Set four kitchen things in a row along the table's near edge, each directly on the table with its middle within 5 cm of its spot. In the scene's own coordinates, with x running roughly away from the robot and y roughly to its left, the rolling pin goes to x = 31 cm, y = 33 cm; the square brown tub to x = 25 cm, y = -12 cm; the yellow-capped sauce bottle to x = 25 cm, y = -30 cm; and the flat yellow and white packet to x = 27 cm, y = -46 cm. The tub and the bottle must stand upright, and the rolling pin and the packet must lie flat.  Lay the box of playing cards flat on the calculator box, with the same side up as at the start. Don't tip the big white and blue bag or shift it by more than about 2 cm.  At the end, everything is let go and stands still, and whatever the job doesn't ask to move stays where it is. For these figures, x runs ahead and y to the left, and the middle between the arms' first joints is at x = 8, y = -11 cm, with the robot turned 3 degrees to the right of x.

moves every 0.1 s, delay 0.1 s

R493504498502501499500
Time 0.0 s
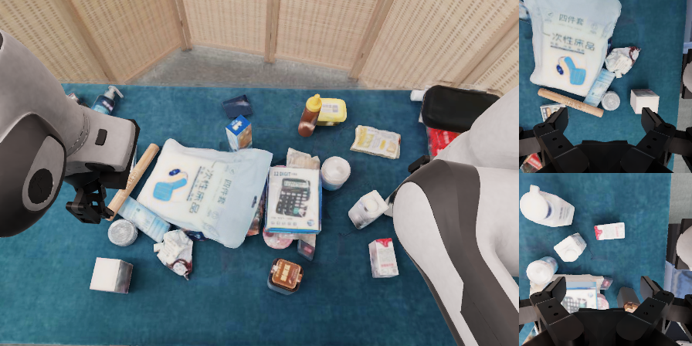C567 R563641289498600496494496400085e555554173 L437638300500600501493501400085e430554181

R486509495504502497500
R477515491503503496500
R474517489501504496500
R473517491499505496500
R473517492499504496500
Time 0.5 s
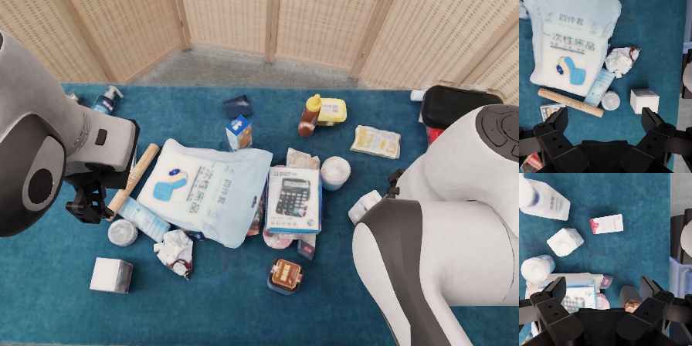C567 R554647285504600499489500401085e554556168 L437638300500600501493501400085e430554181

R473517491499504496500
R473517491500504496500
R473517491500504495500
R472517491499504496500
R473518491499505496500
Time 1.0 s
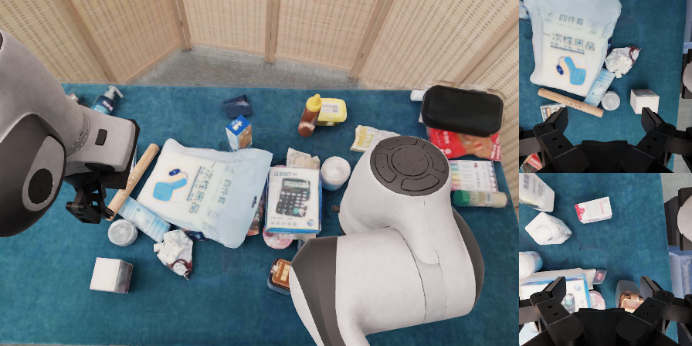C567 R540655280512599498482500402085e553556169 L437638300500600501493501400085e430554181

R473517492499505496500
R473517491499504496500
R472517491499504496500
R473517492499504496500
R474516492499504496500
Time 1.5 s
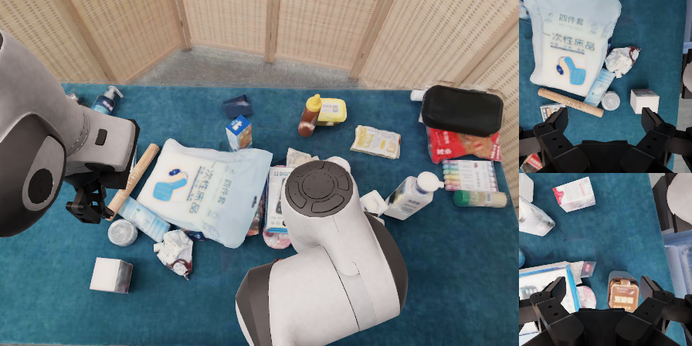C567 R527664276519598495474500403085e550554174 L437638300500600501493501400085e430554181

R483510495499503498500
R486508496499502498500
R487508496499502498500
R485509495499502498500
R488507497499502499500
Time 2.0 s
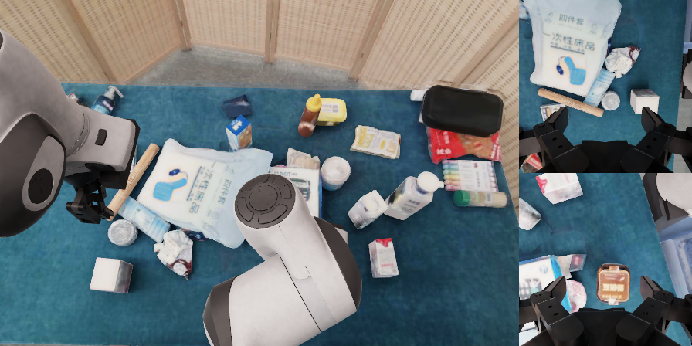C567 R518669273524597493470500405085e548551181 L437638300500600501493501400085e430554181

R493504498
R493504498499501499500
R494504498
R493504498500501499500
R494504499500501499500
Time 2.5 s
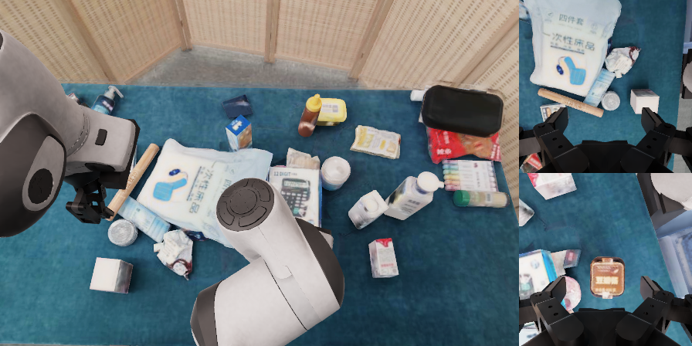C567 R515671271525597491468500405085e547550185 L437638300500600501493501400085e430554181

R493504499499501499500
R494504499
R497502500
hold
hold
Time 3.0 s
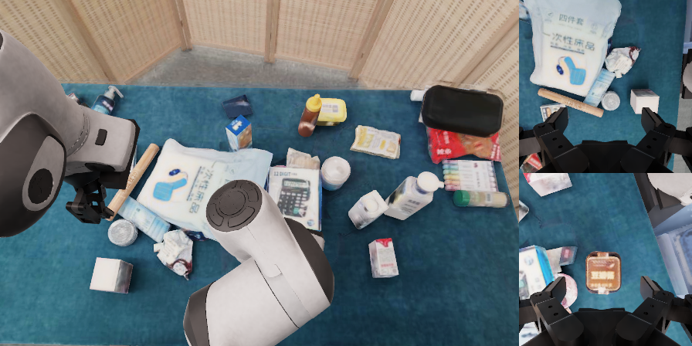C567 R512673271525596490467499406085e546549188 L437638300500600501493501400085e430554181

hold
R501509500
R501517500
R502529499
R503533500
R504534500
R504531499
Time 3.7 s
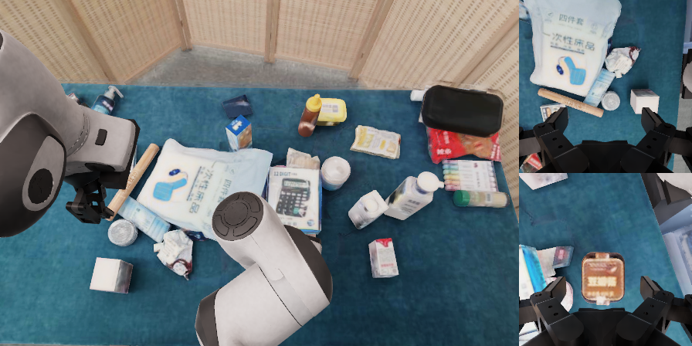C567 R514684270526596490467499406085e544548196 L437638300500600501493501400085e430554181

R502519500
R501513500
R501511500
R501509499500500499460
R501505500500501500460
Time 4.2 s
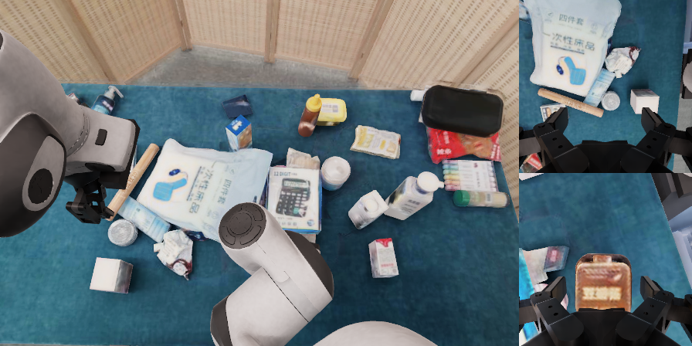C567 R515693270526596491467500406083e543547206 L437638300500600501493501400085e430554181

R500499501500500500460
R500500500500500500460
R500500499500500500460
R500500500500500500460
R499499500500500500460
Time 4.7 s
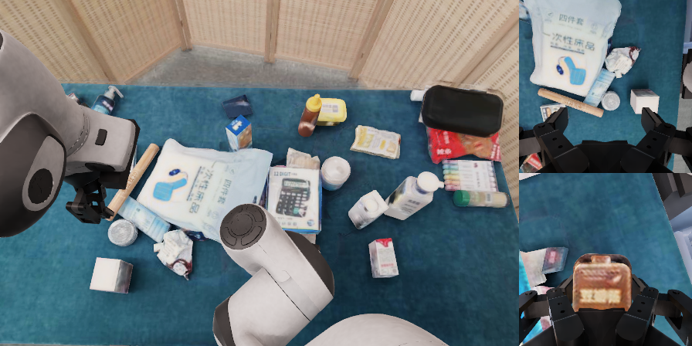C567 R515694270526596491467500406058e543547207 L437638300500600501493501400085e430554181

R499499500500500500460
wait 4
R500492500
R500485500
R500480500
R500481500
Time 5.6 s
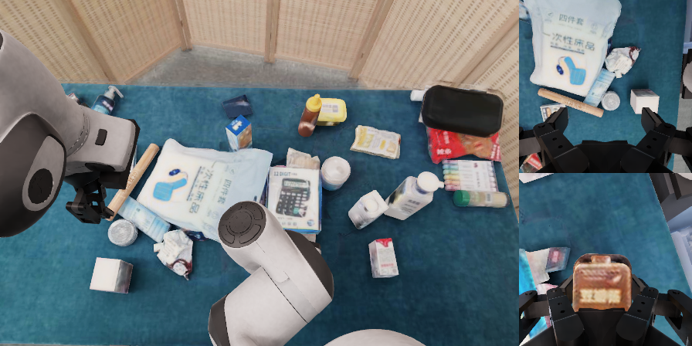C567 R515689270526596491467500406058e543547203 L437638300500600501493501400085e430554181

R501490500
R501497501
hold
hold
hold
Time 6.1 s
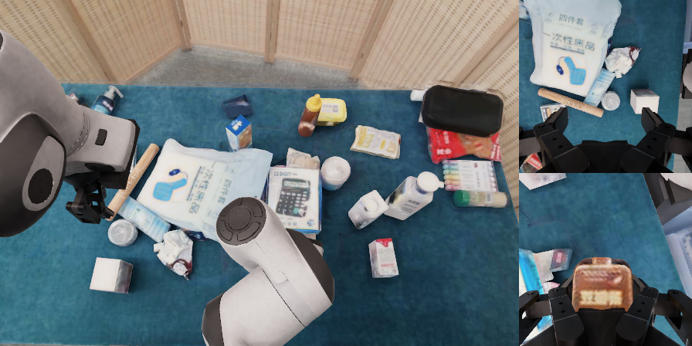C567 R515686270526596491467500406057e543548197 L437638300500600501493501400085e430554181

hold
hold
hold
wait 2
R494500494500505500490
R488501489500510500490
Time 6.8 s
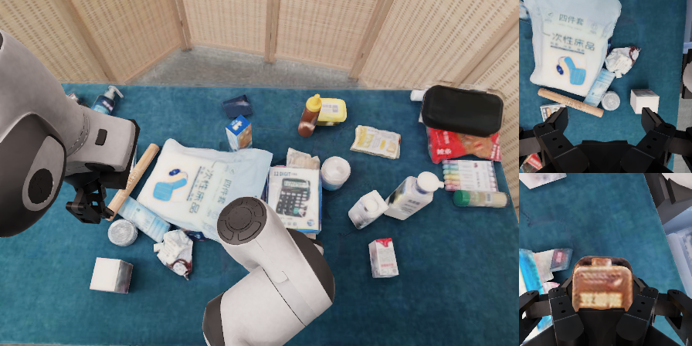C567 R515686270526596490466500406057e543548198 L437638300500600501493501400085e430554181

R478501481500514500490
R474501479500516500490
R474502478499517500490
R479502481499515500490
R485502487499510500490
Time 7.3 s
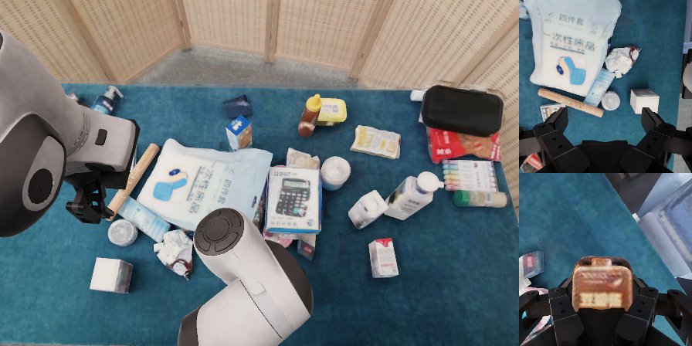C567 R504687261523596484442500418057e543548198 L437638300500600501493501400085e430554181

R488504490500508500490
R490507491500507500490
R491508492500506500490
R493507494500504500490
R494505496500504501490
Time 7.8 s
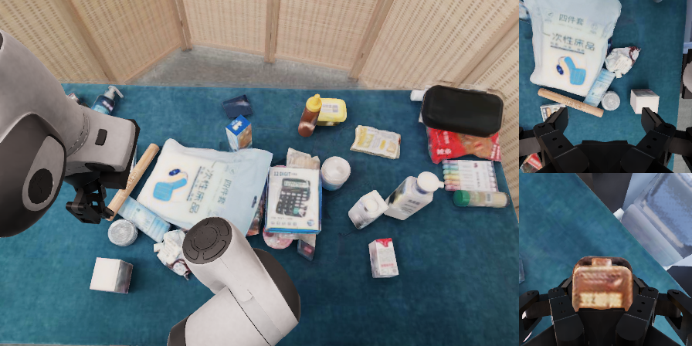C567 R499690256521596481432500427057e542548201 L437638300500600501493501400085e430554181

R496503498
R499504499
R500506499
R499508499
R499507500
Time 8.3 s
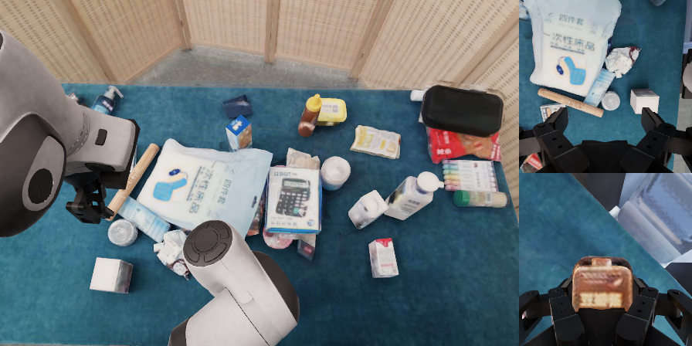C567 R498692255519596481430500429057e541548204 L437638300500600501493501400085e430554181

R500503500
hold
hold
hold
R500499500500500499528
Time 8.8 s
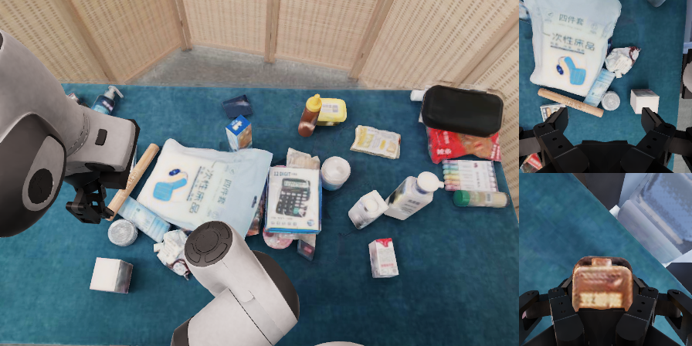C567 R498694255519596481430500429057e541548206 L437638300500600501493501400085e430554181

R500499500500500499528
R500490500500500500528 L499502501499499500500
R500481500500500500521 L498504502499497500500
R501470499500499500512 L495508503499494500500
R500466499 L494510505500493500500
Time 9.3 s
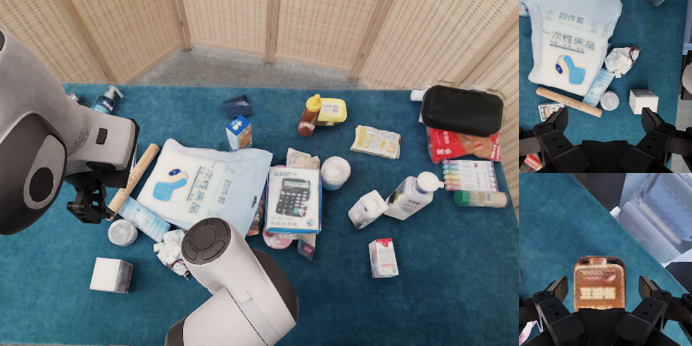C567 R498688256520596481430501429083e542548200 L437639300500600500496500400085e431554182

R503468507 L493512505500492501500
R506471514498499500500 L494513505500491501500
R509480523498498500500 L493513506500491501500
R511486529498497499500 L492513506500491500500
R512493532499496499500 L492513505500491500500
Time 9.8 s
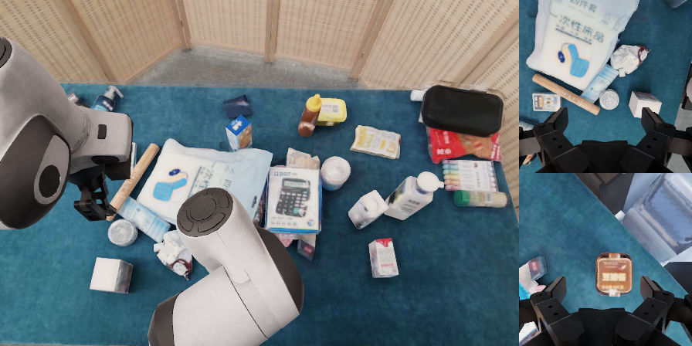C567 R500674263520596481432500427085e544549190 L433645303500600500511500401085e433552186

R511496533498497499500 L493513505500491500500
R511496533499497499500 L494512505500491501500
R511496533499496499500 L494513505500491501500
R511496532499496499500 L493513506500491501500
R511496532499497499500 L493513505500491500500
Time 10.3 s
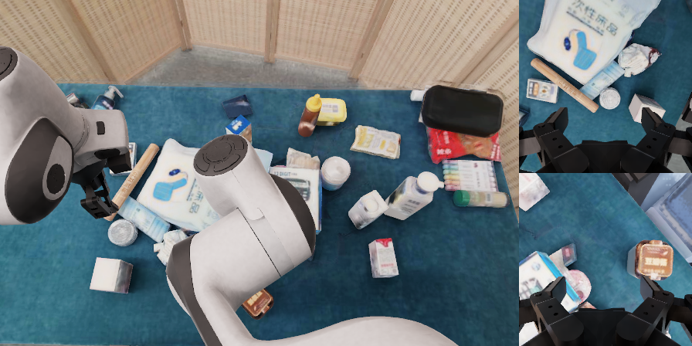C567 R506670280523596482436501423085e543547202 L430651305499600500528500404085e434550191

R510497533499497500500 L493513506499491500500
R510498534499497499500 L493513505499491500500
R510499533498497499500 L493513506500491501500
R509499534498496499500 L493512506500491501500
R508499534499496500500 L494512505500491501500
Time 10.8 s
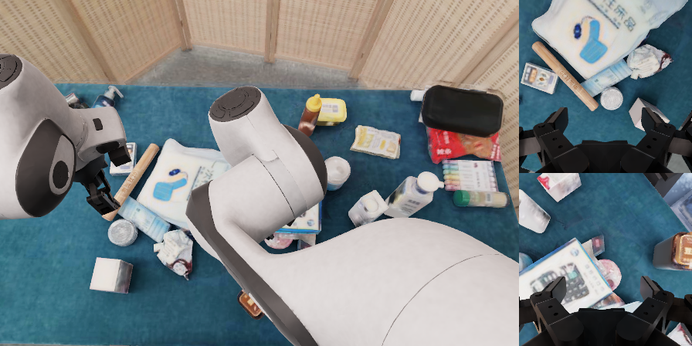C567 R512668297525595482441500419085e545547217 L426657308499600499543500410085e435548198

R508499534499497499500 L493513505500491501500
R508501533499497499483 L492513506500491501460
R508501535499497499483 L492513505499492500460
R508501535499497499486 L493513505499492500462
R508500534499496499495 L493512506500491500471
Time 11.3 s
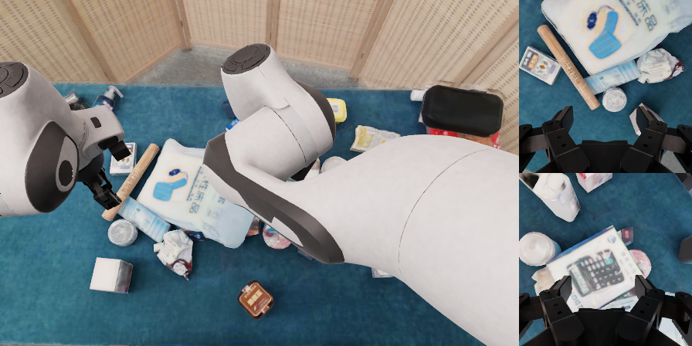C567 R517667314527595483446500416070e549550232 L422663310498600498557500418069e435547205

R507501534499496499500 L493512506500491501480
R508501534499497499500 L493513506500491501489
R508501534499497499500 L493513506500491501500
R507501535499497499500 L493512506500491500500
R507502534499496499500 L492512505499491500500
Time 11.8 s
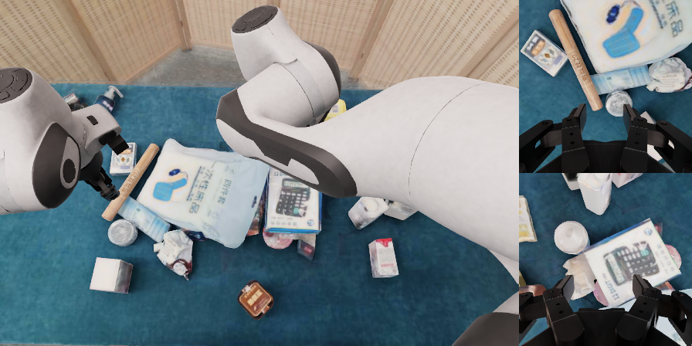C567 R521666332529594484451500413068e552555245 L419670312498600498570500429044e434546212

R507502535499496499500 L492512506499491500500
R508502535499497499500 L493513507499491501500
R508501534499497499500 L493513506500491501500
R507501534498497499500 L493512505500491501500
R507501534499497499500 L492512505500491500500
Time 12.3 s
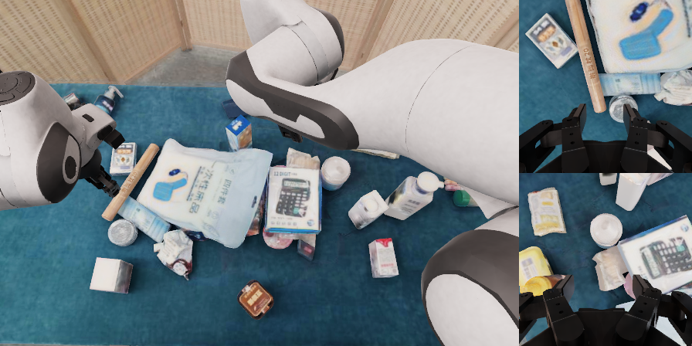C567 R526666350531594485456500410068e554563258 L415676315498600497581500442044e433546221

R507502535499496499500 L493512506499492500500
R507502533499496499500 L493512506499492500500
R504502520 L496508504500495501500
R503503518 L496506503500496501500
R503503516500498499500 L497505502500496500500
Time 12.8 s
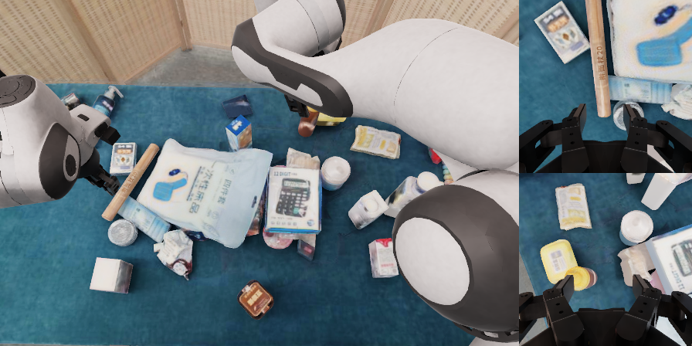C567 R529665364533593485460500408068e553572267 L412681317498600496588500453044e431547227

R504503519 L497507502499496500500
R504504515499498499500 L497506503500497500500
R502503508 L499503502
R500503507 L499502501500499500500
R501503506 L499502500
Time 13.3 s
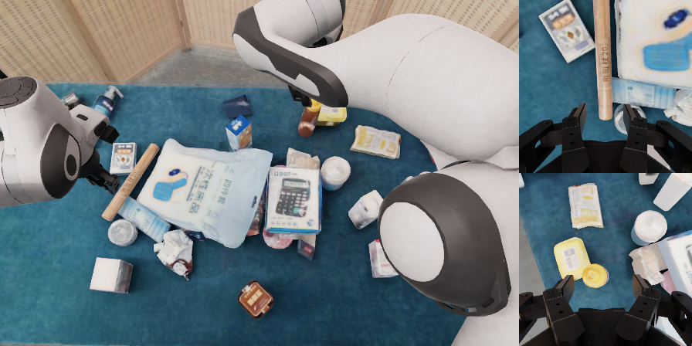C567 R531665371534593486462500407068e552577272 L411683318498600496590500457044e430547230

R502503508 L499503501500498500500
R502504508499499499500 L499502501
R501504508 L498502501
R501504508 L498503501499499500500
R501503505 L499502501
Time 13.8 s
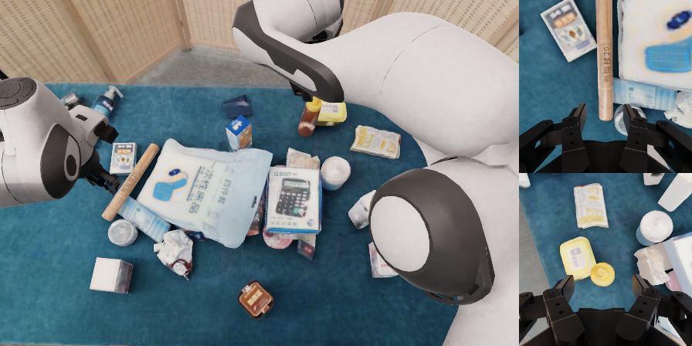C567 R531665374535593486463500407068e551580274 L410683318499600496591500459044e430547230

R501503502 L500502501
R499504500
R499504499
R500504500
R500503500
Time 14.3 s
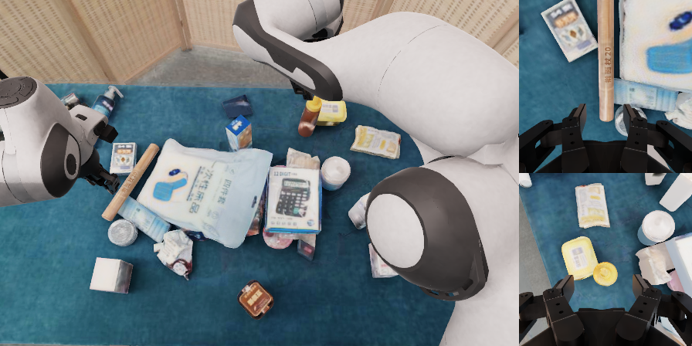C567 R532665375535593486463500407068e551581274 L410684318499600496591500459044e430547231

hold
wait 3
R500507499 L500507499499499501500
R499514498 L501514498498498501500
R501524497 L501524498
R504528498 L500528500
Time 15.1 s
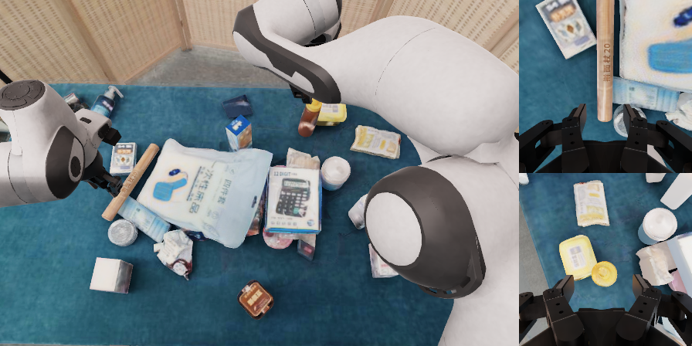C567 R531669375535593486463499407068e551581275 L411687317498600493592500461044e429548234

R506529498 L499530499
R506528498 L498530498
R505526498 L498528498
R504526498 L498528498
R504520498 L498521499
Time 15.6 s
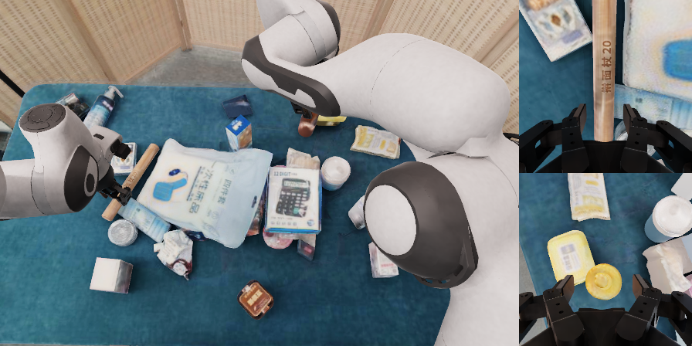C567 R534684374535593486463499407068e552584277 L411702317498600493592499461044e425552246

R503514498 L499515500
R502504499500499500460 L499505501500500501460
R500500500500499500460 L499501500500500501460
R500500500500500500460 L499499500500500500460
R500500499500500500460 L499499500500500500468
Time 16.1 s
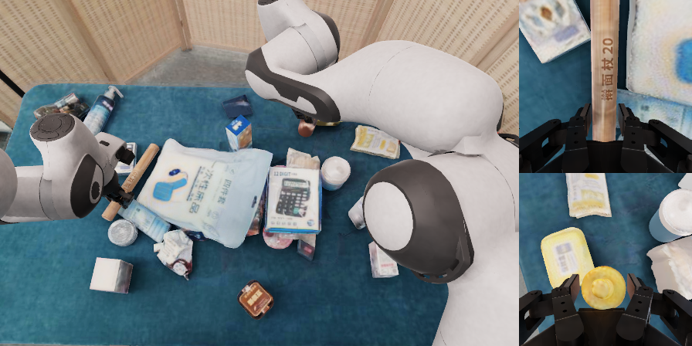C567 R535688373535593486464500407051e552585278 L410708316497600493592500461028e424554251

R500500499500500500460 L499500500500500500476
R500500499500500501461 L500500500500500500476
R500500499500500501462 L500500500500500500476
R500500499500500501462
hold
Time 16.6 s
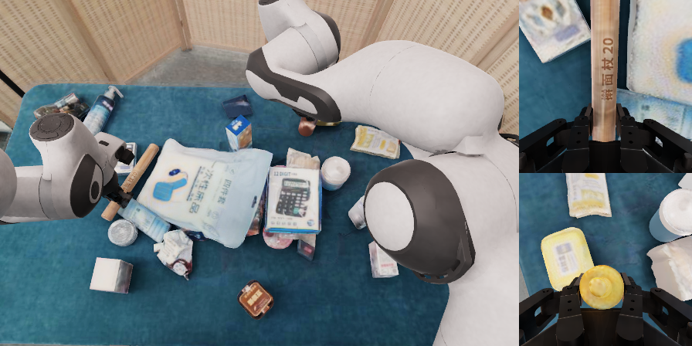C567 R535688373535593486464500407038e552585277 L410708316497600493592500461024e424554251

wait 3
R500493500 L500492500
R500485500 L500485500
R500470500 L500471499
R500461500 L501464498
R500467501 L501469498
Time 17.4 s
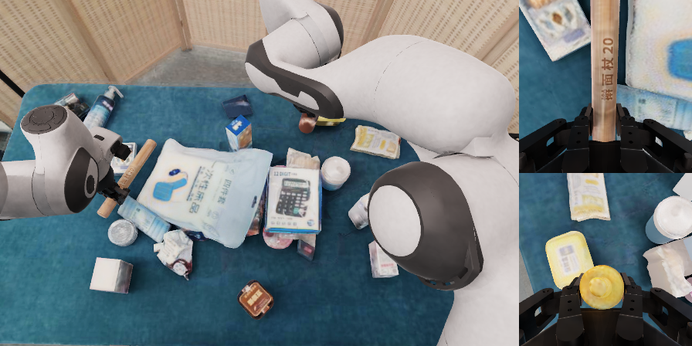C567 R535681373534593486464499407038e553583276 L410700317497600493592500461024e426552246

R501478501 L501478499
R501492501 L501493499
R501497501
R500498501
R500498501
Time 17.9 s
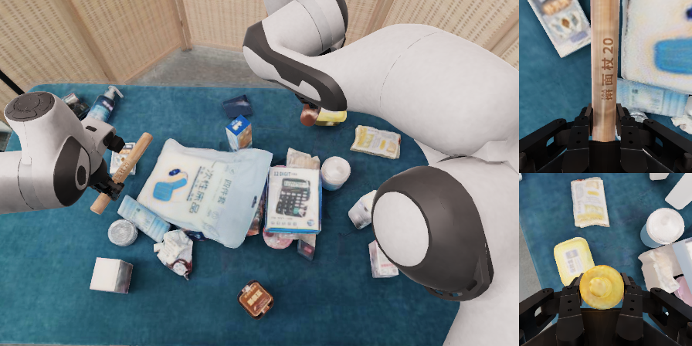C567 R535674373534593486464499407038e552580274 L410693316497600493592500461024e428549238

R501498501
R501498501
R501498501
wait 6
R500494493500502499490 L497501497
R500487486500504499490 L495501494501501500490
R500479477500507500490 L491502489
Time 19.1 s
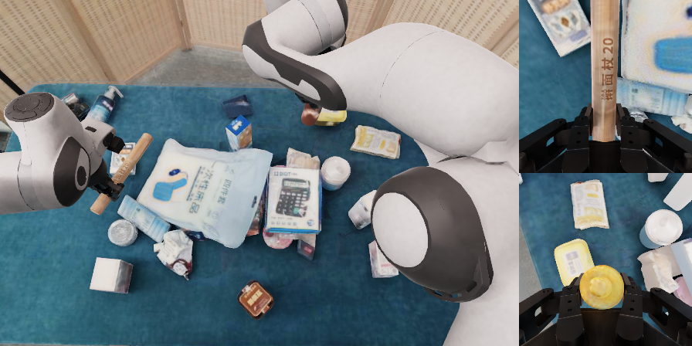C567 R535672372535593485462500407038e552578273 L410693316497600493592500461024e428549237

R500476473500508501490 L489502485501502500490
R502481469500509501490 L488503483501503500490
R501485468500509500490 L488503484
R501490465500509500490 L488503484501502500490
R502492465500508500490 L488503484500503500490
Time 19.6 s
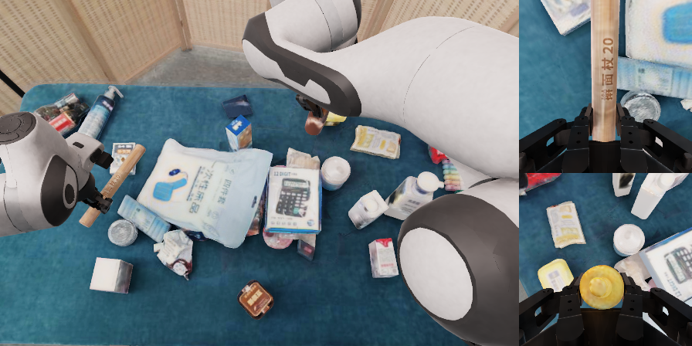C567 R535662358533592480449500414038e553567262 L404694308498600495591500458024e427548234

R503496464501508501490 L487502484501503500490
R503499465501508501490 L488502484
R503500464501509500490 L488503484501502500490
R503500464500509500490 L488503484501503500490
R502501464500508500490 L487503484
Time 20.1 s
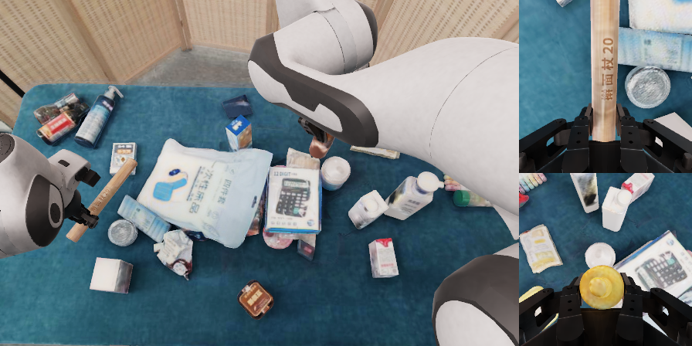C567 R537660340529592475436500423038e554557249 L398696300498600495589500454024e427547230

R503501464500508501490 L487502483501502500490
R503502464501508500490 L488503483501503500490
R503501464501508500490 L488503484
R503501464501508500490 L488503484501502500490
R503501464501508501490 L487502484500503500490
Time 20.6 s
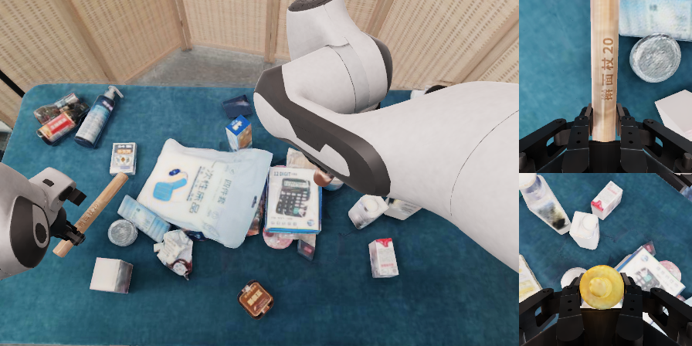C567 R538660321526592471425500433038e553551235 L392697291498600497587500450024e426547227

R504501465501508501490 L487502484501503500490
R504501464500509500490 L487503484
R503501465500509500490 L488503484501502500490
R503501465500508500490 L488503484500503500490
R503503464501508500490 L488502484
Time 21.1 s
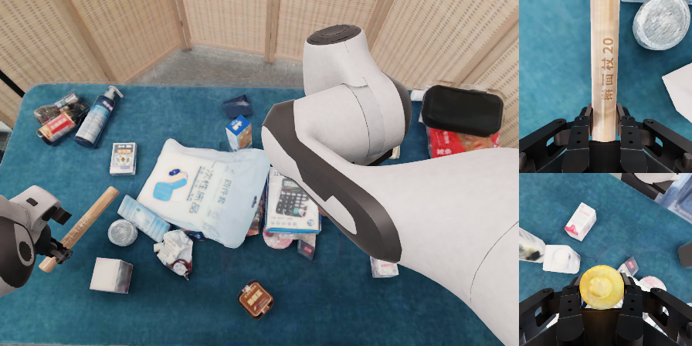C567 R539660303520592468416500445038e551547219 L386699283499600497585500447024e425547224

R503505464501508500490 L488503483501502500490
R503509465501509500490 L488503483501503500490
R503510466500509500490 L488503484
R502513467500509500490 L487503484501502500490
R502515468501508500490 L487503484501503500490
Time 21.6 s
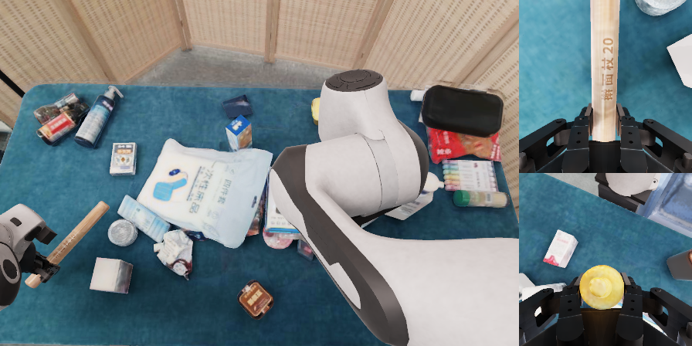C567 R541663286516592465409500459038e549547204 L380700275499600498583500444024e423547223

R502518470501508500490 L488504483501503499490
R501520470501509500490 L488505484
R501521471501509500490 L488506485501502500490
R501522471501508500490 L488508485
R502522472500507500490 L490510486500502500490
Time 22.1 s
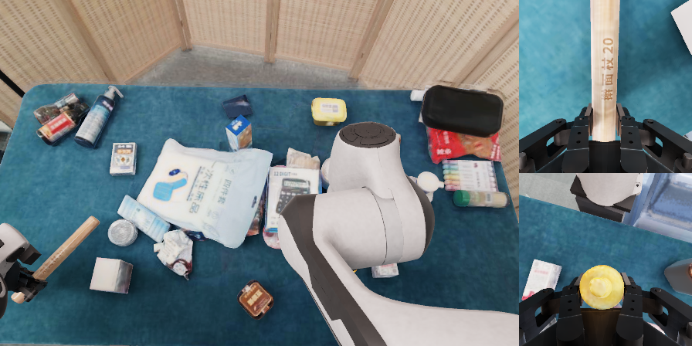C567 R541672270510593463404500473038e548548194 L374702267500600500580500440024e420547222

R501520476500507500490 L492511489
R501514485501505500490 L494509494
R500513490501503500490 L497507499
R500513492501503500490 L499506501
R500515492 L499506502
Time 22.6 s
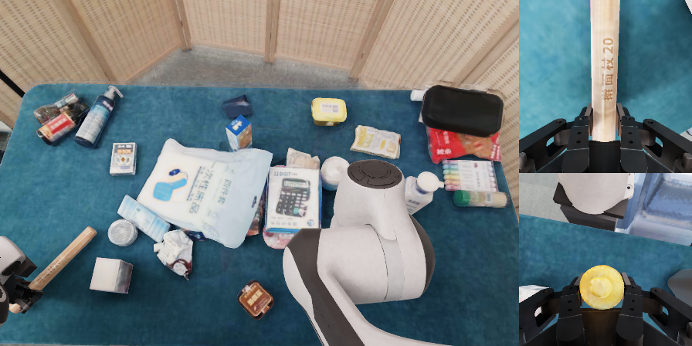C567 R542680261506593463402499482038e548549189 L371706262500600500579499439024e417548227

R501512494 L499506501
R500509496500501499490 L499504501
R500506498 L499502501
R500506499 L499502501
R500507500 L499503501
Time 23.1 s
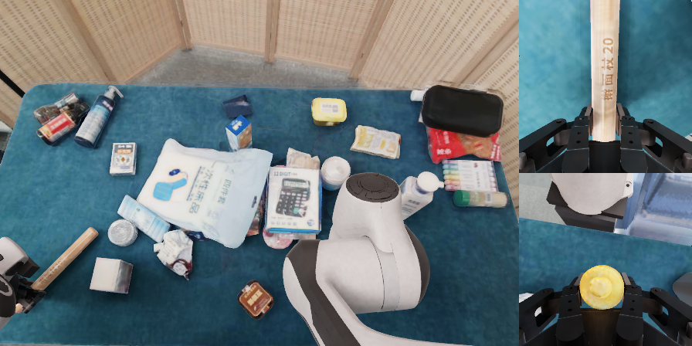C567 R542685259506593463401500484038e548548191 L371708262500600500579500439024e415549230

R500509500 L499505501
R500510500 L499505501
R501506500 L499503501
R501503500
hold
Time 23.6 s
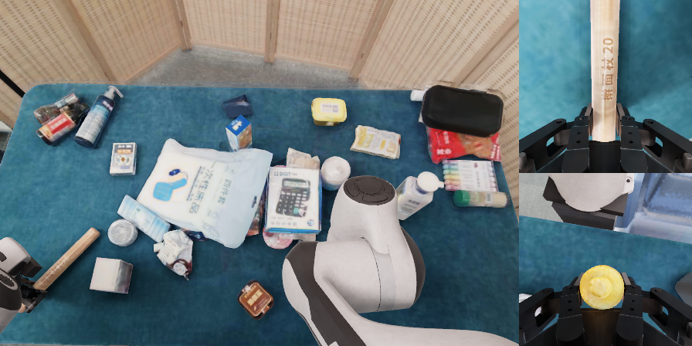C567 R541688259506593463401500484038e548548195 L371710263500600499579499439024e415550233

hold
hold
hold
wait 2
R500500499500501500540 L499500500500501500540
R500500500500501500540 L499500500500501500540
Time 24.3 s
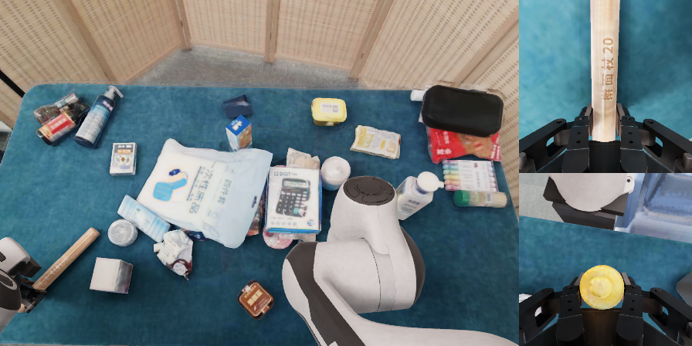C567 R542688259506593463401500484038e548548195 L371710263500600500579500439024e414550233

R500500500500500500540 L500500500500500500540
R500500500500500500540 L501500500500500500540
R500500499500500500531 L501500500500500500537
R500500499500500500522 L501500500500500500528
R500500500500500500513 L500500500500500500520
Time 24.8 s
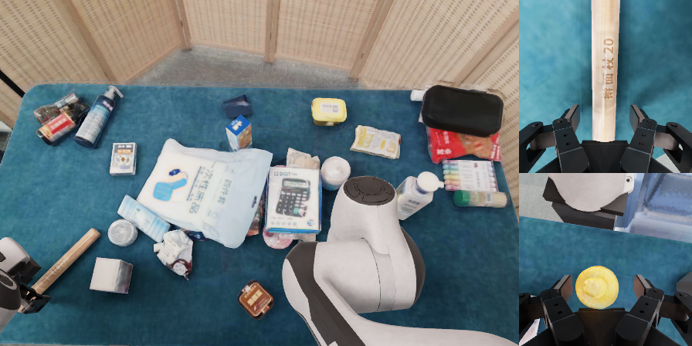C567 R542688259506593463401500485076e548548195 L371710263500600500579500439063e414550233

R500500500500500500505 L500500500500500500511
hold
hold
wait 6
R500490500 L500494500
R500481500 L500488500
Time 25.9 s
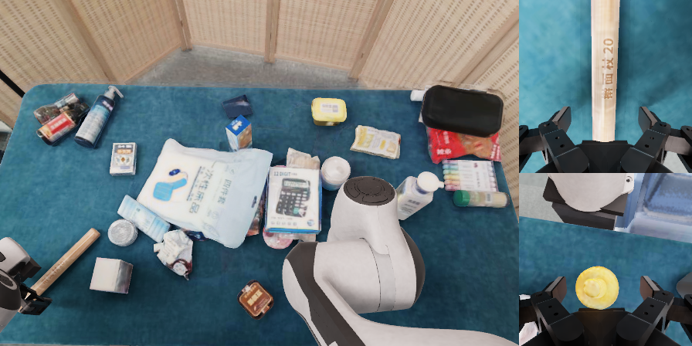C567 R542688259506593463401500485085e548548194 L371710263500600499579500438078e415549232

R500469500 L501479500
R499465499 L501474499
R500464501 L503474503500499500500
R501465504499498501500 L505476507500497500500
R504471514499495500500 L509484516500496499500
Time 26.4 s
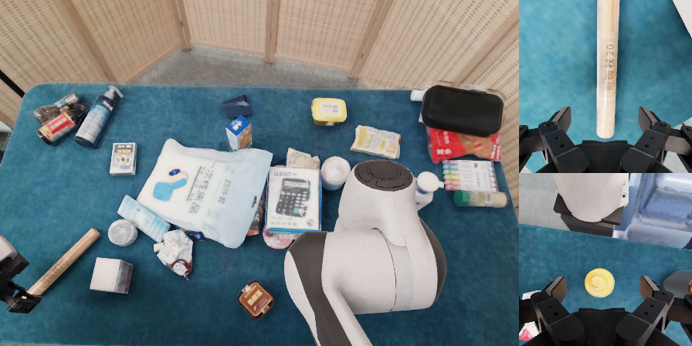C567 R541672259506593463401500484085e547551181 L371699264500600500580500439078e422547217

R506476522499494500500 L509489520500495499500
R508487530499492500500 L510494524499495500500
R509495533499491500500 L511496525499494500500
R509502536500491499500 L511499525499494500500
R508503536500491500500 L509500524500494499500
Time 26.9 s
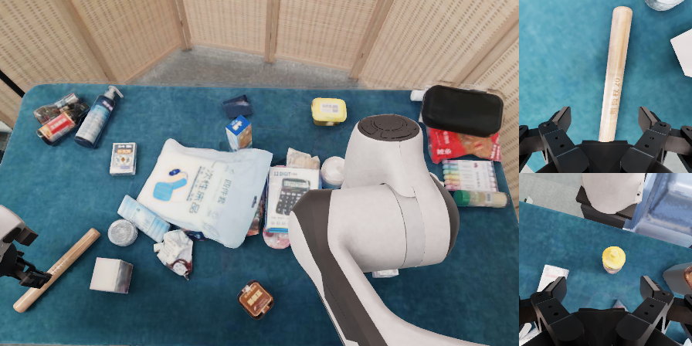C567 R545664272511593464404500471085e548549189 L376694275499600500585500447078e426546216

R508502535499490500500 L510500524500494499500
R508502535499490500500 L510499525500494499500
R508503536500490499500 L510499524499494500500
R508503536500491499500 L510499525499494500500
R508503535500491500500 L510499524500494500500
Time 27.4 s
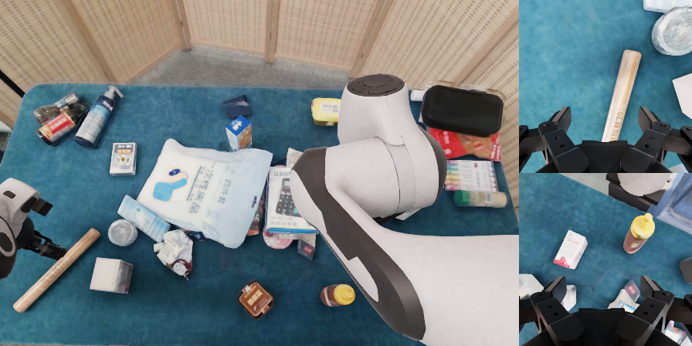C567 R548665290517593467411500454085e550546207 L381694287500600500590500457078e425547222

R508503536499490500500 L511499524500494499500
R508503536500490500500 L510500524500494499500
R508504536500491499500 L510500525499494500500
R508504535500491500500 L510500525499494500500
R509504535499490500500 L511499524499495500500
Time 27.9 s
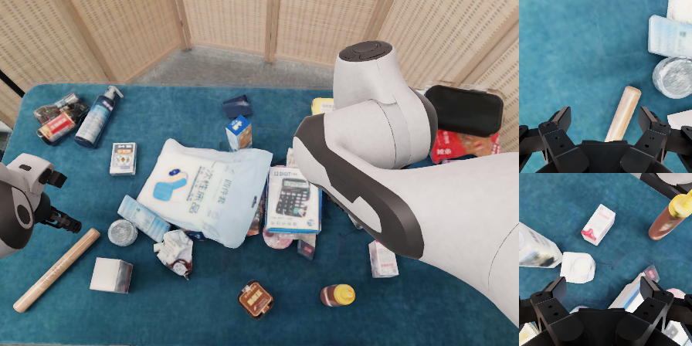C567 R552666308522593471420500440085e553548223 L387694300500600500594500467078e424547229

R510506535499490500500 L510499524500495499500
R512508534500490499500 L510499525500494499500
R513512532500490499500 L510499525500494500500
R513514532500490500500 L510499525500494500500
R514516531499491500500 L510499524499494500500
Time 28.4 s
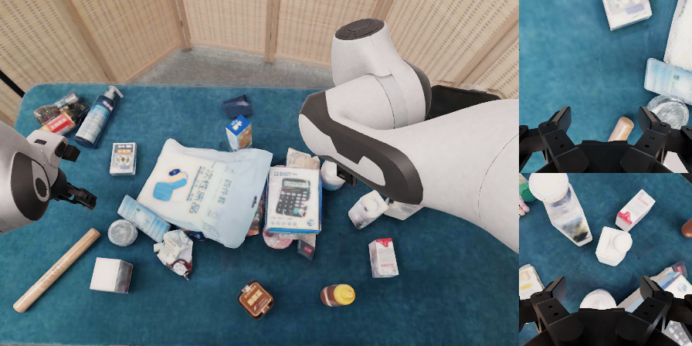C567 R557670325528593475433500426085e556552237 L392693313500600501597500476078e424549237

R515518530500491500500 L509500524499494499500
R515519528500490500500 L510500525499494500500
R515519528500490500500 L510499525500494500500
R516518528500491499500 L510499524500494500500
R516519529500491499500 L509499524500494500500
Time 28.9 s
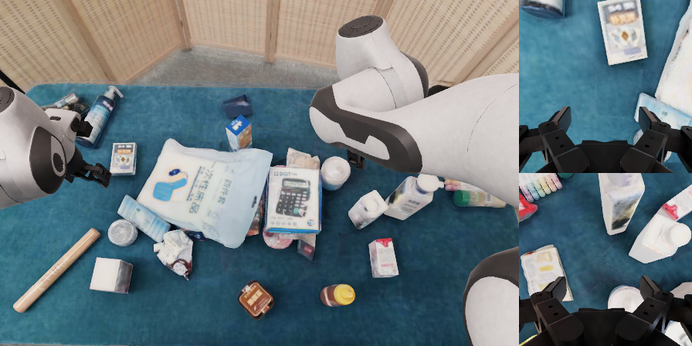C567 R565679339531593480447500416085e560558250 L397693325500600500599500487078e424551244

R515519528500490500500 L510500524499494499500
R515519529500490500500 L511500525499494499500
R516518529500491500500 L510499525499494500500
R514518527500491500500 L509499523500495500500
R509512517500494500500 L506499513
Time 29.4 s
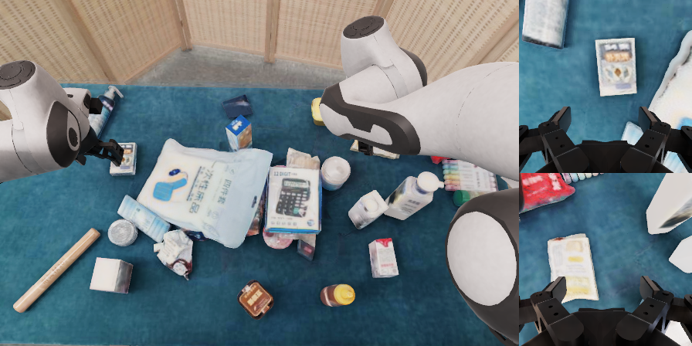C567 R572688353534593486462500408085e563566261 L403692338500600500600500498078e425554251

R508509513500496499500 L504499511500497500500
R507508513500495499500 L504499511499496500500
R508511516500495500500 L505500514
R508511513500496500500 L505501511499498500500
R505505507 L501500505
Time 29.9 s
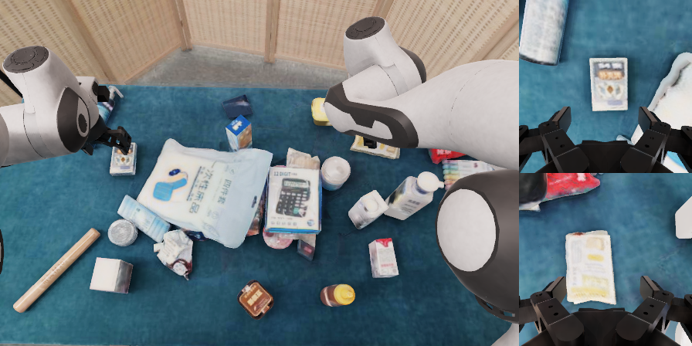C567 R576693360535593489470500405085e565571266 L406692344500600500600500503078e425556255

R503503506500498500500 L501499503
R503505505499498500500 L501499504500499500500
R504506507500498500500 L502499505
R505506507500498500500 L502500504499499500500
R504505507500497500500 L501500504499499499500
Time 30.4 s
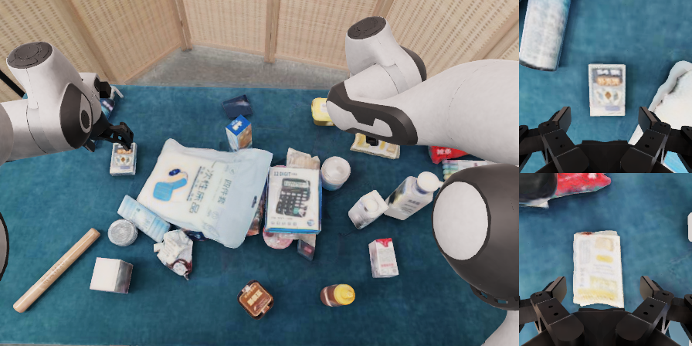C567 R578694363536593490473500404085e566573268 L407692346500600500600500505078e426557256

R504505506 L501500504500499500500
R503505504 L501500503
R502503502
R501501501
hold
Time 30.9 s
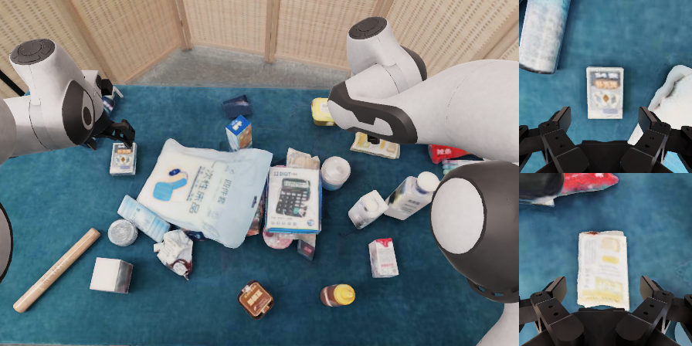C567 R579696365536593491475500403085e566575269 L407692347500600500600500506078e426557257

R501502500
R501502500
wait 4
R505507501496500501500 L500502500
R510514501492500502500 L500505500
R513524501490500503500 L500510500
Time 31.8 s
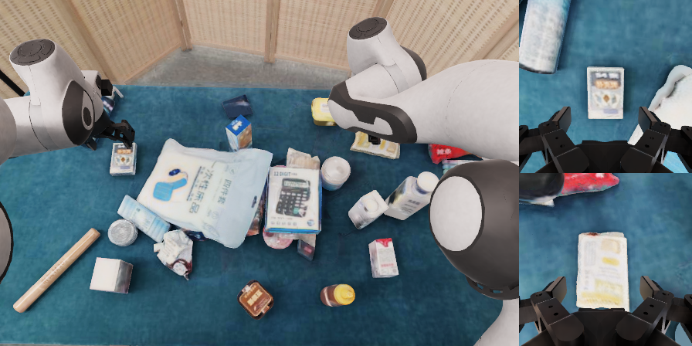C567 R580698365536593488476496403085e567576271 L407692347500600500600500506078e426557257

R513528500490500502500 L500513499
R509524498492500502500 L501515499
R507519499494500502500 L501515500
R505511500 L501515501
R504508499 L501516501
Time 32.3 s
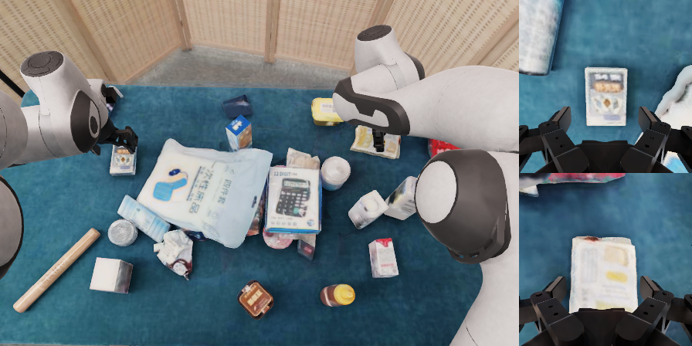C567 R586710364533591475477482404085e569587278 L407699347499600500600501506078e425560261

R500505498501500500500 L501516501
R499503495502500500500 L501516501
R498504494507500498500 L501515501
R498505493510500498500 L501514501
R498506493511500497500 L501511501
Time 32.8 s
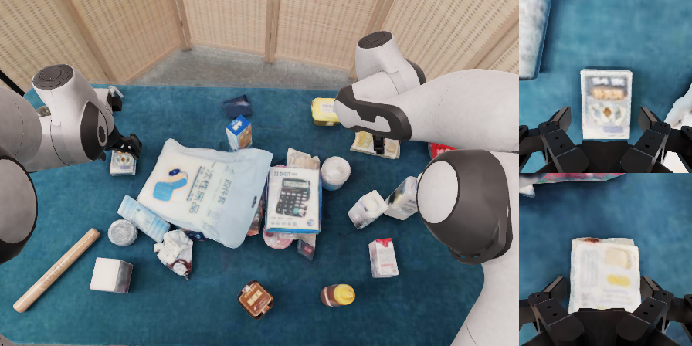C567 R586712364534592481476489404085e570586277 L407708347499600500600501506078e424564266

R499506495509500498500 L501509501
R500504495504500498500 L501506501
R499502495 L501506501
R499502496499501500460 L501503501500499499460
R499502496500501500460 L501501501500499499460
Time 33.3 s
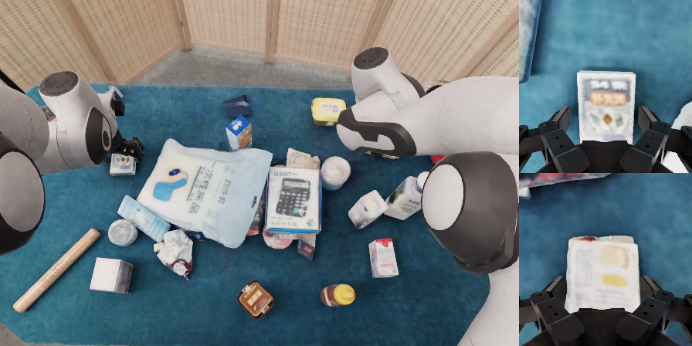C567 R586713363537593491476500403084e569582275 L407712347499600500600501506077e424566269

R500502496500501501460 L501499501500500499460
R500503496500500501460 L501499501500501500460
R500503496499500501460 L501499500500500500460
R500503497499500500460 L501500500500500500460
R500503498 L500500500500500500460
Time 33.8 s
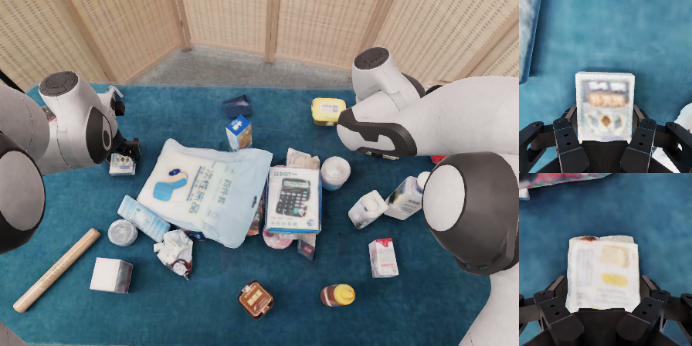C567 R586712363537593491476500403080e569581274 L407712347500600500600500506058e424566269

R500503498
R499503498
R499503498
R500503498
R500496498 L500491500
R500488498 L500483500
R499473498 L500466500
R499460501 L500458498
R499464500 L500464498
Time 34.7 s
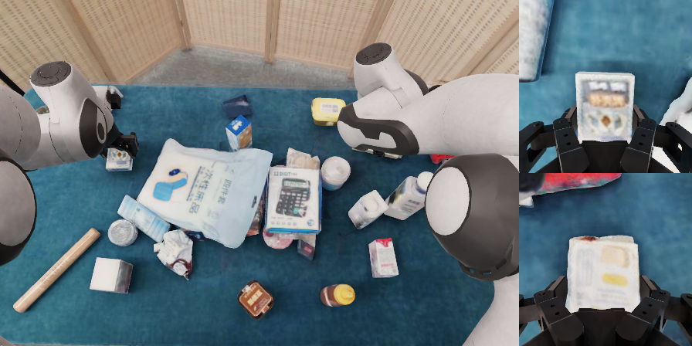C567 R586707362537592490476499403080e568579273 L407703348500600500600500506058e425562265

R499476499 L500475497
R499492500 L500492498
R500495501 L500498499
R500496501
R500496501
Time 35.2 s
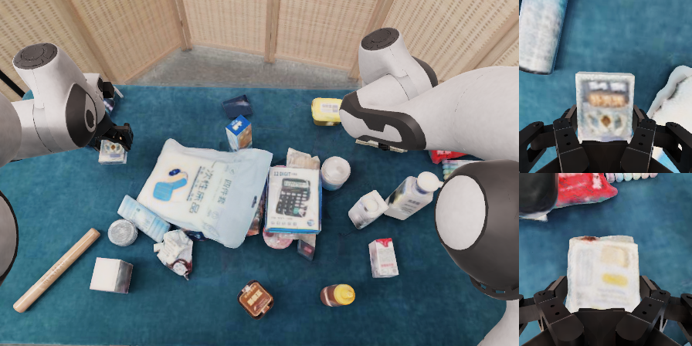C567 R586699362537593490476499403080e567574269 L407694347500600500600500506058e426558258

R499496502
R499496502
R500497501
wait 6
R506498494500503500490 L505496498
R512496487500506500490 L511493496
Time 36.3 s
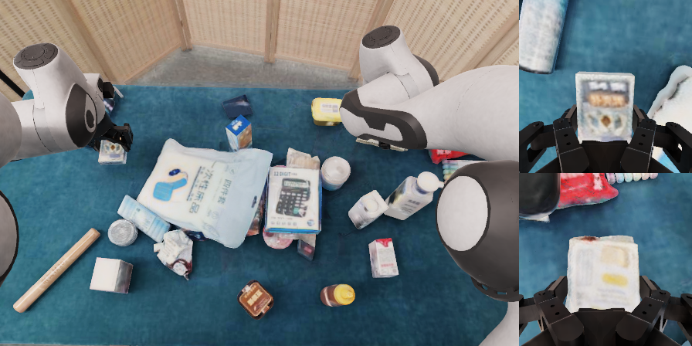C567 R586698362536593490475499403080e568574268 L407694347500600500600500506058e426557257

R520493479500509500490 L519487493
R522492476500511500490 L522484492499501500490
R523493475500511500490 L523483491
R523494476500511500490 L523484491
R524495478500511500490 L524487491
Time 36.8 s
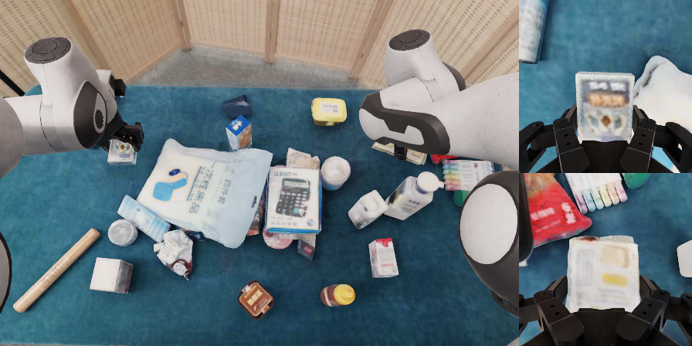C567 R597695351534593484458499409080e570569263 L417687344500600500600500505058e429554251

R525495479500511500490 L525489491500501500490
R526495480500511500490 L526491492
R526495480500511500490 L527492491
R526495481500511500490 L527494491500501500490
R526496481500510500490 L527496491
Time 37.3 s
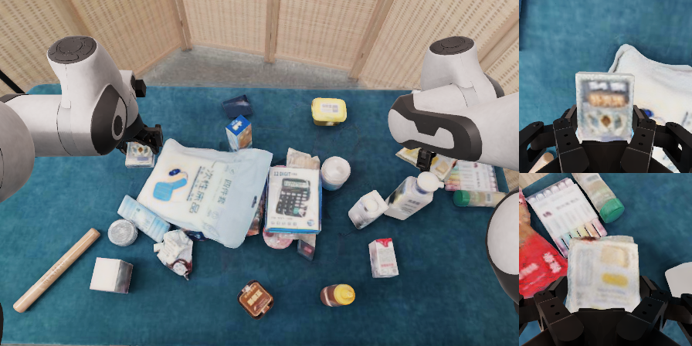C567 R610692340530593477441499420080e573565258 L431682340500600500600500504058e432551244

R525497480500511500490 L527498491
R525497478500512500490 L527499492
R522497475500512500490 L528499492500501500490
R519498473500512500490 L527499492
R513500469500512500490 L527500492
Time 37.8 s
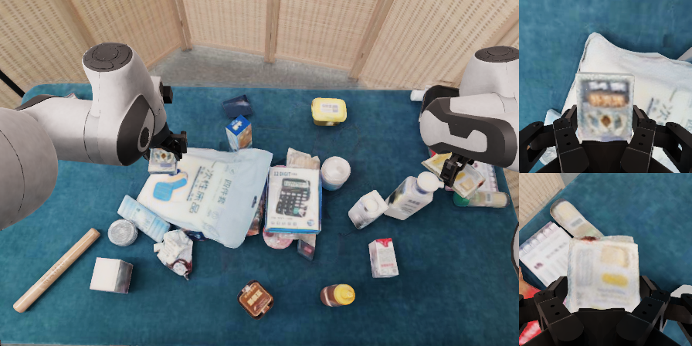C567 R623691329524593471425499434080e576563254 L445681335500600500600500503058e435550240

R510501469500511500490 L527500493500501500490
R506501467500511500490 L528500493
R504502467501511499490 L528500492
R500503467501511499490 L528499492501501500490
R498504467500511500490 L527499492
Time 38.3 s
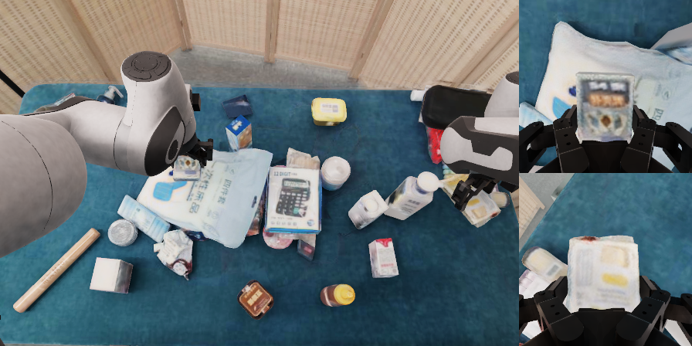C567 R627691312518593467412500452080e576559247 L459681331500600499600500501058e437549239

R495504467500512500490 L527500492
R494504468500512500490 L527500492
R488505468501511500490 L528500493500501500490
R485505470501511500490 L528500493
R483506472500511500490 L528500493
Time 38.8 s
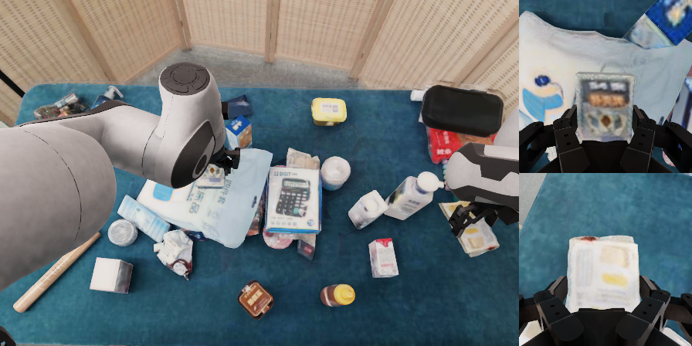C567 R623694295510593464404499472080e575555240 L474681326500600500600500500058e440549237

R482506473500511500490 L528500493
R480507475500511500490 L528500494500501500490
R478507474501511499490 L528500494
R477507475500511499490 L528501494
R478507476501511500490 L528501494499501500490
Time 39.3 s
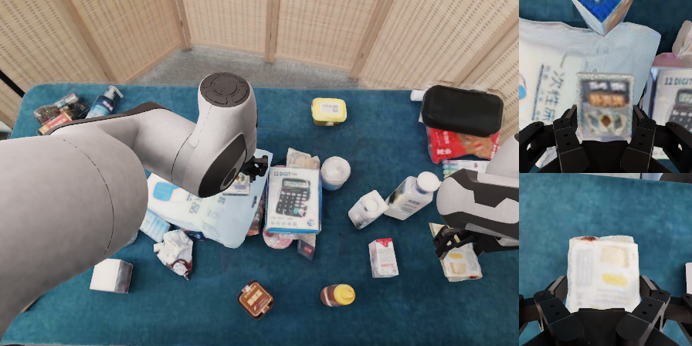C567 R613697281503593462400500492080e572552234 L488681322500600501600500499058e443550238

R478506476500511500490 L529501494
R479506475501511500490 L528501494
R478507475500511500490 L528501494
R478507476501511500490 L528501494
R478507476500511500490 L529501494500501500490
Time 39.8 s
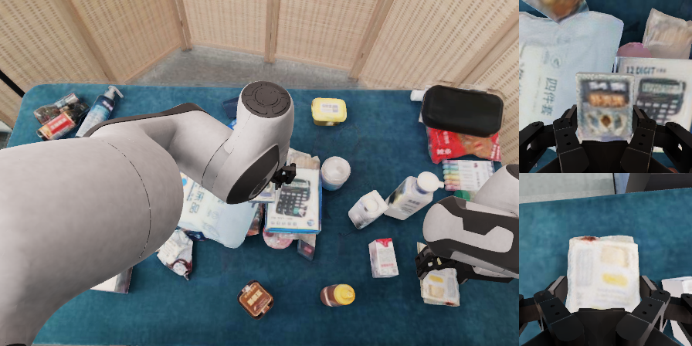C567 R601701268495593462401500513080e569549227 L502682318500600500600500498058e446551240

R478507476501511500490 L529502494
R479508476500510500490 L528504494
R482508480501509499490 L524505496
R487506486500506499490 L517504498499501500490
R491508491501504500490 L510506499
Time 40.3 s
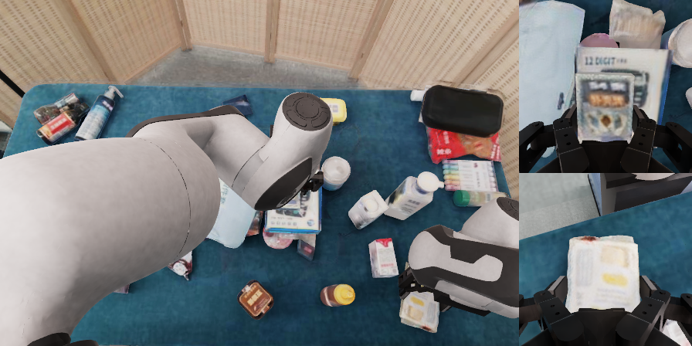C567 R591705256489593464405500530080e567548223 L516683315500600500600500497058e450553243

R494510494500503500490 L506508500
R494512495500503500490 L506510500
R496510495 L506509500
R497507497500502500490 L505506501
R498504499 L503503501
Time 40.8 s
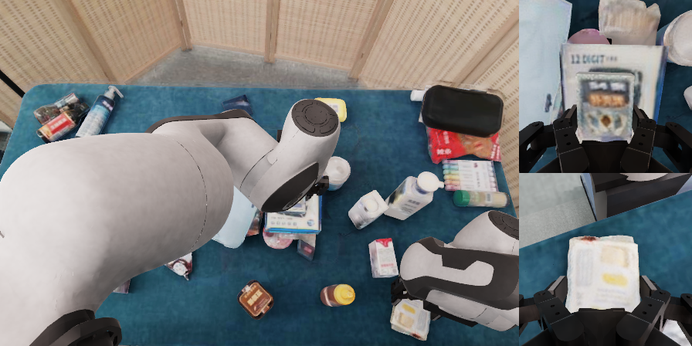C567 R588709253487593465406500535080e568549225 L518687314500600499600500496058e452554247

R499505500 L502503501
R500507501 L501504501
R500509501 L501506501
R500508501 L501507501
R501504501 L501504501
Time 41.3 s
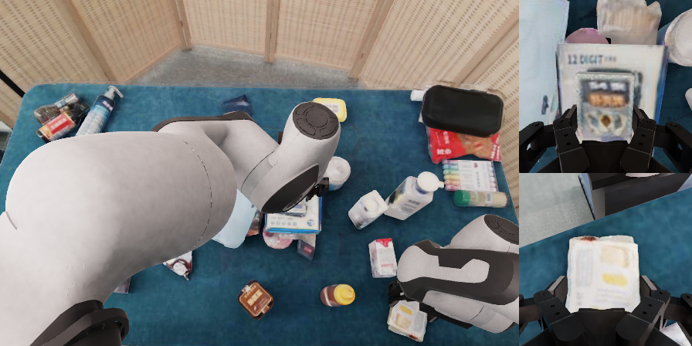C567 R587712252486593465407500536080e569549228 L519689314500600499600500496058e453555248

hold
hold
hold
hold
R500501501500500500514 L500500500500500500521
R500501501500500500505 L500500500500500500521
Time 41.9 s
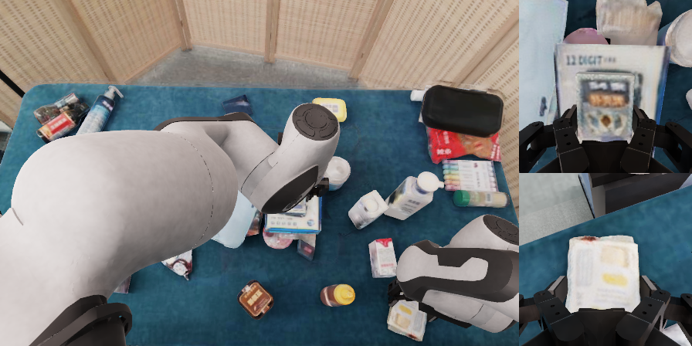C567 R587712252486593465407500536080e570550229 L519690314500600500600500496058e453556248

R500501500500500500505 L500500500500500500521
L500500500500500500515
L500500500500500500506
hold
hold
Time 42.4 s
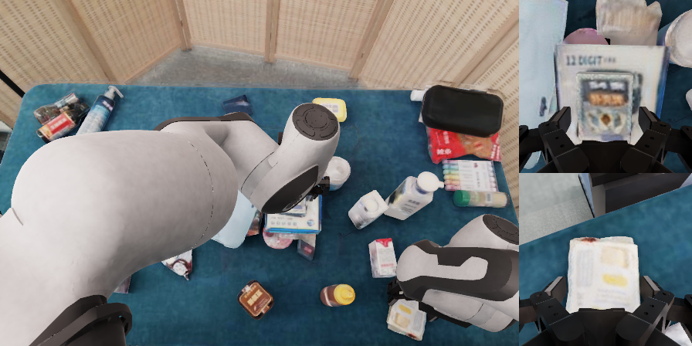C567 R587712252486593465407500536085e569550229 L519690314500600500600500496078e453555248

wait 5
R500494500 L500493500
R500489500 L500486500
R500474500 L500472499
R499464500 L500464498
R499465499 L499468499
R499473499 L499478499
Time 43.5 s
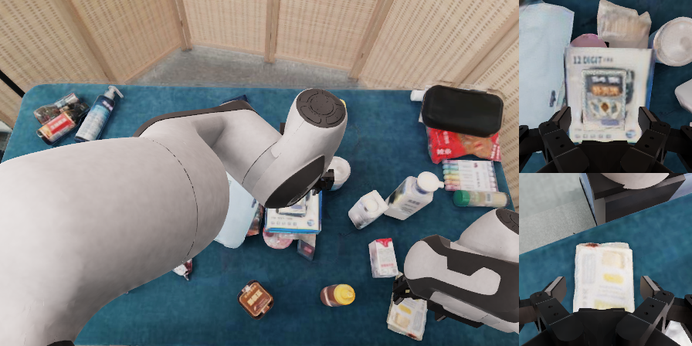C567 R587702253487593465407500536085e564547218 L519678315500600500600500496078e451553243

R499489498 L499493499
R500496500 L500499499
hold
hold
hold
hold
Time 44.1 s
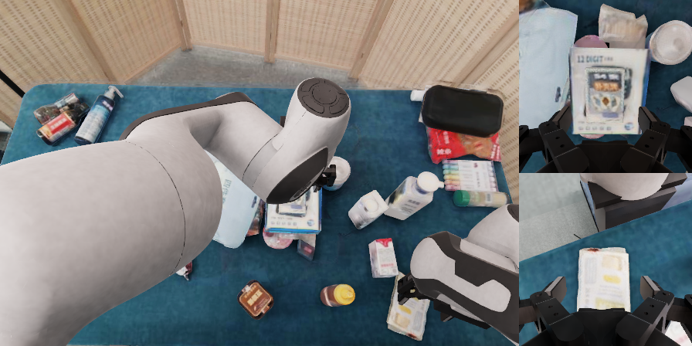C567 R587697253486593465407500536085e560546210 L519675314500600500600500496078e450551240

hold
hold
hold
hold
hold
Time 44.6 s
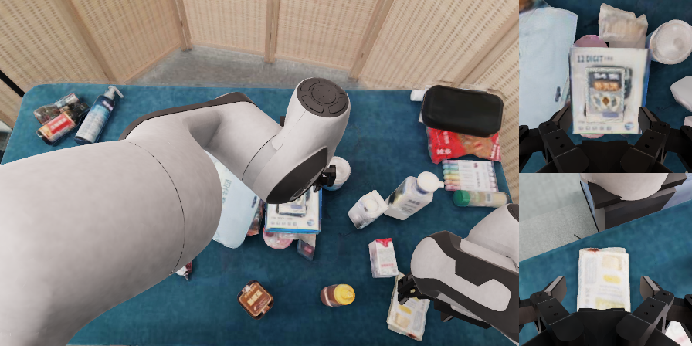C567 R587697253486593465407500536085e560546210 L519675314500600500600500496078e450551240

hold
hold
hold
hold
hold
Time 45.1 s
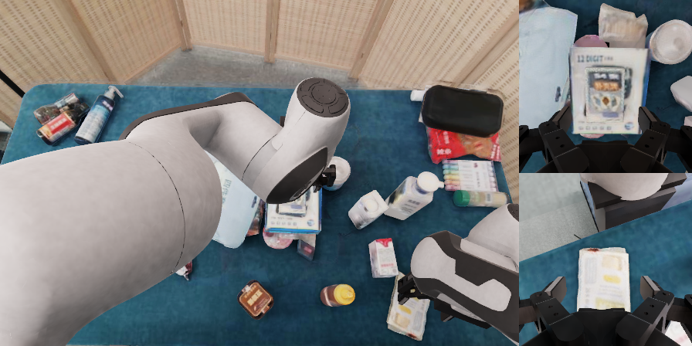C567 R587697253486593465407500536085e560546210 L519675314500600500600500496078e450551240

done
